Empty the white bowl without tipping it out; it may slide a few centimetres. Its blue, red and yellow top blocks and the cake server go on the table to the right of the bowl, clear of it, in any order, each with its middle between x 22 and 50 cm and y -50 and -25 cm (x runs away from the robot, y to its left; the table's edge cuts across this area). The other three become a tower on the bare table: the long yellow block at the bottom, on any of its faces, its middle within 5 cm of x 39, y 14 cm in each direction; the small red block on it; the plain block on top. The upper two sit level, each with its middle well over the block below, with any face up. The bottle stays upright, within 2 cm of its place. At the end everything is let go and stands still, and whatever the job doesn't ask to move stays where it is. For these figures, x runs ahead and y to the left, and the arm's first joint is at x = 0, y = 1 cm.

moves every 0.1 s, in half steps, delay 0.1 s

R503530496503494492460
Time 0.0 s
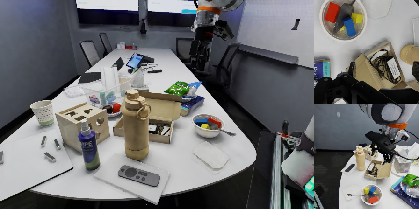C526 R545543420489595471440471425088e618437348

R507560495509486485460
R507564495511486484460
R507580497513482482466
R509588497514480480475
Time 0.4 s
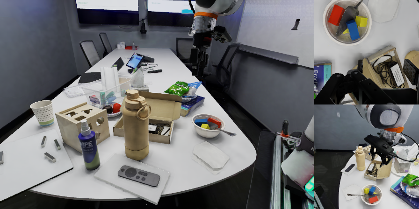C526 R546549418496596473443475422062e616437349

R510590500516480478485
R513594498516480476494
R511596498516480476500
R510592500516482476500
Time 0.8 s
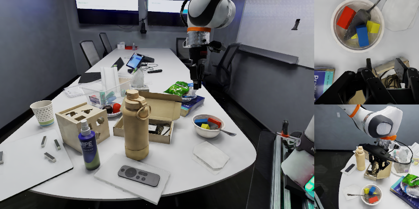C526 R547562417509597479450486415042e610438352

R510594500518482477500
R510594500518482477500
R508590499516482478500
R506566501513488486500
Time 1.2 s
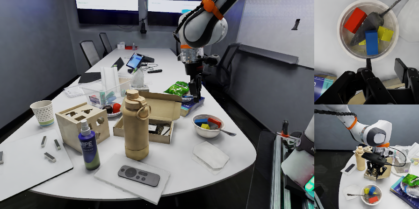C526 R549576416522597487459498409042e602440355

R506556503510492490500
R507546507509496493500
R509540508509496495500
R509536506507498495500
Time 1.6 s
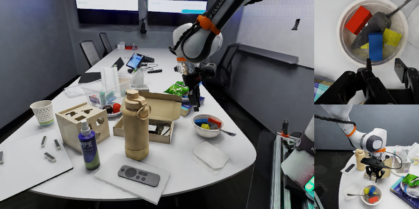C526 R550585415528596492464503407042e596443358

R508532503507498497500
R506526503507498497500
R504524503507498497500
R504522503507500497500
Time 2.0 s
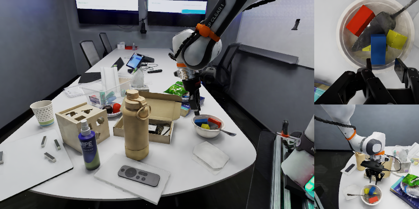C526 R551590415531595494466505406042e593444360

R504522503506500499500
R504520503506500499500
R503514505
R501508504
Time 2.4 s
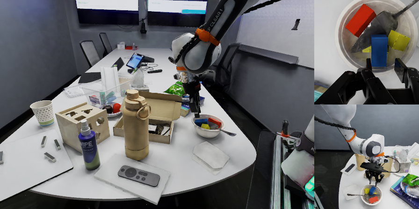C526 R552593415532595495466506406042e591445361

R499504504
R499502504
R499500504
hold
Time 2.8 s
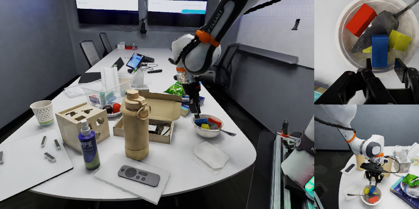C526 R552593415532595496466507406042e591445361

hold
hold
hold
hold
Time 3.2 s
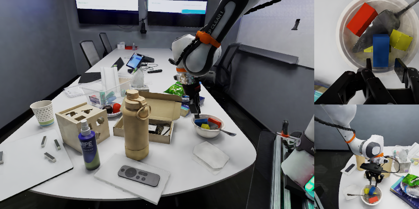C526 R552593416532595497466508406042e591445361

hold
R502508500
R504520499500498498500
R508530499
R510536500502498498500
R510538502
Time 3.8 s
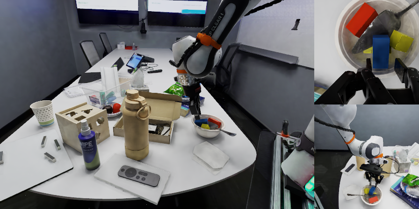C526 R553595415532595497467509406042e590446361

R511538504
R511534504
R513534506
R515532509
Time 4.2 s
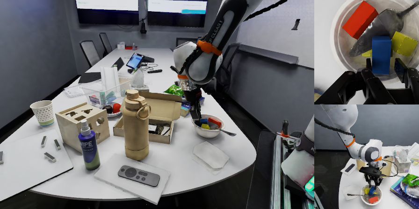C526 R554600414532595498467509406042e587447363

R516532511
R514524511
R510516510
R509510510
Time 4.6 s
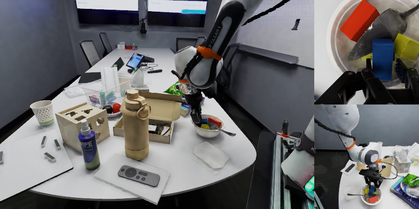C526 R555604414532595498468509406042e585449364

R506506511
R506504511500500500492
R505506509500500500492
R503506507500500500461
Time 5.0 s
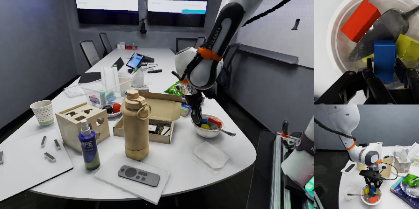C526 R556605415532595498467509406037e585449364

R501506504500498500467
R500504502498498500469
R502504500498498500471
R502490500498498500471
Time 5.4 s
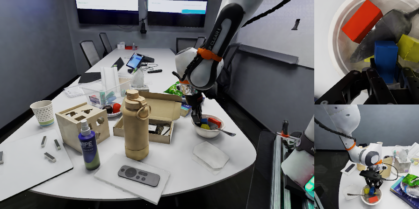C526 R556605415532595498467510406029e585449365

R504476501498498500471
R501458504
R497440508
R490416509
R485396506
R488412500
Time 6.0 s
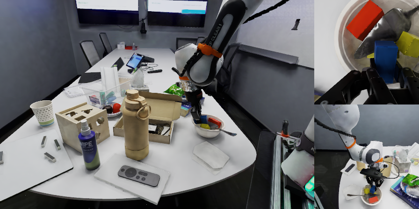C526 R555600417531595499466510406029e587447363

R495436495
R502462488496496497490
R504478487494496497490
R502486486496496497490
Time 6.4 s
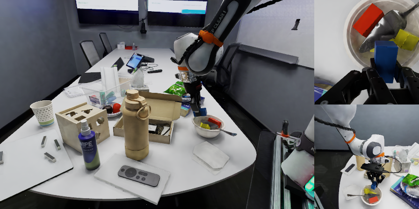C526 R553592418531595499466510406029e592444361

R500490490
R497494491
R499496496
R498500498
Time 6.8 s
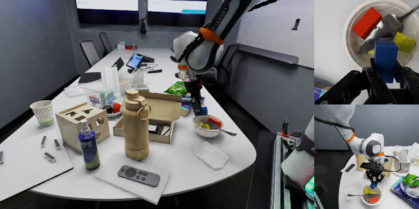C526 R554590417532595499468509406029e593444360

hold
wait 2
R514504525499500506490
R525508553500496510490
R532508564500496512490
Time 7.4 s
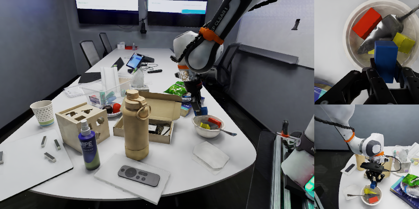C526 R554590418532595498469509405029e593444360

R537512579501496516490
R538516586503496519490
R538520590503496521490
R525520569501496516490
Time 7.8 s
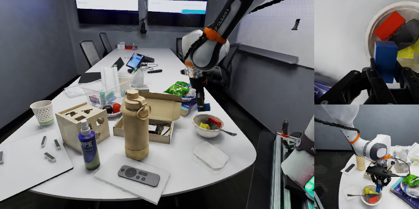C526 R560590428527596499471507405029e595444362

R524522571502496514490
R523526579503494517490
R527526592503494519490
R523524579504496513490
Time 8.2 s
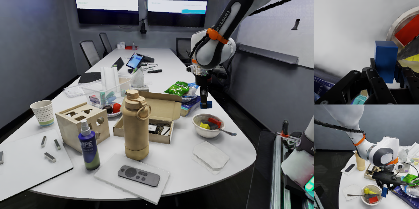C526 R565591437519598500473505404029e597444365

R526524586504496513490
R525526591504496515490
R529528602505494517490
R522526585504496513490
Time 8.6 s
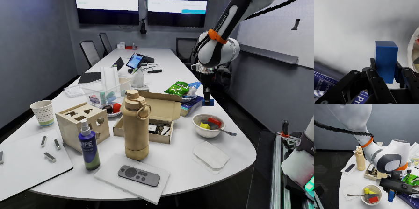C526 R571592448511599500476503403029e598446370

R524528587504496513490
R523530589504494513490
R525530602505494517490
R520528585504496513490
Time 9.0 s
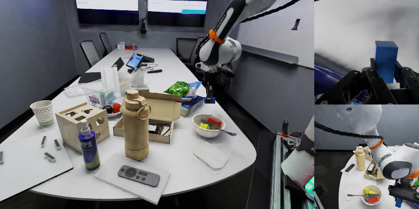C526 R576593458505600501478502402029e599448376

R522542583504496511490
R519554578504496511490
R511554565505498509490
R509564556505498507490
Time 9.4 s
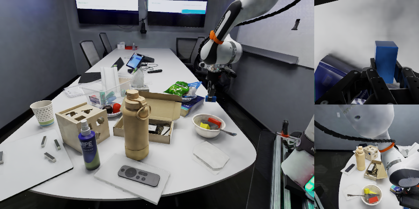C526 R580596466500600501481501402029e600452382

R504568547505500507490
R499562540503500505490
R498560534
R499554530
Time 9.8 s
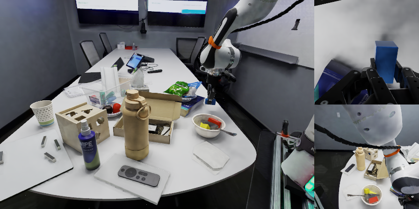C526 R581602469498600501481501402029e599455387

R497550528
R498546526506502503490
R500538524506502503490
R500536522
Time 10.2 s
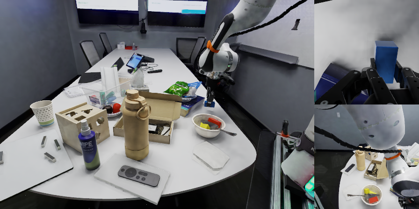C526 R581606470498600501482501402029e598458390

R500536522
R500538522
R498536522
R499532520
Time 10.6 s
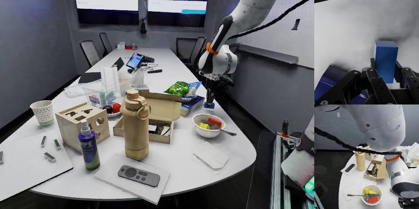C526 R581608470498600501482501402029e598459391

R501528520
R501524520
R501522520
R501522520504502503520
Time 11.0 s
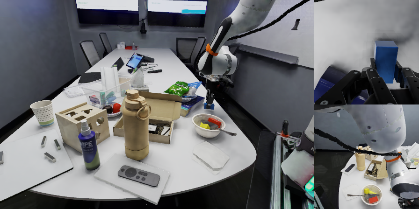C526 R581609470498600502482501402029e598460392

R501522516502502502520
R500518512502500502520
R499510508502500500514
R497502504500500500505
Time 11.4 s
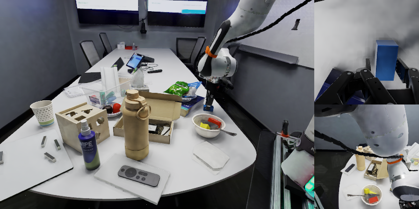C526 R581612473497600503481502402047e598462394

hold
R498494498
R499496496
R501496494
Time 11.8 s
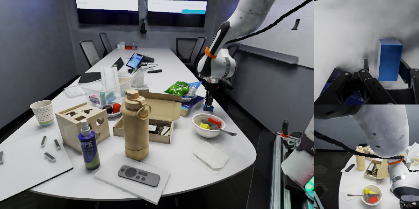C526 R581612473497600503481503402049e598463395

R501496494
R501496494
R501496494
R501496494
R501496494
R501496494
R501496494
R501496496
R501496496
R500496498
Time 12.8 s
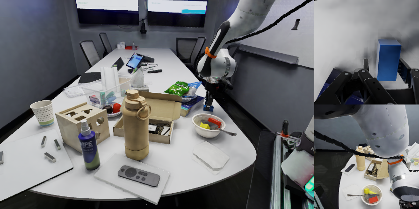C526 R581612473497600503481502402049e598462394

hold
hold
R503500496
R503500496
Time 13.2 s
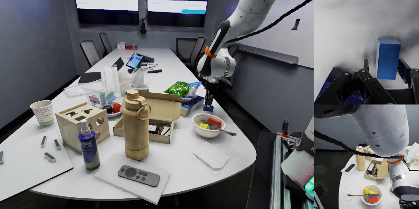C526 R581612473497600503481502402049e598462394

hold
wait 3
R503480492
R507460483
R501434472500496498500
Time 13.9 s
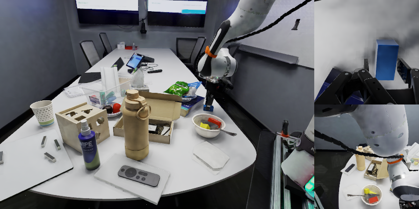C526 R581611472497600503481502402049e598461393

R494412464498492498500
R478416448493478493500
R467428433490466488500
R475456447492472488500
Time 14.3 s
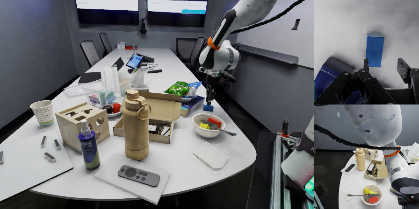C526 R579601468498600501487500401049e599455386

R474474439494472487500
R479486432492470486500
R484492436492472486500
R479488432492468486500
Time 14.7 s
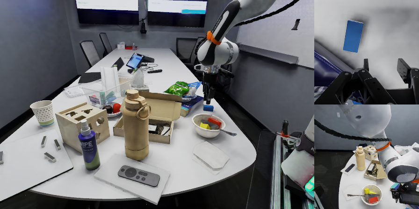C526 R574596458503600496502496400049e599450379

R476484427492464485500
R479484435494468487500
R475482431494466487500
R474482429492466486500
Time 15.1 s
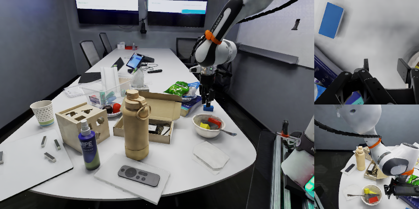C526 R570595446511599492518490402049e598448374

R478482437494468489500
R473482434494466489500
R471482430492464486500
R476482439494466489500
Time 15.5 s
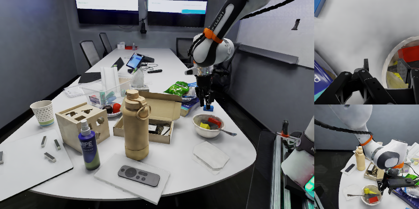C526 R565593434519598489534483407049e597446369

R472482436494464489500
R471482432492462488500
R475482443494466489500
R472482440492464488500
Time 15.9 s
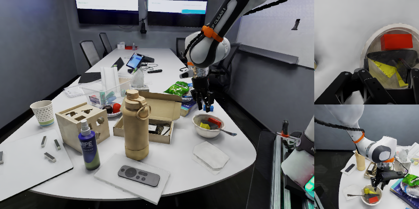C526 R560591422527596488546477415049e597444365

R473484445493464491500
R476486449493464491500
R484488465495470493500
R490498474495474495500
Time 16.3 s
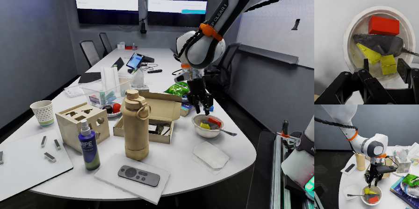C526 R557590413532594488555471422049e596443362

R495504483497478495500
R498510486496480497500
R498512487496482497500
R495512491498482498500
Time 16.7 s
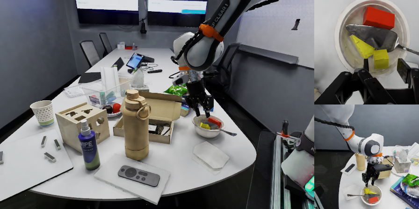C526 R556591408535593489560468427049e595443361

R495512495498484498500
R492512497498484498500
R492514497498484498500
R492514499498484498500
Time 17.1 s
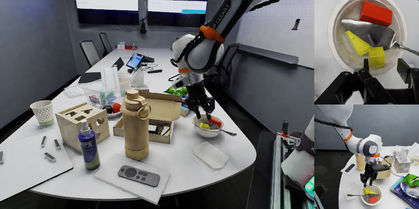C526 R557592405537592489563466430049e595443360

R491514503498486500500
R491512507498488500500
R492510513500490500500
R491510515500492500500
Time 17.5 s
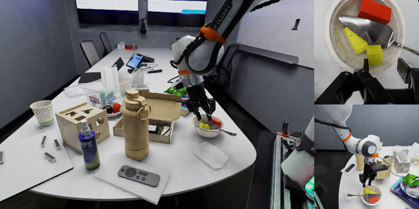C526 R557592404538592490564466431049e594443360

R491510515500492500500
R489510514500492500500
R490508512500494502500
R488508512
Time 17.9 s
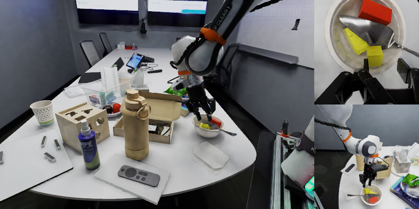C526 R557593404539592490565465433049e594444360

R490506510
R494504509
R497502506
hold
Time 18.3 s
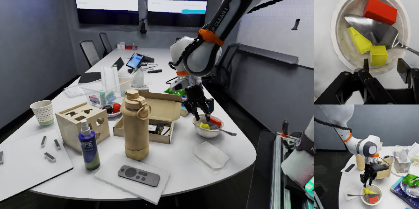C526 R555593405539592491567465434049e593444361

hold
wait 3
R508510499
R514520500502500500500
R518530499
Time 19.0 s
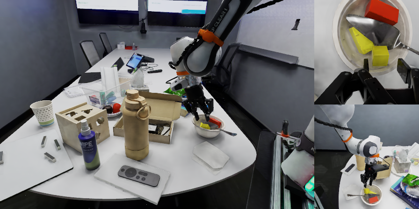C526 R555594406538592491567466434049e593444362

R521536497
R521536495
R521536497
R521534497
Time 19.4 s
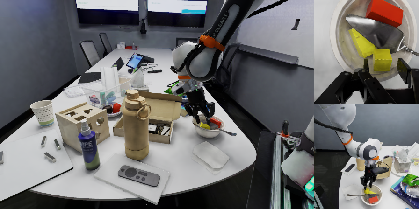C526 R557599405538592491568466435049e591446364

R521534497
R517524497
R513516498
R508506499
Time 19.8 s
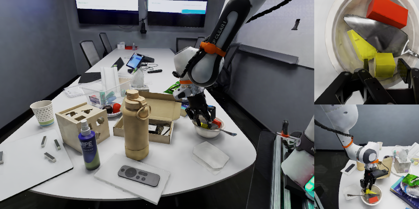C526 R559603405538592491568466435049e590447365

R508502499
R508502499504504501485
R508502499504504501485
R508504499504504499460
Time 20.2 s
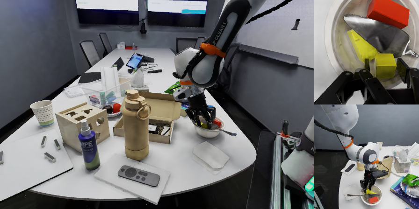C526 R559603405537592491568466435042e589447366

R507502497502502498463
R503500496502502500466
R499500496502500500471
R502486490502500500471
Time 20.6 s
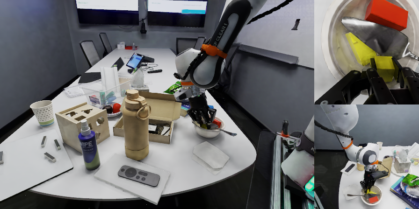C526 R560604405537592492567467434029e590447366

R505470485500500500471
R501454484
R497438481
R490416488
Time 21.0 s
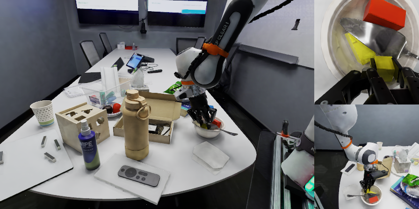C526 R560602405537593493568468434029e591446364

R485398493
R487416492
R490440490
R494466485494502499490
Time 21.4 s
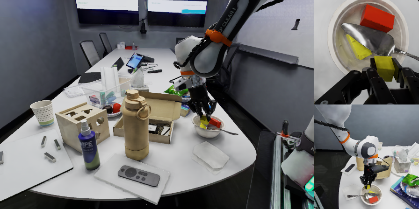C526 R558591406537593495568470433029e596443359

R497482483492500499490
R496490485494500499490
R497492491
R498494498
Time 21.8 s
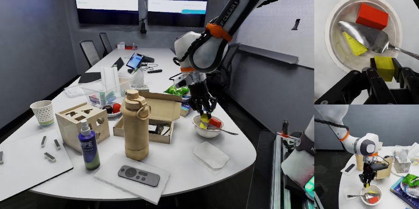C526 R558589404537592492567468433029e598442357

R498496502
hold
hold
hold
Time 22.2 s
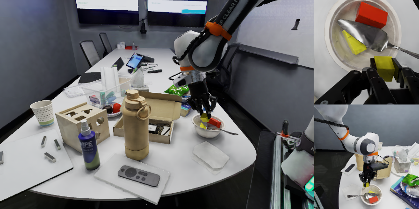C526 R558589404537592492567467433029e598441357

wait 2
R510496526501510506490
R516492551504522513490
R525490579507534521490
R528492598509540528490
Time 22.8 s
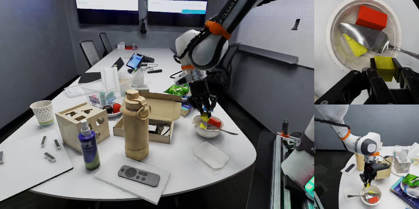C526 R559588407535593490564469429029e599441357

R523498579508530524490
R523504579508532524490
R519510578510534524490
R513512565509528520490
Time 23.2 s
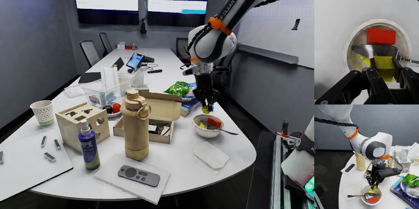C526 R563586419522597487553478418029e603441359

R520518574511530520490
R520524583510534522490
R518526572509528518490
R523534579509530518490
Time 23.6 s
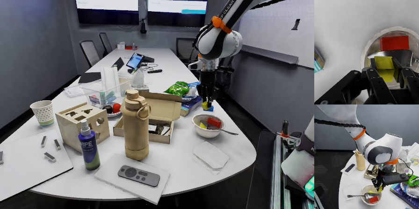C526 R565586428509599488540486410029e604441361

R524540587509532520490
R519538578509528518490
R526542586509530518490
R527546592509534518490
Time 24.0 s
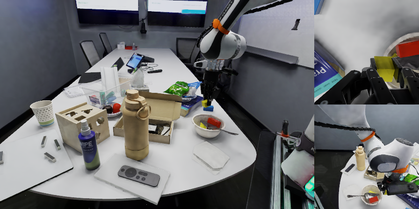C526 R568589439495599491525492404029e604443366

R523542581510528514490
R525554581508528514490
R521564577508526514490
R518560562507520509490
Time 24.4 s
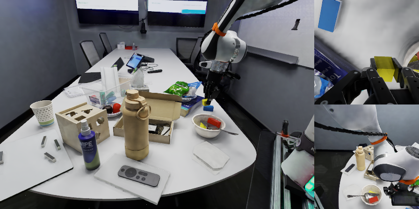C526 R571593449484599495511496401029e603446373

R518568550507516505490
R513570541506512503490
R509564532506510501490
R510562526504506499490
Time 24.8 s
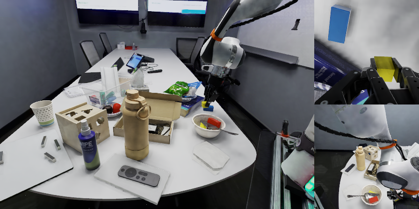C526 R572600453480598497504498400029e601450379

R510556522504504499490
R511552518
R511548518
R511540516
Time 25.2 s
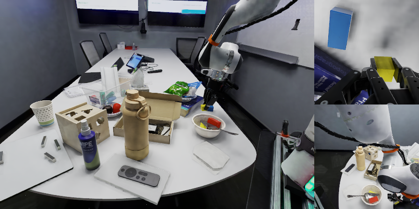C526 R572604454479598497503498400029e600452383

R512538514
R510538514
R512540512
R512536512
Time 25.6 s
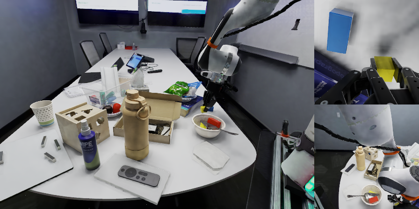C526 R571607455479598498503498400029e600454385

R512532512
R512526512
R512522512
R512520512
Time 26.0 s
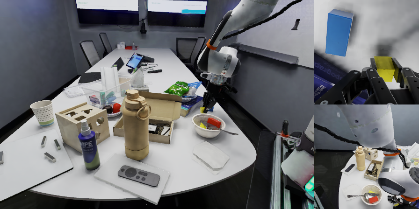C526 R572608455479598497503498400029e599455387

R512522510505502497520
R511522508503502496520
R507518505502502498520
R503510505500500498514
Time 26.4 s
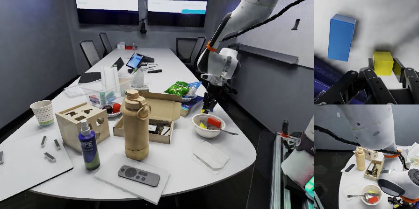C526 R573611456481598499502500400040e599456388

R500502502500500500505
hold
R500494500
R500496500
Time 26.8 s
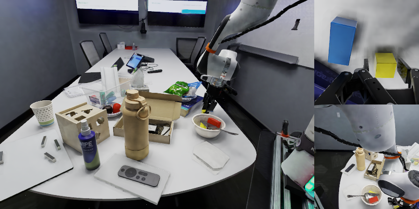C526 R573612456481598499502500400049e599457389

R500496498
R500496498
R500496498
R500496498
R500496498
R500496498
R500496498
R506476487
R510456477
R513430470498504498485
R515410460496506497485
R509412445493522493487
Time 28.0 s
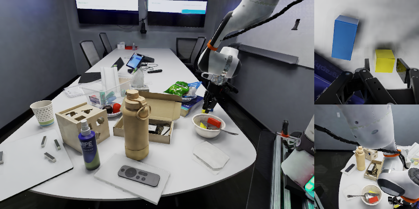C526 R574607457481598501502501400042e600454385

R500420431490536488500
R495440410488544486500
R494456393487548484500
R497468386487550484500
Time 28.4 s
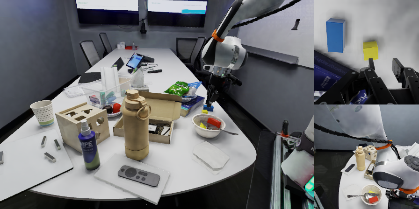C526 R574597450485599501487499401034e602447375

R503470385487552484500
R505470387487554484500
R505468389489554484500
R504466391489554484500
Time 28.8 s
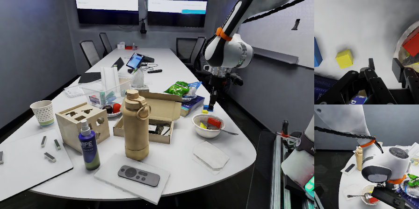C526 R573594436493600497463495407034e604442365

R504466391489554484500
R504466391489554484500
R504466393491554484500
R504466393491552482500
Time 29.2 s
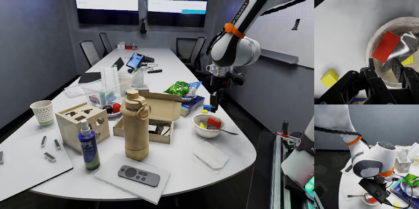C526 R573590421500600493441494420034e609439357

R502468393491552482500
R501470399491550482500
R501474409492546485500
R505478424494538487500
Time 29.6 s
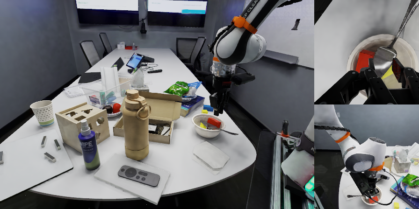C526 R572587407505599486423495437034e615437349

R506490438496532489500
R507500448498526489500
R505508456497520491500
R505510460497518491500
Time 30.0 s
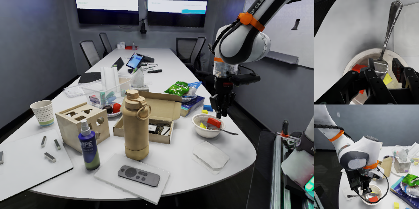C526 R573586399507598483414497449034e617437345

R502508466497516493500
R501508470499514494500
R499508471499514496500
R496508473499514496500
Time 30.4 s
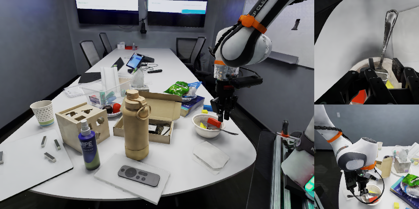C526 R573588396508598482412499452034e617437345

R496508477498512498500
R495506481500510498500
R494504487500508498500
R494502489500508498500
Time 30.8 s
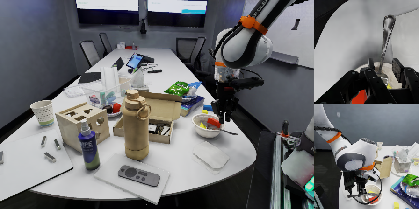C526 R574589394509598481411499454034e617437345

R493502491500508498500
R493502491500508498500
R493502491
R495502493
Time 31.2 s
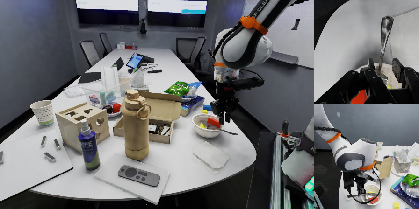C526 R573589393509598481410500456034e617437344

hold
hold
hold
hold
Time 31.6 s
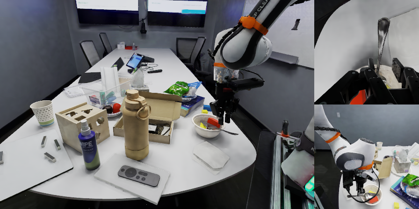C526 R573589392510598481409501458034e617437345

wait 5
R500512498500502502500
R499522496500504502500
R501532492
R501538492500502500500
R503540492
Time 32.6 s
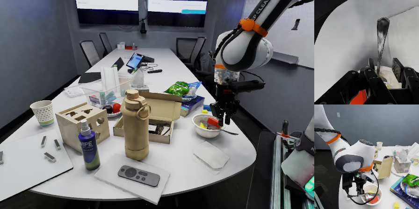C526 R573591392508598481408500460034e616437346

R503540494
R503538494
R503538494
R503528496
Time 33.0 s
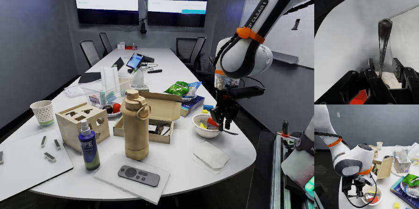C526 R573596391508598481408500462034e612437349

R502518498
R500510500
R500506502
R498504502498496502466
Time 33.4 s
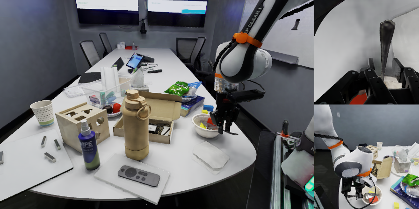C526 R574599390508598481407501463034e609438352

R498506502498494502466
R500506502500496500469
R500506502500496500478
R500504502500498500488
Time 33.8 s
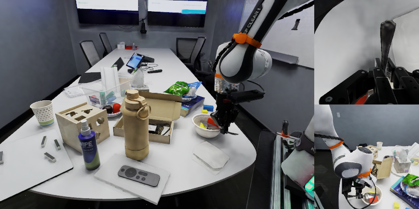C526 R574599390508598481408500461011e609438352

R500504502500498500492
R500504502500498500492
R502502500500498500492
R507490497
R511476496
R511458496
R513440496
R506414499
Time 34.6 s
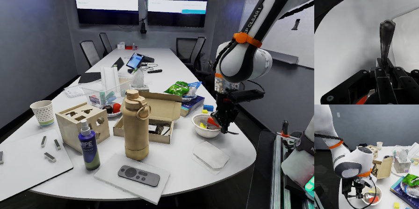C526 R574598390508598481408500461009e610438351

R500396502
R502412502
R508434503
R514460502501504494492
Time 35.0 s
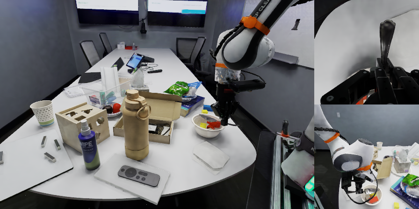C526 R572588390506598480409497459009e618436343

R518476501501504492492
R520484499501504492492
R520486501501504492492
R514486500501504494492
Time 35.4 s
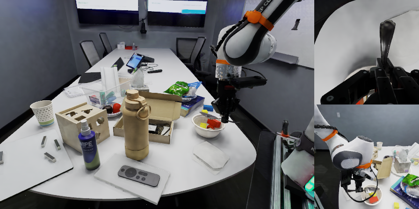C526 R572586391507598480409498459009e621436341

R508488501
R502492500
R498496500
hold
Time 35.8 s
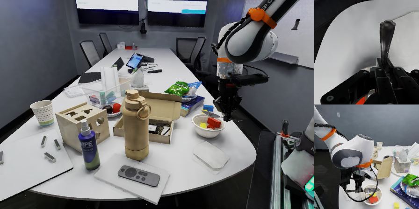C526 R574584391508598481408500461009e623436339

hold
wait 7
R509508528502502502492
R519512556504506503492
R521514566504506503492
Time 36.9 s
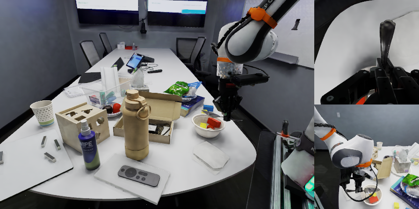C526 R575584392508598481407501462009e622436340

R522518587505506505492
R522520597505504505492
R524522608507504505492
R526524612507504505492
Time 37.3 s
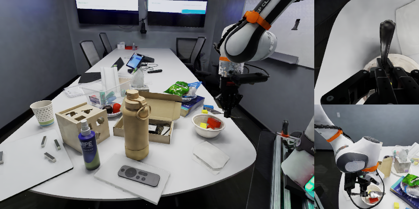C526 R578585401506598482406500467009e620436343

R527526614507504505492
R527528614507504505492
R527528614507504505492
R526528612507504505492
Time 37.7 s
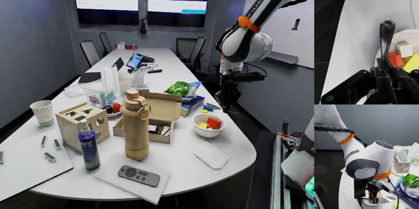C526 R584588417504599485404499472009e615438352

R524528612507506505492
R524528612507506505492
R523528614507506505492
R525528614509506506492
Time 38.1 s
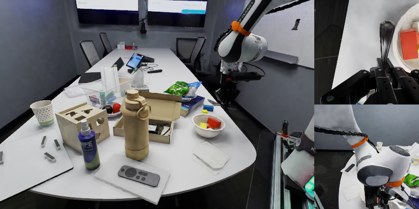C526 R587590429502599487403499476009e611440360

R525528616509506506492
R527528616509506506492
R527528616509506506492
R527530616509506506492
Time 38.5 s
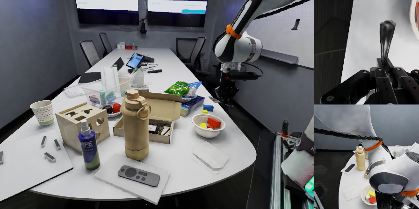C526 R592592443499600490402497481009e608443368

R527532616509504506492
R527534614509504506492
R525546606510504504492
R518556594508504503492
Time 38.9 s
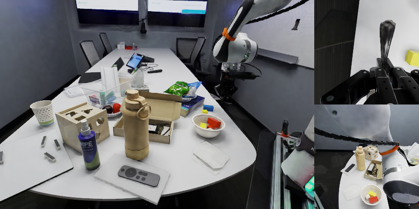C526 R596594457497600493401496485009e605447377

R508550570508500503492
R503556555506498503492
R499556542506498503492
R498550536506498503492
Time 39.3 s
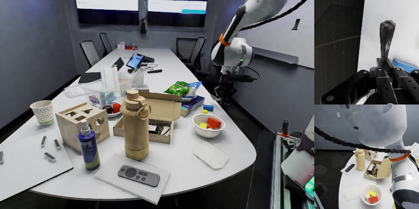C526 R599601465496600494401495488009e603453385

R497546530508498503492
R497542528508496501492
R498538524506496501492
R498534522506496503492
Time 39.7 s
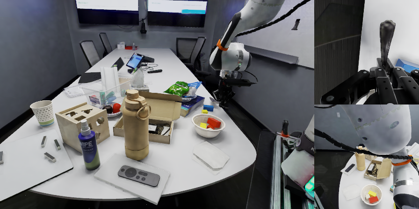C526 R599607466496600494401495488009e602457390

R496526522506496503492
R499524520506496503492
R499524520508498503492
R497526518508498503492
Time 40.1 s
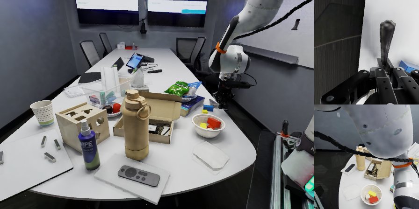C526 R599609467496600494401495488009e601458391

R497522518506496501492
R499518518506496501492
R499512518506496501492
R499510518506496501492
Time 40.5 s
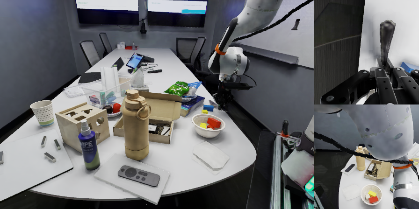C526 R599611467496600494401495488009e601459393

R499510518506496501492
R499510516506496501515
R498512514506498501515
R499510508504498501515
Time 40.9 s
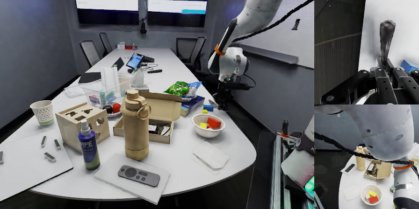C526 R599611468495600496401495487013e601460393

R499506504502498500506
hold
hold
hold
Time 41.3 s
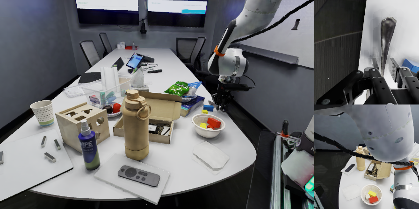C526 R599612469495600497401495486024e600461394

hold
hold
R502480490
R505460483
R500432474498506500540
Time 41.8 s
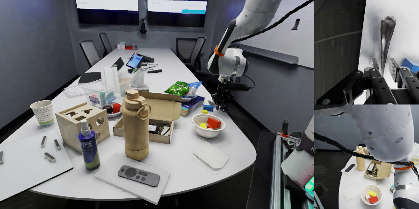C526 R599612469495600497401495486024e601460393

R498406463498510500540
R484404449492524499540
R470412436488538498535
R463434419484548497526
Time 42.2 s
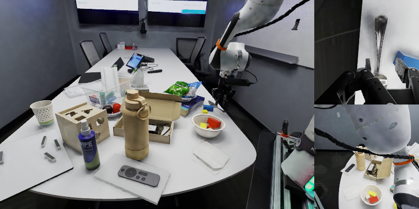C526 R597602468494600498400494494053e601455387

R464454405484552497517
R467466395483554495509
R469470393483554495500
R469468393483554495500
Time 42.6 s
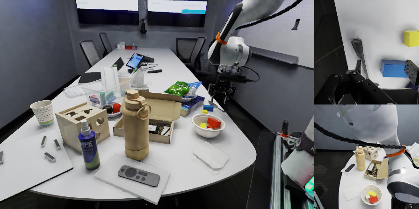C526 R590598458493600494402494519070e600450380

R469466395485554495500
R469464395485554495500
R469464393484554497500
R469464393484556497500
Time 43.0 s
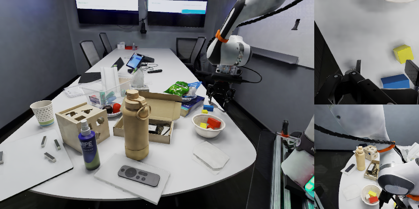C526 R585597449492599491409496541071e600447374

R471464394482556497500
R471464394482556497500
R469464395482556497500
R471468398484554497500
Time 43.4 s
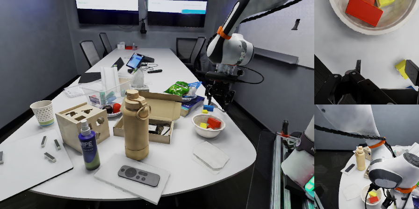C526 R579594438490599488423500564071e603444368

R472472404486548498500
R480476415488540498500
R484486428490532498500
R488494441492526499500
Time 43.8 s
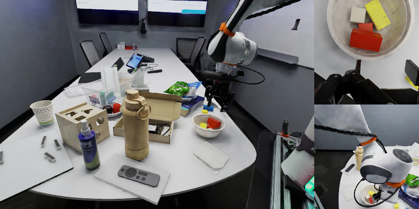C526 R575592427488598485439505579071e606441362

R488502449492522499500
R487504457494520499500
R488504463496518499500
R487506467496516499500
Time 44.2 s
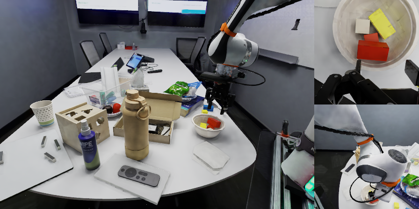C526 R573593422487598483445507583071e606441361

R489506468496516499500
R489508468496514499500
R493506472498512498500
R496504477498510498500
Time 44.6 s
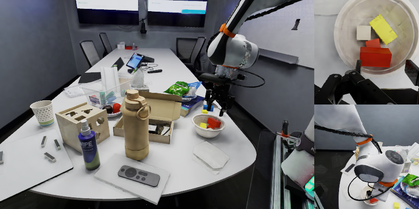C526 R572594420485597483448507585071e606441361

R497502481498510498500
R499500484498508498500
R498500486498508498500
R499500484498508498500
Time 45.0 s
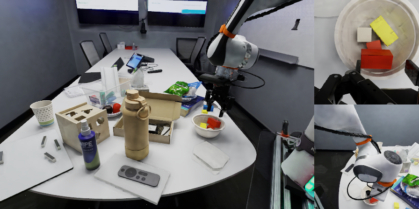C526 R572595420485598483450507586071e605441361

R498500486498506498500
R500498490
R501496496
R502494498
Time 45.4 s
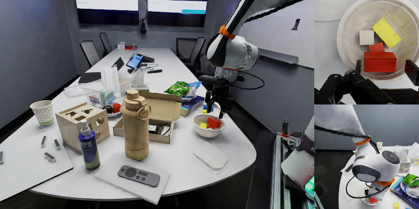C526 R571596418486598483452509587071e605441361

R502494500
R502494500
R502496500
hold
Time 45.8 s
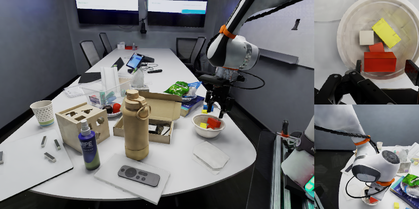C526 R571595418486598483453508588071e605441360

hold
hold
hold
hold
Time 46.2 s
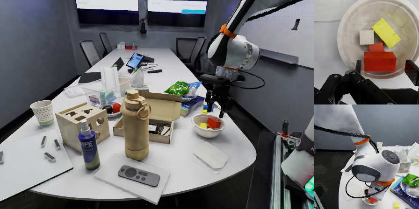C526 R571595418486598483452508588071e606440360

hold
R494512501
R487524504
R487534502
R487544502
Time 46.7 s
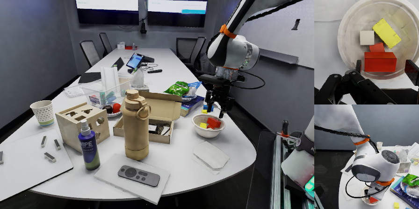C526 R571595417486598483453508588071e605441360

R491550503
R493554505
R495554507
R495554507
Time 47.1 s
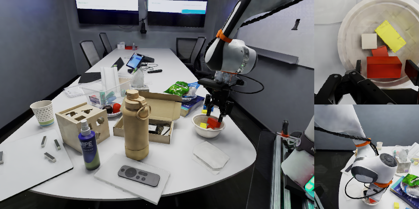C526 R570600416486597483453509588071e601442363

R494542509
R496532511
R496524513
R496518513
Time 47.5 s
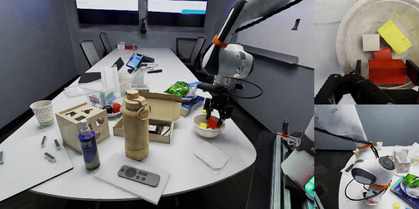C526 R571603415487598482453509588071e598444365

R496516513500498502491
R494518511500498502491
R496516510500498502493
R499514506
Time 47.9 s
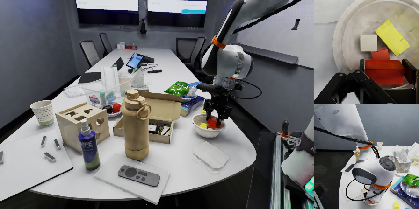C526 R570604416486597483453509588061e597444366

R501510504500498500460
R499508504500498500460
R502506502500498500460
R504506501500500500460
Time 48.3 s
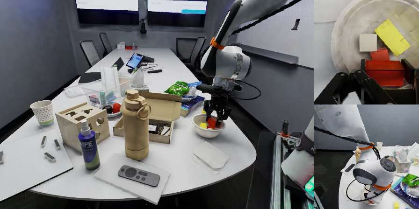C526 R570605416486597482452509587058e596445367

R505492493500500500460
R504476487500500500460
R505458485
R503440482
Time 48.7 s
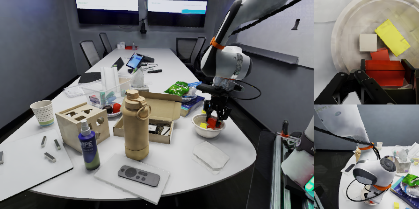C526 R570605416486598482452509587058e597445366

R499414494
R494396501
R493414495495504503490
R496438487495504503490
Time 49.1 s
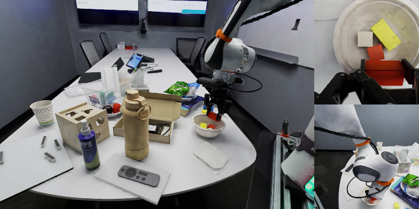C526 R570596419487598484451508587058e603442362

R499466480496504501490
R504484476494502499490
R506492475494502497490
R506492477494502497490
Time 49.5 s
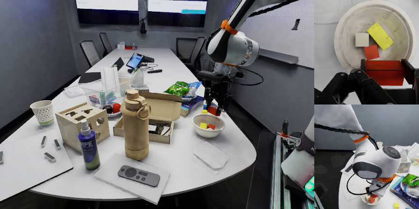C526 R569591419485598484451507587058e608440358

R503490482
R500490488
R499492494
R498496498
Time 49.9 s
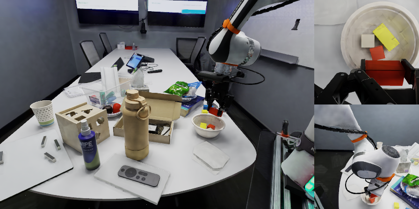C526 R570591417486597482452509587058e609439357

hold
hold
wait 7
R508506515502488498490
R516508527506474499490
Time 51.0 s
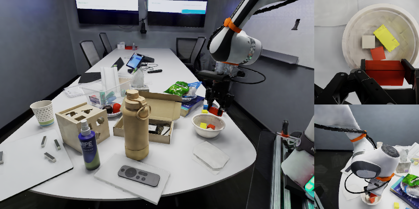C526 R569590416486597482452509587058e610439357

R525512543509460497490
R531516556513450498490
R534520563513446498490
R537522567514444498490
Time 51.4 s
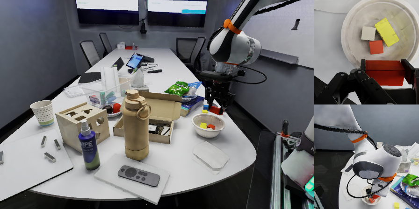C526 R572591420490598484438507578058e609439358

R539522571514442498490
R539524571517442497490
R539524571517442497490
R537524571517442497490
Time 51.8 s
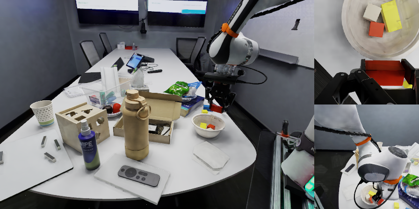C526 R577592427494599487420503559058e606441362

R537526569517442497490
R537528571514442498490
R537538569514442498490
R535546569515444496490
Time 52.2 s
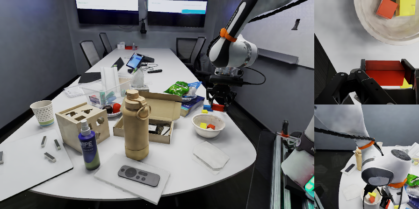C526 R582595435498600493407501536058e603443366

R527560557513452498490
R519566546511462498490
R510560536508474499490
R505554527506482501490
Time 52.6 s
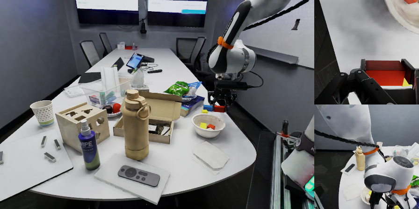C526 R586601441501600497401501515058e599446372

R500546522506488503490
R499540520504492503490
R499536520504494503490
R499528518504494503490
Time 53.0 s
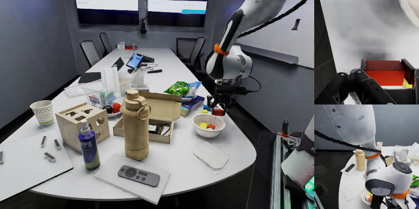C526 R586607442501600498401502511058e596450377

R499526518506496503490
R501526516506496503490
R502528514504496503490
R502526514504496503490
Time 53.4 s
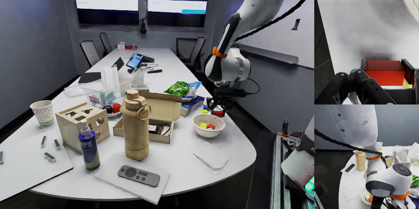C526 R586609442501600498401501510058e595451379

R500520514504496503490
R499514516504496503490
R500512514504496503490
R500510514506496503490
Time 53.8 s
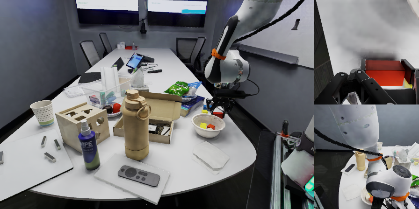C526 R586611443501600498401502510058e595452380

R500510512504496503520
R500512510504496503520
R501508508502498500520
R501506504502498500513
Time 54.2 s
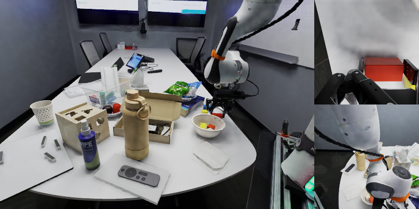C526 R586612444500600499400500509069e594453381

R500502502500498500505
hold
hold
hold
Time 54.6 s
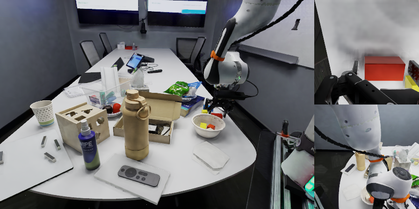C526 R586613445500600500400500508078e594453382

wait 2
R504476489
R508456479
R500428474500494500491
R492404464498486500491
R474406459496472499493
R461418455494464499500
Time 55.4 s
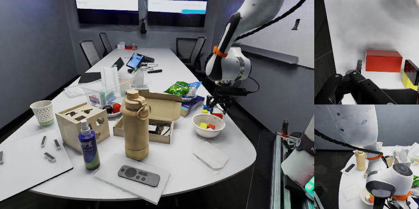C526 R586604445501600501400501500069e597449376

R458440446494456499500
R462460439494452497500
R468472436492448497500
R471476434492446497500
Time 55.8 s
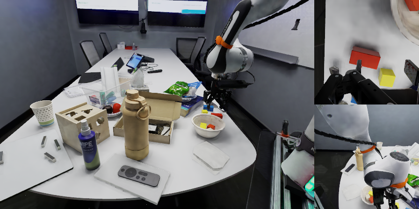C526 R579598441501600501402501481069e600445369

R469476434492444497500
R468474436494444497500
R466474435494444497500
R468472436494444497500
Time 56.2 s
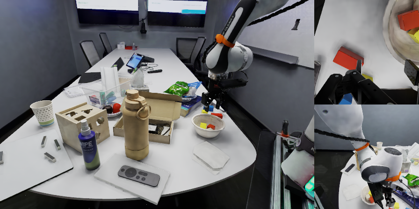C526 R574597434502600499411501455069e601443366

R468472436494444497500
R470472436494444497500
R470474436494444497500
R472474436497444495500
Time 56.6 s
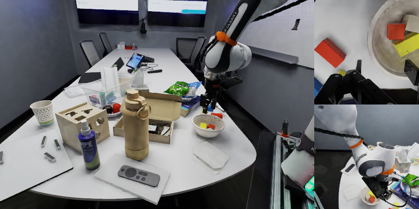C526 R568595428503600498427501432069e602442362

R474478439497444495500
R478482441497448495500
R484486451497460495500
R493494460497468495500
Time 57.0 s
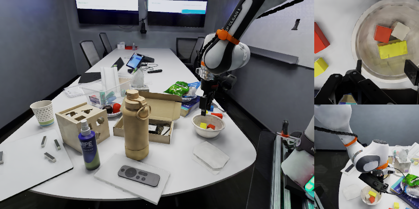C526 R562593421504600498447501415069e602441360

R499500467497476495500
R503504472497480495500
R502508474499482496500
R502510476499484496500
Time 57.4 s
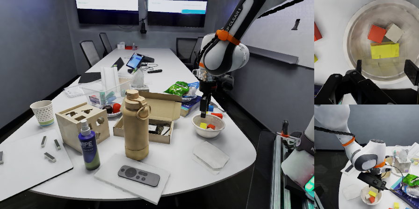C526 R560594418505600498457500410069e602441359

R500514478498484498500
R499516480500484498500
R501512484500488498500
R500510488500494498500
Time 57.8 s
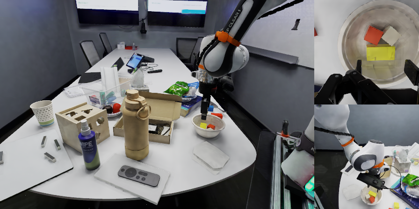C526 R560596415506600497464499407069e601441359

R501506492
R501504494
R501504494
R501502494
R501502496
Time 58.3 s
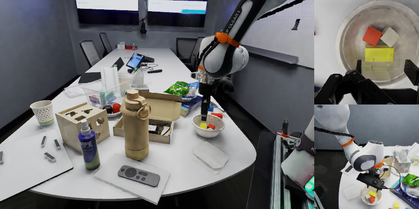C526 R559596415506600497465499406069e601441359

hold
R504502501
R506500501
R504500503
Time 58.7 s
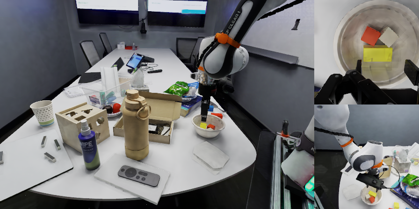C526 R559596414506600497466499406069e601441359

hold
hold
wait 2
R493514503
R488530508
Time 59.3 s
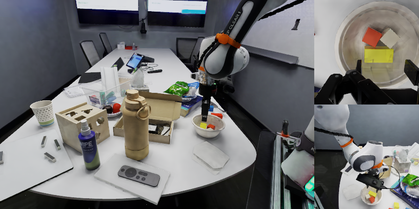C526 R560596414507600497466500406069e600441359

R493542507
R495550505
R493550503
R491546503
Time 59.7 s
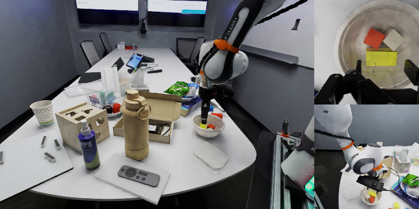C526 R560601415507600498466501406069e597443362

R491542503
R491538503
R493538503
R495538503
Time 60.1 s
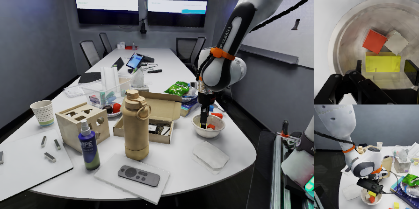C526 R560607414508600499465501406069e592446365

R497528504
R497518504
R497510506
R495504505
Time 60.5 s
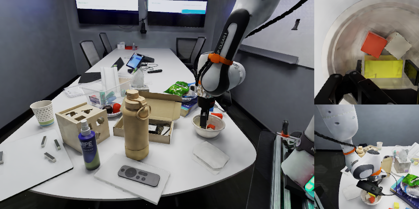C526 R561610414508600499465501406069e589448367

R495504505
R495504503
R497504504
R500504502
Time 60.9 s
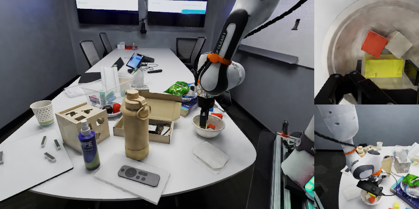C526 R560610414507600498465500406069e589448368

R500504500500500500460
R500504500500500500460
R500502498500500500460
R501502496500500500460
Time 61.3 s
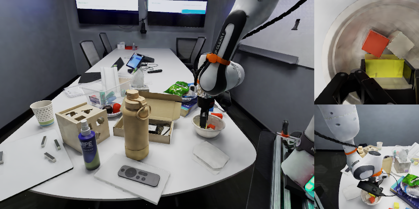C526 R560611415507600497465500406057e589449369

R503488494500500500460
R504474490500500500460
R501456492
R501440492
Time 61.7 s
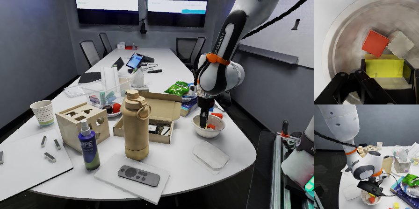C526 R560610415506600498465500406057e590448368

R504418489
R509402485
R504388490
R497378493
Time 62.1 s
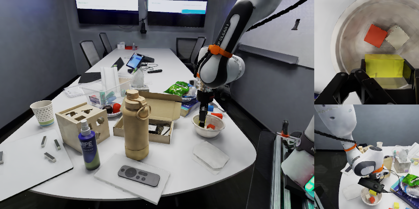C526 R559603416506600498467500406057e595445364

R500406490
R504436489
R511464486499504496490
R515482484499504494490
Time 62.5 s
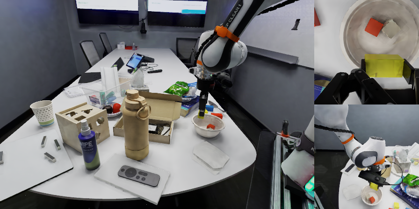C526 R556591417504600498467499406057e603440357

R515490484499504494490
R515490484499504494490
R510488488501504496490
R506488489
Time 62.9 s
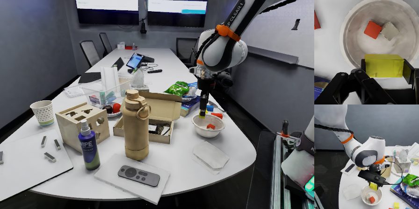C526 R558591417506600497467499406057e604440357

R503490492
R503494496
hold
hold
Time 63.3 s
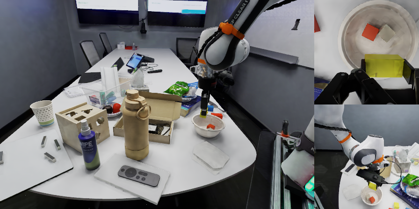C526 R558589415507600498466500406057e606439355

R500504502
R500504502
R500504502
R499504504
R499504504
R497504504
R497504504
R497504504
R481506479
R465510454498496500490
R460510447
R451512433498494500490
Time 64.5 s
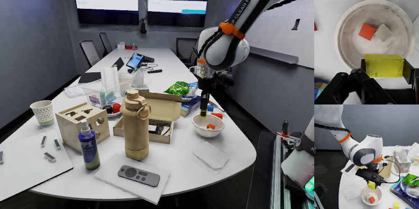C526 R556589413507600497467500406057e605439354

R448514426500494500490
R444514422500494500490
R443516419500494500490
R441516419500494500490
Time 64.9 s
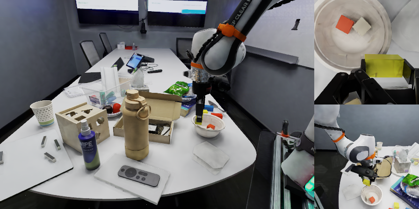C526 R549591402508600497471500404057e603439353

R442516421
R440516421500496502490
R438516421500496502490
R438518423497496504490
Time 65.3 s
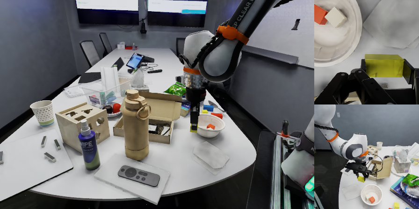C526 R542592390510599497475500403057e600440351

R434520422497496504490
R432522423497496504490
R432522425498496502490
R436536432
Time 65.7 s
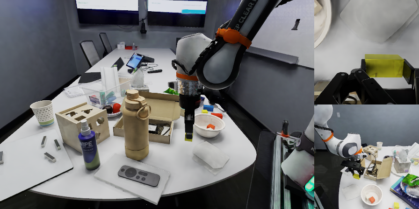C526 R534594378511599498479500402057e597440349

R443546440498498502490
R458542460
R466550474
R472550483
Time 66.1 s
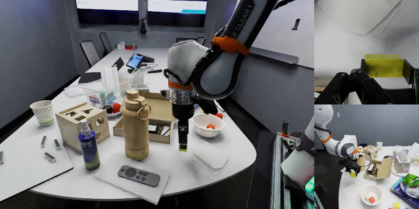C526 R528599370511599498482500402057e590443349

R476546488
R480544488
R481538491
R483534493
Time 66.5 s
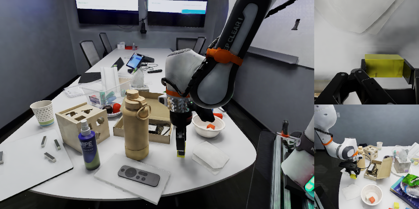C526 R527604369512599497482499402057e584446351

R483530493
R485528493
R485528493
R485526493
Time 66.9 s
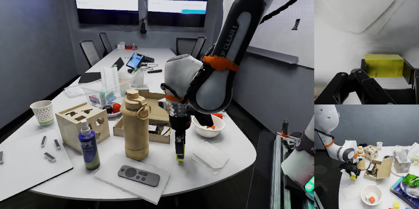C526 R527608368512599497482499402057e581448352

R487520496
R487514496
R487510496
R487508496
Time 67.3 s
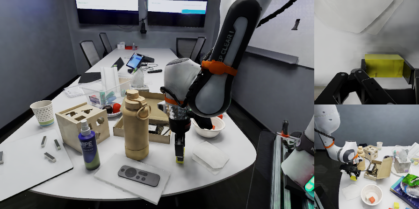C526 R527610368512599497482499402057e579449352

R487508496499502504520
R490508496499502504520
R492506497500502502520
R496504497498502502513
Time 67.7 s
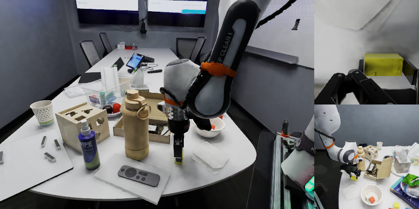C526 R525611368510599497482499402068e578449353

R498502498
hold
hold
hold
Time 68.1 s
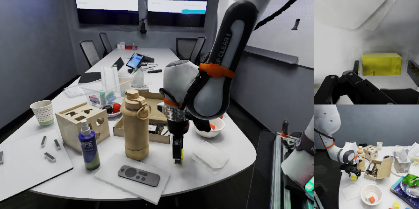C526 R525612367510599496480498402077e577450353

hold
hold
hold
hold
hold
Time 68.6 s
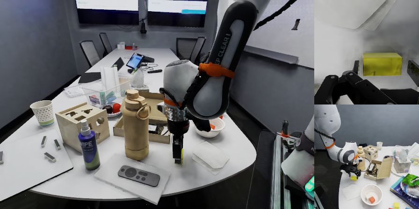C526 R525612368510599496480498402077e577450353

hold
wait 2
R509478495
R517456495
R523426506502496498470
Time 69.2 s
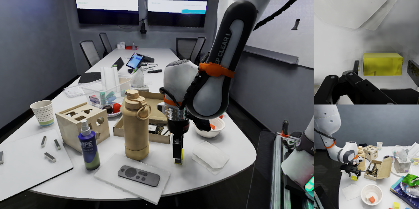C526 R525611368509599496481498402077e578449353

R532402516500490498470
R546404540501476494472
R554416562501464492482
R570438575502456490491
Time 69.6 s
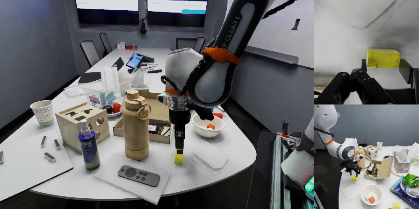C526 R526602371509600496488498401051e586445351

R582458579504454489500
R573472561504462489500
R575476557504462489500
R575476557504460489500
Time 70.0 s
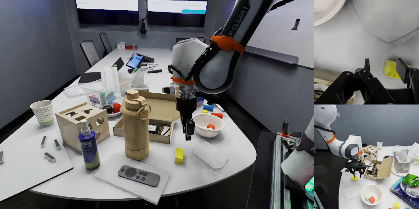C526 R534597382513599499508498400046e593442351

R566476552504466490500
R570474556504464490500
R573472561504460490500
R566472554504464490500
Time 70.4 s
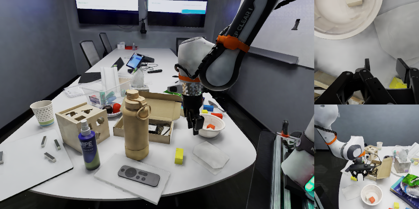C526 R543596391516599503529498404046e597441353

R569472558504464490500
R573472561504460490500
R564474552503466492500
R570474556504464490500
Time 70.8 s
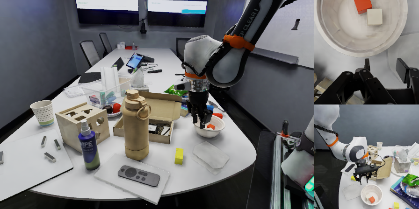C526 R550595398517598506544498410046e600440353

R566474554503464492500
R564476552503466492500
R557486544503472494500
R547496536503478494500
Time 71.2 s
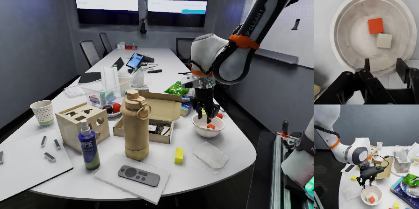C526 R558593407519598509558496419046e603440354

R538502529503482496500
R529506523504484499500
R523508520504488499500
R521510518504490499500
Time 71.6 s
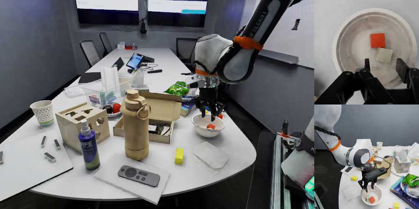C526 R563594410520597511565495424046e604440355

R519512517502490498500
R517512519502490500500
R519512521502492500500
R515508517502494500500
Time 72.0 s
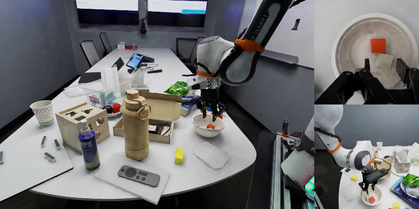C526 R565595412520597512568495426046e603440356

R512504514504494499500
R509502510
R507500509
R505500509
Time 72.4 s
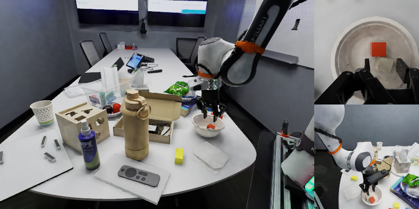C526 R566596413521597512569495428046e603440357

R505500509
R505500507
hold
hold
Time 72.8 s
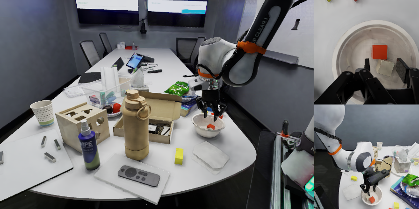C526 R567596414520597514570496429046e603440357

R499500496
R497500495
R496500497
hold
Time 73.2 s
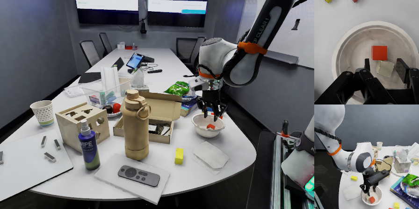C526 R567596414520597514570496428046e603440357

hold
hold
hold
hold
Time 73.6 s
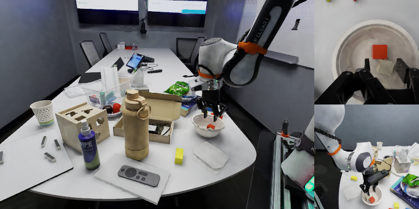C526 R566596414520597514570496428046e602441358

hold
R501514508498502500500
R501528516
R503542517496502497500
R505552517
R506552515
R506548513
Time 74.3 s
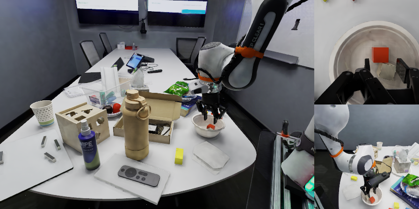C526 R567601415521597513569495428046e599442361

R504542513
R504538513
R502536511
R503536509
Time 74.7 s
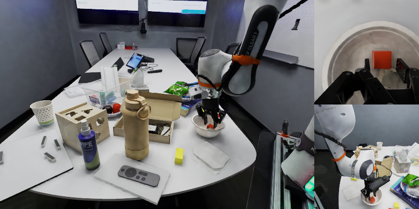C526 R569607415521597512569494428046e594445365

R501528506
R501518506
R499510506
R497504508
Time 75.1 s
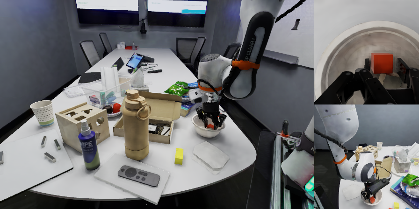C526 R570610415521597512569494428046e591447368

R497502508500498500494
R497502508500498500494
R497504508500498500460
R497506506500498500460
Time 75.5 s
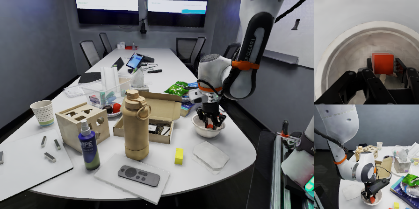C526 R569611415521597512569494428038e590448368

R500506502500498500462
R502504500500500500471
R513490498500500500471
R521478495500500500471
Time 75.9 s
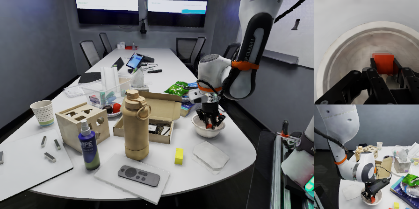C526 R569611416521597512569494428029e590448368

R525462498
R524446500
R519422495
R517404493
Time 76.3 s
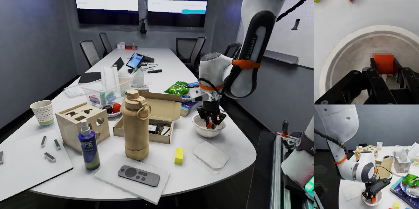C526 R570609417521597513569495428029e593446366

R505386493
R493378493
R496404489
R503436482494498499490
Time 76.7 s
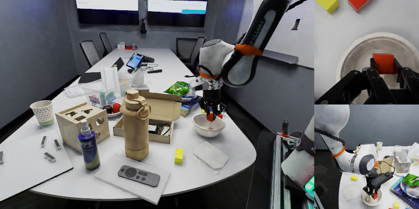C526 R569596419521597515569496427029e602441359

R510466479492498499490
R514484476492498497490
R514490476492498497490
R512490478492498497490
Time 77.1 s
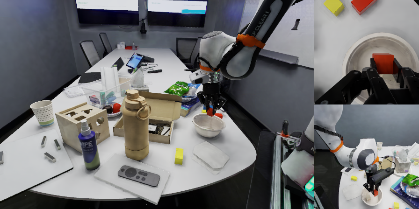C526 R568591419521597515569496427029e607439355

R509490483
R506490491
R505492497
R504496501
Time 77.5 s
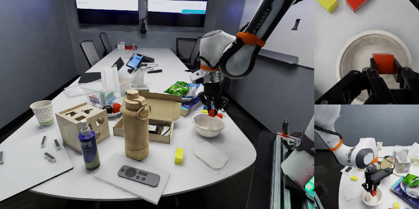C526 R569590417522597512569493428029e608439354

hold
hold
hold
hold
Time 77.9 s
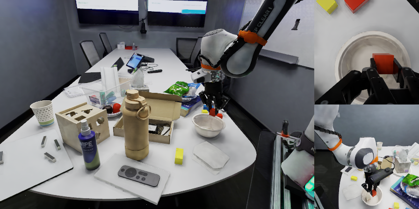C526 R570589417522597512569493428029e609438353

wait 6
R481502483502514502490
R463502465502526502490
R444500446502538502490
R432500434502546500490
R446498450504536501490
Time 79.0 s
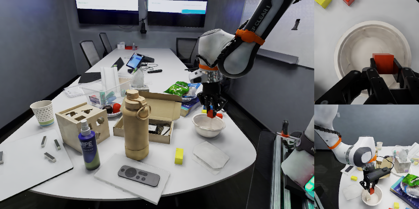C526 R565590412521597509561494421029e608438353

R444498450504540499490
R442498449504544499490
R454498460502536498490
R445500454504538499490
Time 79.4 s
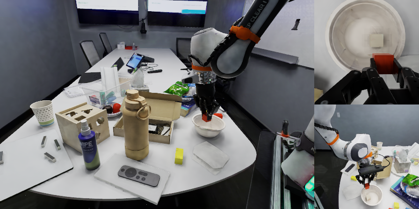C526 R556589402522597505543495410029e606438351

R440500449504544501490
R452502459504538499490
R445502452502540498490
R442502448502544498490
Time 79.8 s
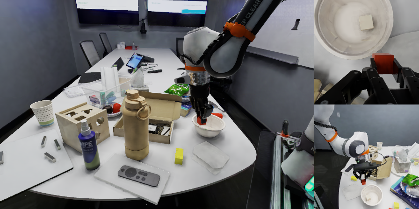C526 R550589396521598503529496404029e604439350

R452502459502536498490
R445502454502538498490
R440502447504544499490
R450502457502536498490
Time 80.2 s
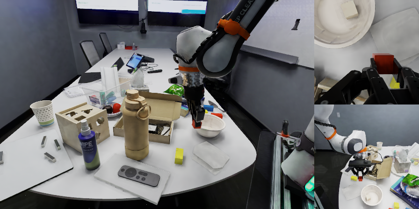C526 R542588388520598499509497400029e601439349

R445502452502538498490
R440502447502544498490
R452502457503536496490
R449504455503538496490
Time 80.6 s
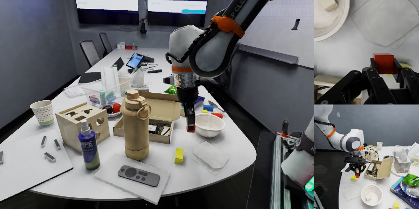C526 R535588381518598496493497400029e599440349

R451506455503538496490
R451506455502538498490
R458514460502532498490
R465520470503526496490
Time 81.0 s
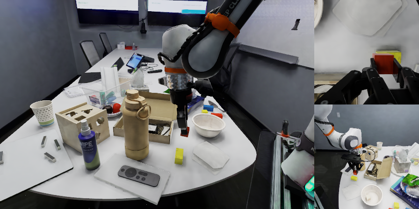C526 R529588375517598493477497403029e596440348

R471524477503522496490
R474526483502520498490
R476524486502516498490
R476522488504514501490
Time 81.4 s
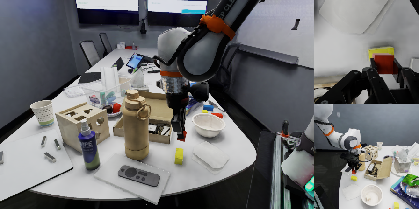C526 R526590371518598492469498405029e593442348

R474522487504514501490
R474522487504514503490
R476520488504512503490
R479516492504510501490
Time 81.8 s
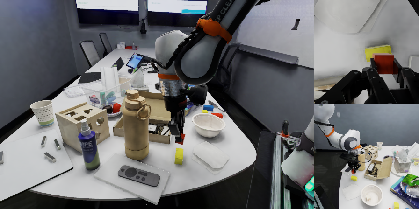C526 R524592369517598491464498407029e591442349

R483512495504508501490
R484510497504508501490
R486510500504506501490
R488510500504506501490
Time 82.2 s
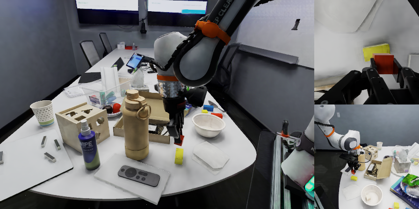C526 R523593369517598491463498407029e590443349

R488510498504506501490
R490508500
R494506501
R497504506
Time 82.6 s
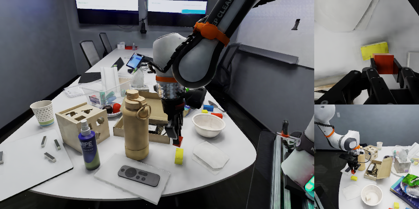C526 R522594368517598491461499408029e589443349

R501500506
R503498507
R503498505
R502498502
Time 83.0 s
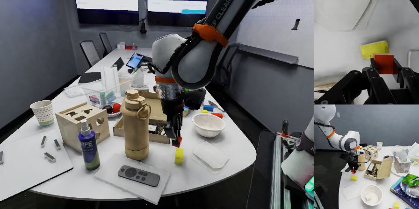C526 R522594368517598491460499408029e588444349

hold
hold
hold
hold
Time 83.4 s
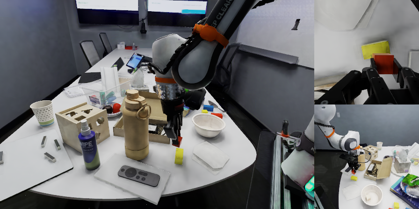C526 R522594369517598492461499408029e588444349

hold
R510512500
R518522499
R525530498
R523528498
R519528497
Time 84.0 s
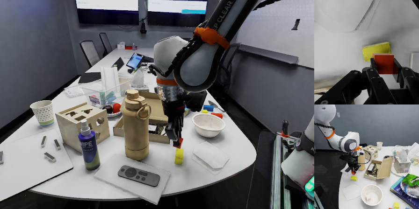C526 R523596369517598492460500408029e587444349

R513526498
R508526499
R508526499
R508526499
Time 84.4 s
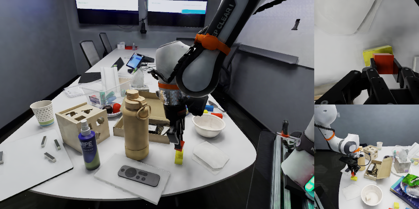C526 R524599368517598492460500408029e586445350

R506526499
R506526501
R506520501
R506514501
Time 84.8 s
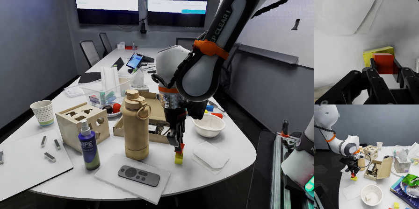C526 R524602368517598492460500408029e584446351

R504510501
R504506501
R504504501
R504504501
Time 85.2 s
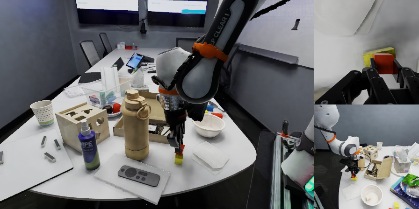C526 R525603368517598492460500408029e583446351

hold
hold
hold
hold
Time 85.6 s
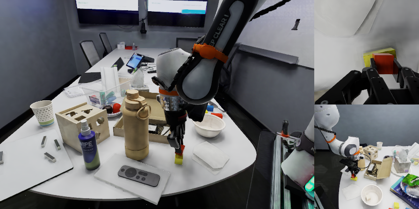C526 R525603368517598492460500408029e582447351

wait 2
R500498500500498500532
R500498502500498500532
R500498500500498500532
R500498500500498500524
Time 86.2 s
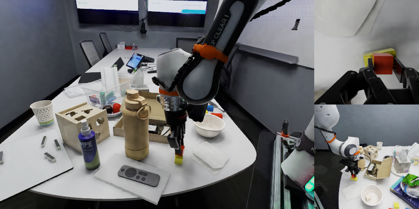C526 R525603368517598492461500408041e582447351

R500498500500500500515
R500498500500500500506
hold
hold
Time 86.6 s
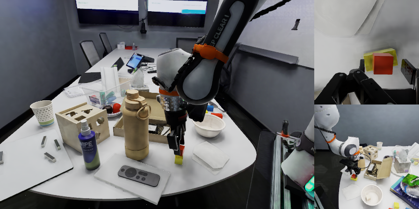C526 R525603368517598492461500408061e583446351

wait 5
R504476501
R510454500
R522428516498506500491
R535408530498510498491
R552420551496520497493
R562440563494528497500
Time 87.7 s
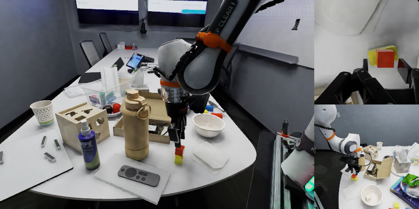C526 R526596372516598493458500409051e589444350

R565464562492530497500
R567484558490532496500
R568492552489532496500
R568496552489532496500
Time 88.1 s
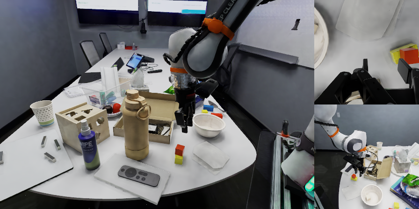C526 R535590384515598490446500416051e596441351

R553494535490526498500
R552494537490526498500
R554492540490528498500
R561492547488532498500
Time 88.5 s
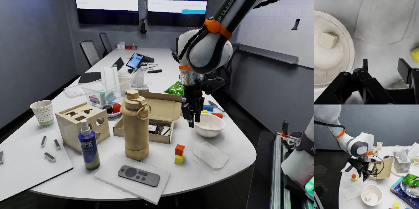C526 R544591393515598486435499424051e598441353

R551492537490526500500
R550492539490526500500
R550492541490528500500
R551492543490530500500
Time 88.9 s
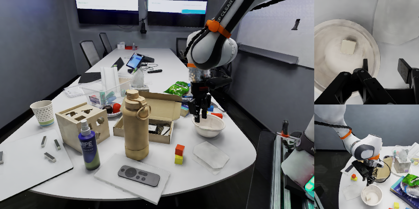C526 R552591402513597482425498434051e600441356

R544494540490526500500
R535504532490522500500
R525512522490518500500
R518518515490516500500
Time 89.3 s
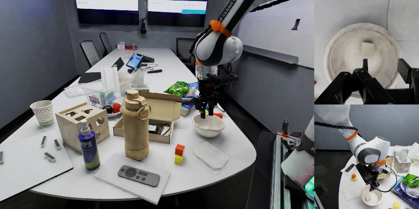C526 R561591409510597479417496444051e602441358

R514522513492514499500
R510522512492512499500
R506520513494510499500
R502520513494508501500
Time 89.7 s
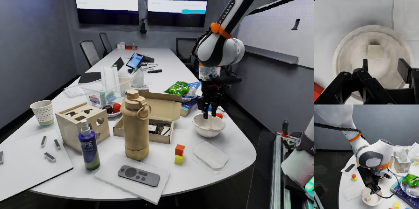C526 R564593410510597476415496448051e602441359

R502518514494508501500
R502520514496508501500
R502518514496508501500
R498514512496506501500
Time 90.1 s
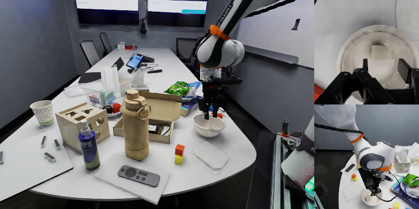C526 R566594411510596475413496450051e600442361

R492512511
R490510509
R488508508
R491508507
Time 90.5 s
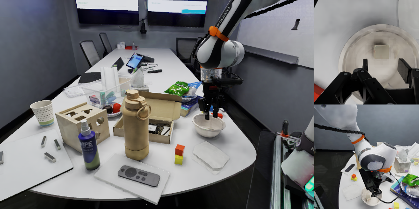C526 R567595412510596474413496451051e600442362

R493508507
R495506503
R498504502
hold
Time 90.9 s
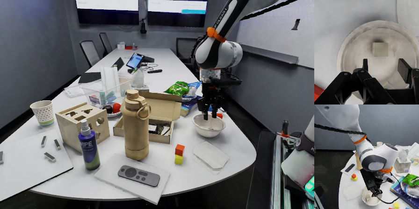C526 R566596413509596473412495452051e598443363

hold
R499496496
R499496496
R499496496
R499496496
R501496496
R501496496
R501496496
R500496498
R500496498
R500496498
R496504501
R491512505502498500500
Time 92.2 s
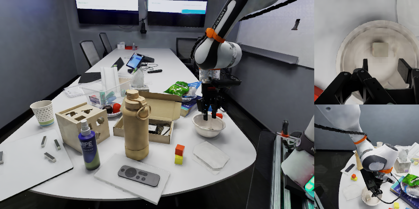C526 R565597413509596473412495452051e598443364

R494526497
R499540494
R505554493
R511564494
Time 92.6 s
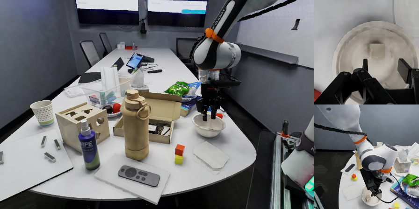C526 R564598411508596472412494452051e597444364

R513564496
R513560498
R510554500
R508552499
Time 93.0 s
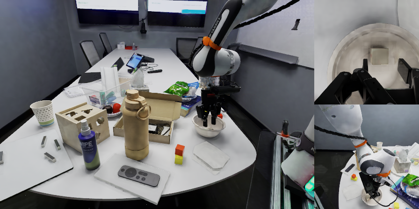C526 R565605409509595471412494452051e593446367

R508550499
R510550500
R510540502
R510532504
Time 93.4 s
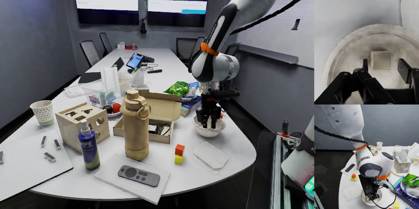C526 R566609408509595471412493452051e590448369

R509524508
R507518507
R507518507506500499494
R505518507506500499494
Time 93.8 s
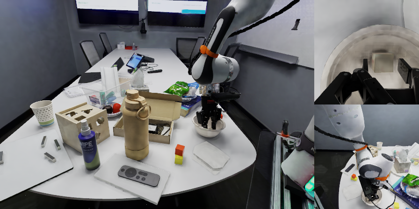C526 R566610408509595471412494452051e589449370

R505518505504500499460
R504516501502500498460
R504510499500498500460
R502504498500498500467
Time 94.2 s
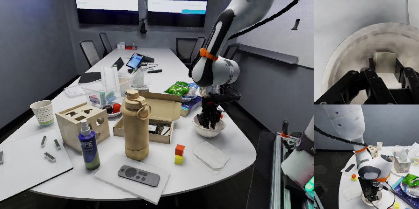C526 R567612409509596473412495452031e588450371

R505488497500500500471
R507476493500500500471
R507458493500500500471
R508442491
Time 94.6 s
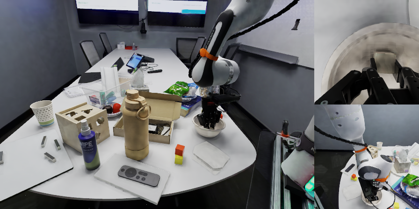C526 R567612409509596473412495452029e589450370

R507418495
R507400497
R500384502
R493376507
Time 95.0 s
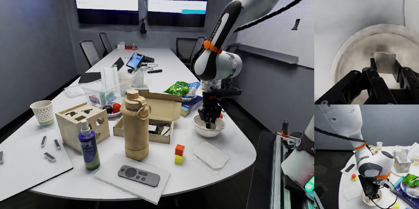C526 R567604410508596474413494451029e594446367

R496404501
R498434498
R505464493499502494490
R510482490499502492490
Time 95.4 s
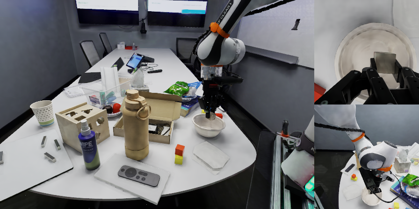C526 R565592412506596474413492451029e602441361

R510488490499502492490
R510488490499504492490
R507488493499504494490
R505488495
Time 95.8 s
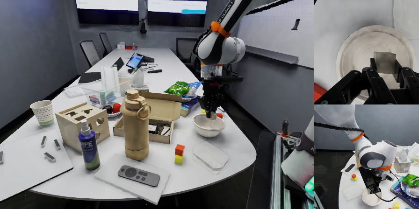C526 R566592411508596474413494451029e602441360

R502490498
R500494500
hold
hold
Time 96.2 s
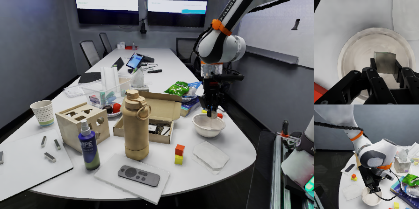C526 R566590411509596473412495452029e603441359

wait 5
R477498480500512500490
R454494460498524498490
R456494460498524498490
R442490448496530499490
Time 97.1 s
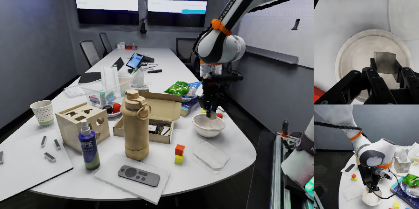C526 R564590408509596473410497457029e603440358

R435488440494536501490
R439488443494536501490
R433486438494538501490
R430486435494540499490
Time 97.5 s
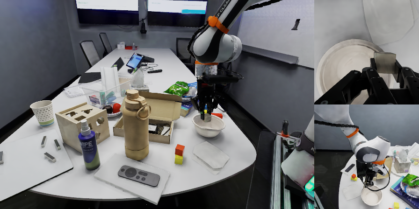C526 R554589400506595470404498474029e602440356

R437486441494538499490
R434486436494538499490
R432486434494542501490
R437488441494538501490
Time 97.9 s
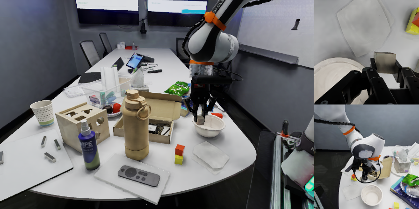C526 R546588393502595468401499489029e602440354

R435488440496540501490
R436490445496538499490
R440492449498538500490
R453494464500528502490
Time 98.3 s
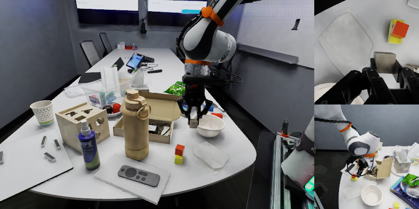C526 R537586384498594466400501507029e602439352

R458506473500524502490
R465514478499522504490
R468520482499520504490
R472524485502518502490
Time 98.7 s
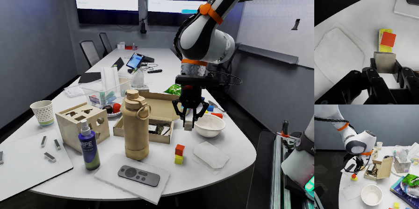C526 R532585379495594465402501518029e601439350

R474524487502516500490
R475526490502514500490
R475526490500512502490
R475526492500512502490
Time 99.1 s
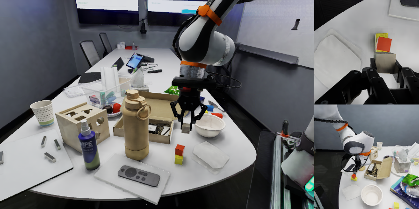C526 R530586376493594465403502523029e600440350

R477526494500512502490
R480524497502510500490
R482520499502508500490
R484518501502506502490
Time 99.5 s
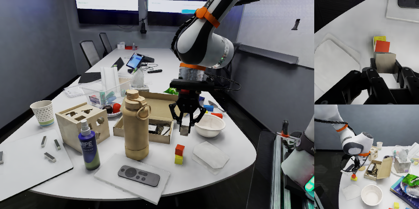C526 R529588374492593465404502526029e599440350

R485516504502506502490
R485514506502506502490
R487514506
R489514504
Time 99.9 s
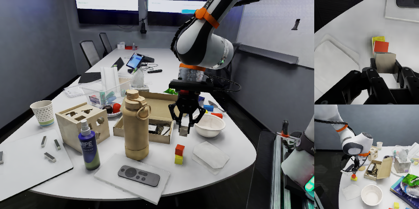C526 R528588374491593465404501528029e598440350

R491510503
R493506503
R493500503
R495498503
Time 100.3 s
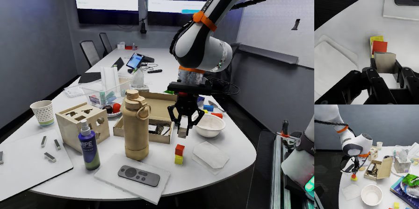C526 R527590375491594466404501530029e597441351

R498496502
hold
hold
hold
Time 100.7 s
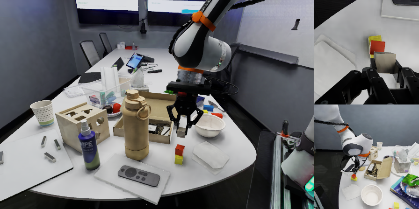C526 R526590375490594466404501530029e596441351

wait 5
R499506484506498499490
R497512471513500498490
R494518462516500499490
R499516469514502498490
R502518478513504498490
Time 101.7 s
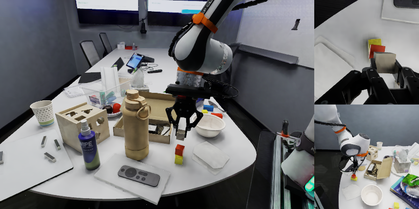C526 R525591372491595470404500527029e596441350

R502520488509504497490
R501522494507506497490
R501524494507506497490
R499528496504506499490
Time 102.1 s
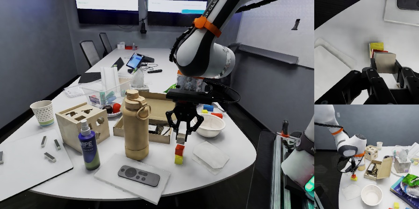C526 R525593370491596472404499527029e595441349

R499528496504506499490
R499528496504504499490
R498522498
R498516500
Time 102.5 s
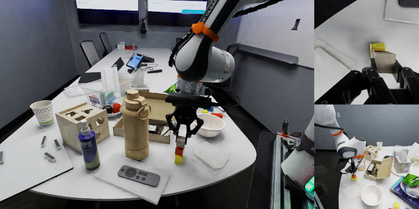C526 R526597369491596473404500529029e592442350

R498510500
R496508501
R496506499
R496506499
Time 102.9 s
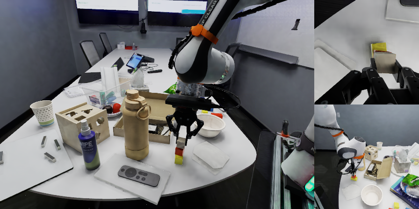C526 R526597369492596473404500529029e591442350

R496506499
R500506500
hold
hold
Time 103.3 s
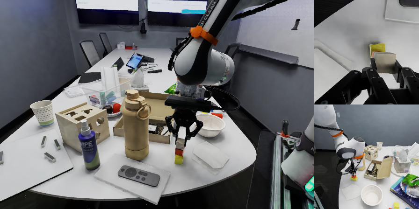C526 R525598369491596475404499529029e591443350

hold
hold
hold
hold
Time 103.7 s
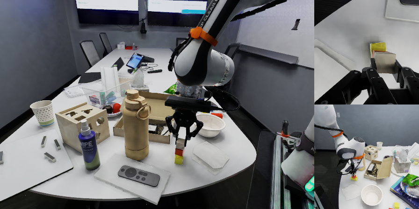C526 R525598369491596475404499529029e590443350

hold
hold
R500498498500500500532
R500498500500500500532
R500498500500500500532
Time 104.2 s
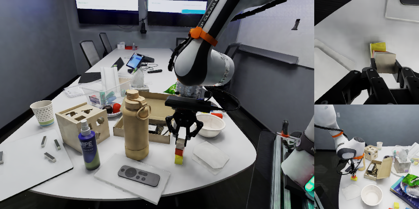C526 R525598369491596475404499529037e590443350

R500498500500500500524
R500498500500500500515
R500498500500500500506
hold
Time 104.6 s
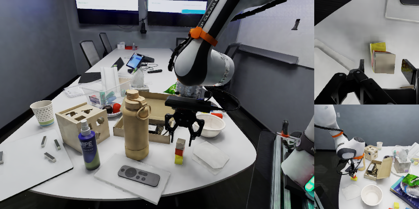C526 R525598369491596475404499529061e591443350

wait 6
R506482499
R514464498
R516444501
R520430499
R519406497496502497527
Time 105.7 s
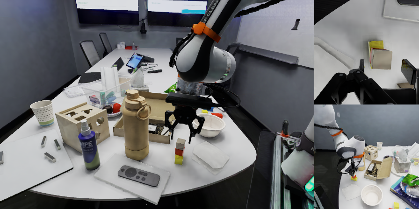C526 R525595371490597476404497528061e594441349

R517388495496504497527
R510376490499504496525
R502370488499504496515
R506406489499504496506
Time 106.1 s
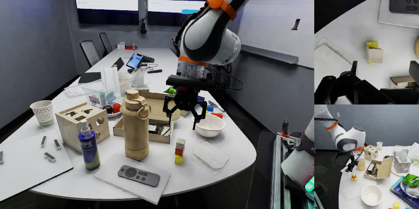C526 R524578370490596474404497527088e608438345

R509444495501504496500
R514478500501504494500
R518498503501504492500
R518506503499504492500
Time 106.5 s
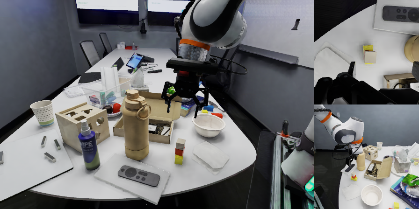C526 R523570369488596474404495528088e616436342

R518506503499504492500
R511504504501502494500
R506502501
hold
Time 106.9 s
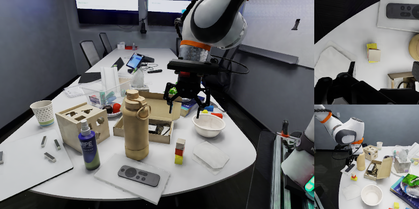C526 R525570369491596475404498529088e616436342

hold
hold
hold
hold
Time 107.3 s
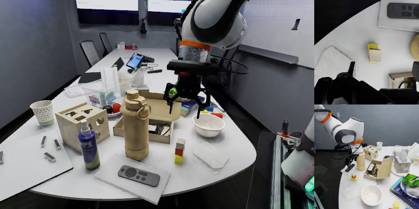C526 R525571369491596475404499529088e616436341

hold
hold
hold
hold
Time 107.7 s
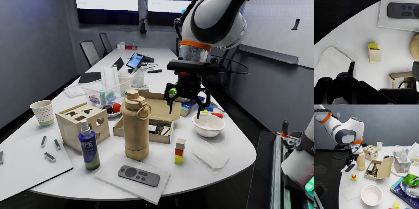C526 R525571369491596475404499529088e616436341

hold
hold
hold
hold
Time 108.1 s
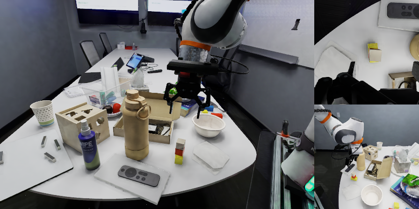C526 R525571369491596475404499529088e616436341

hold
hold
hold
hold
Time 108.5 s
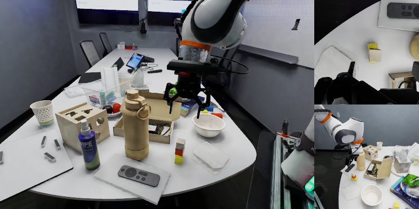C526 R525571369491596475404499529088e616436341

done
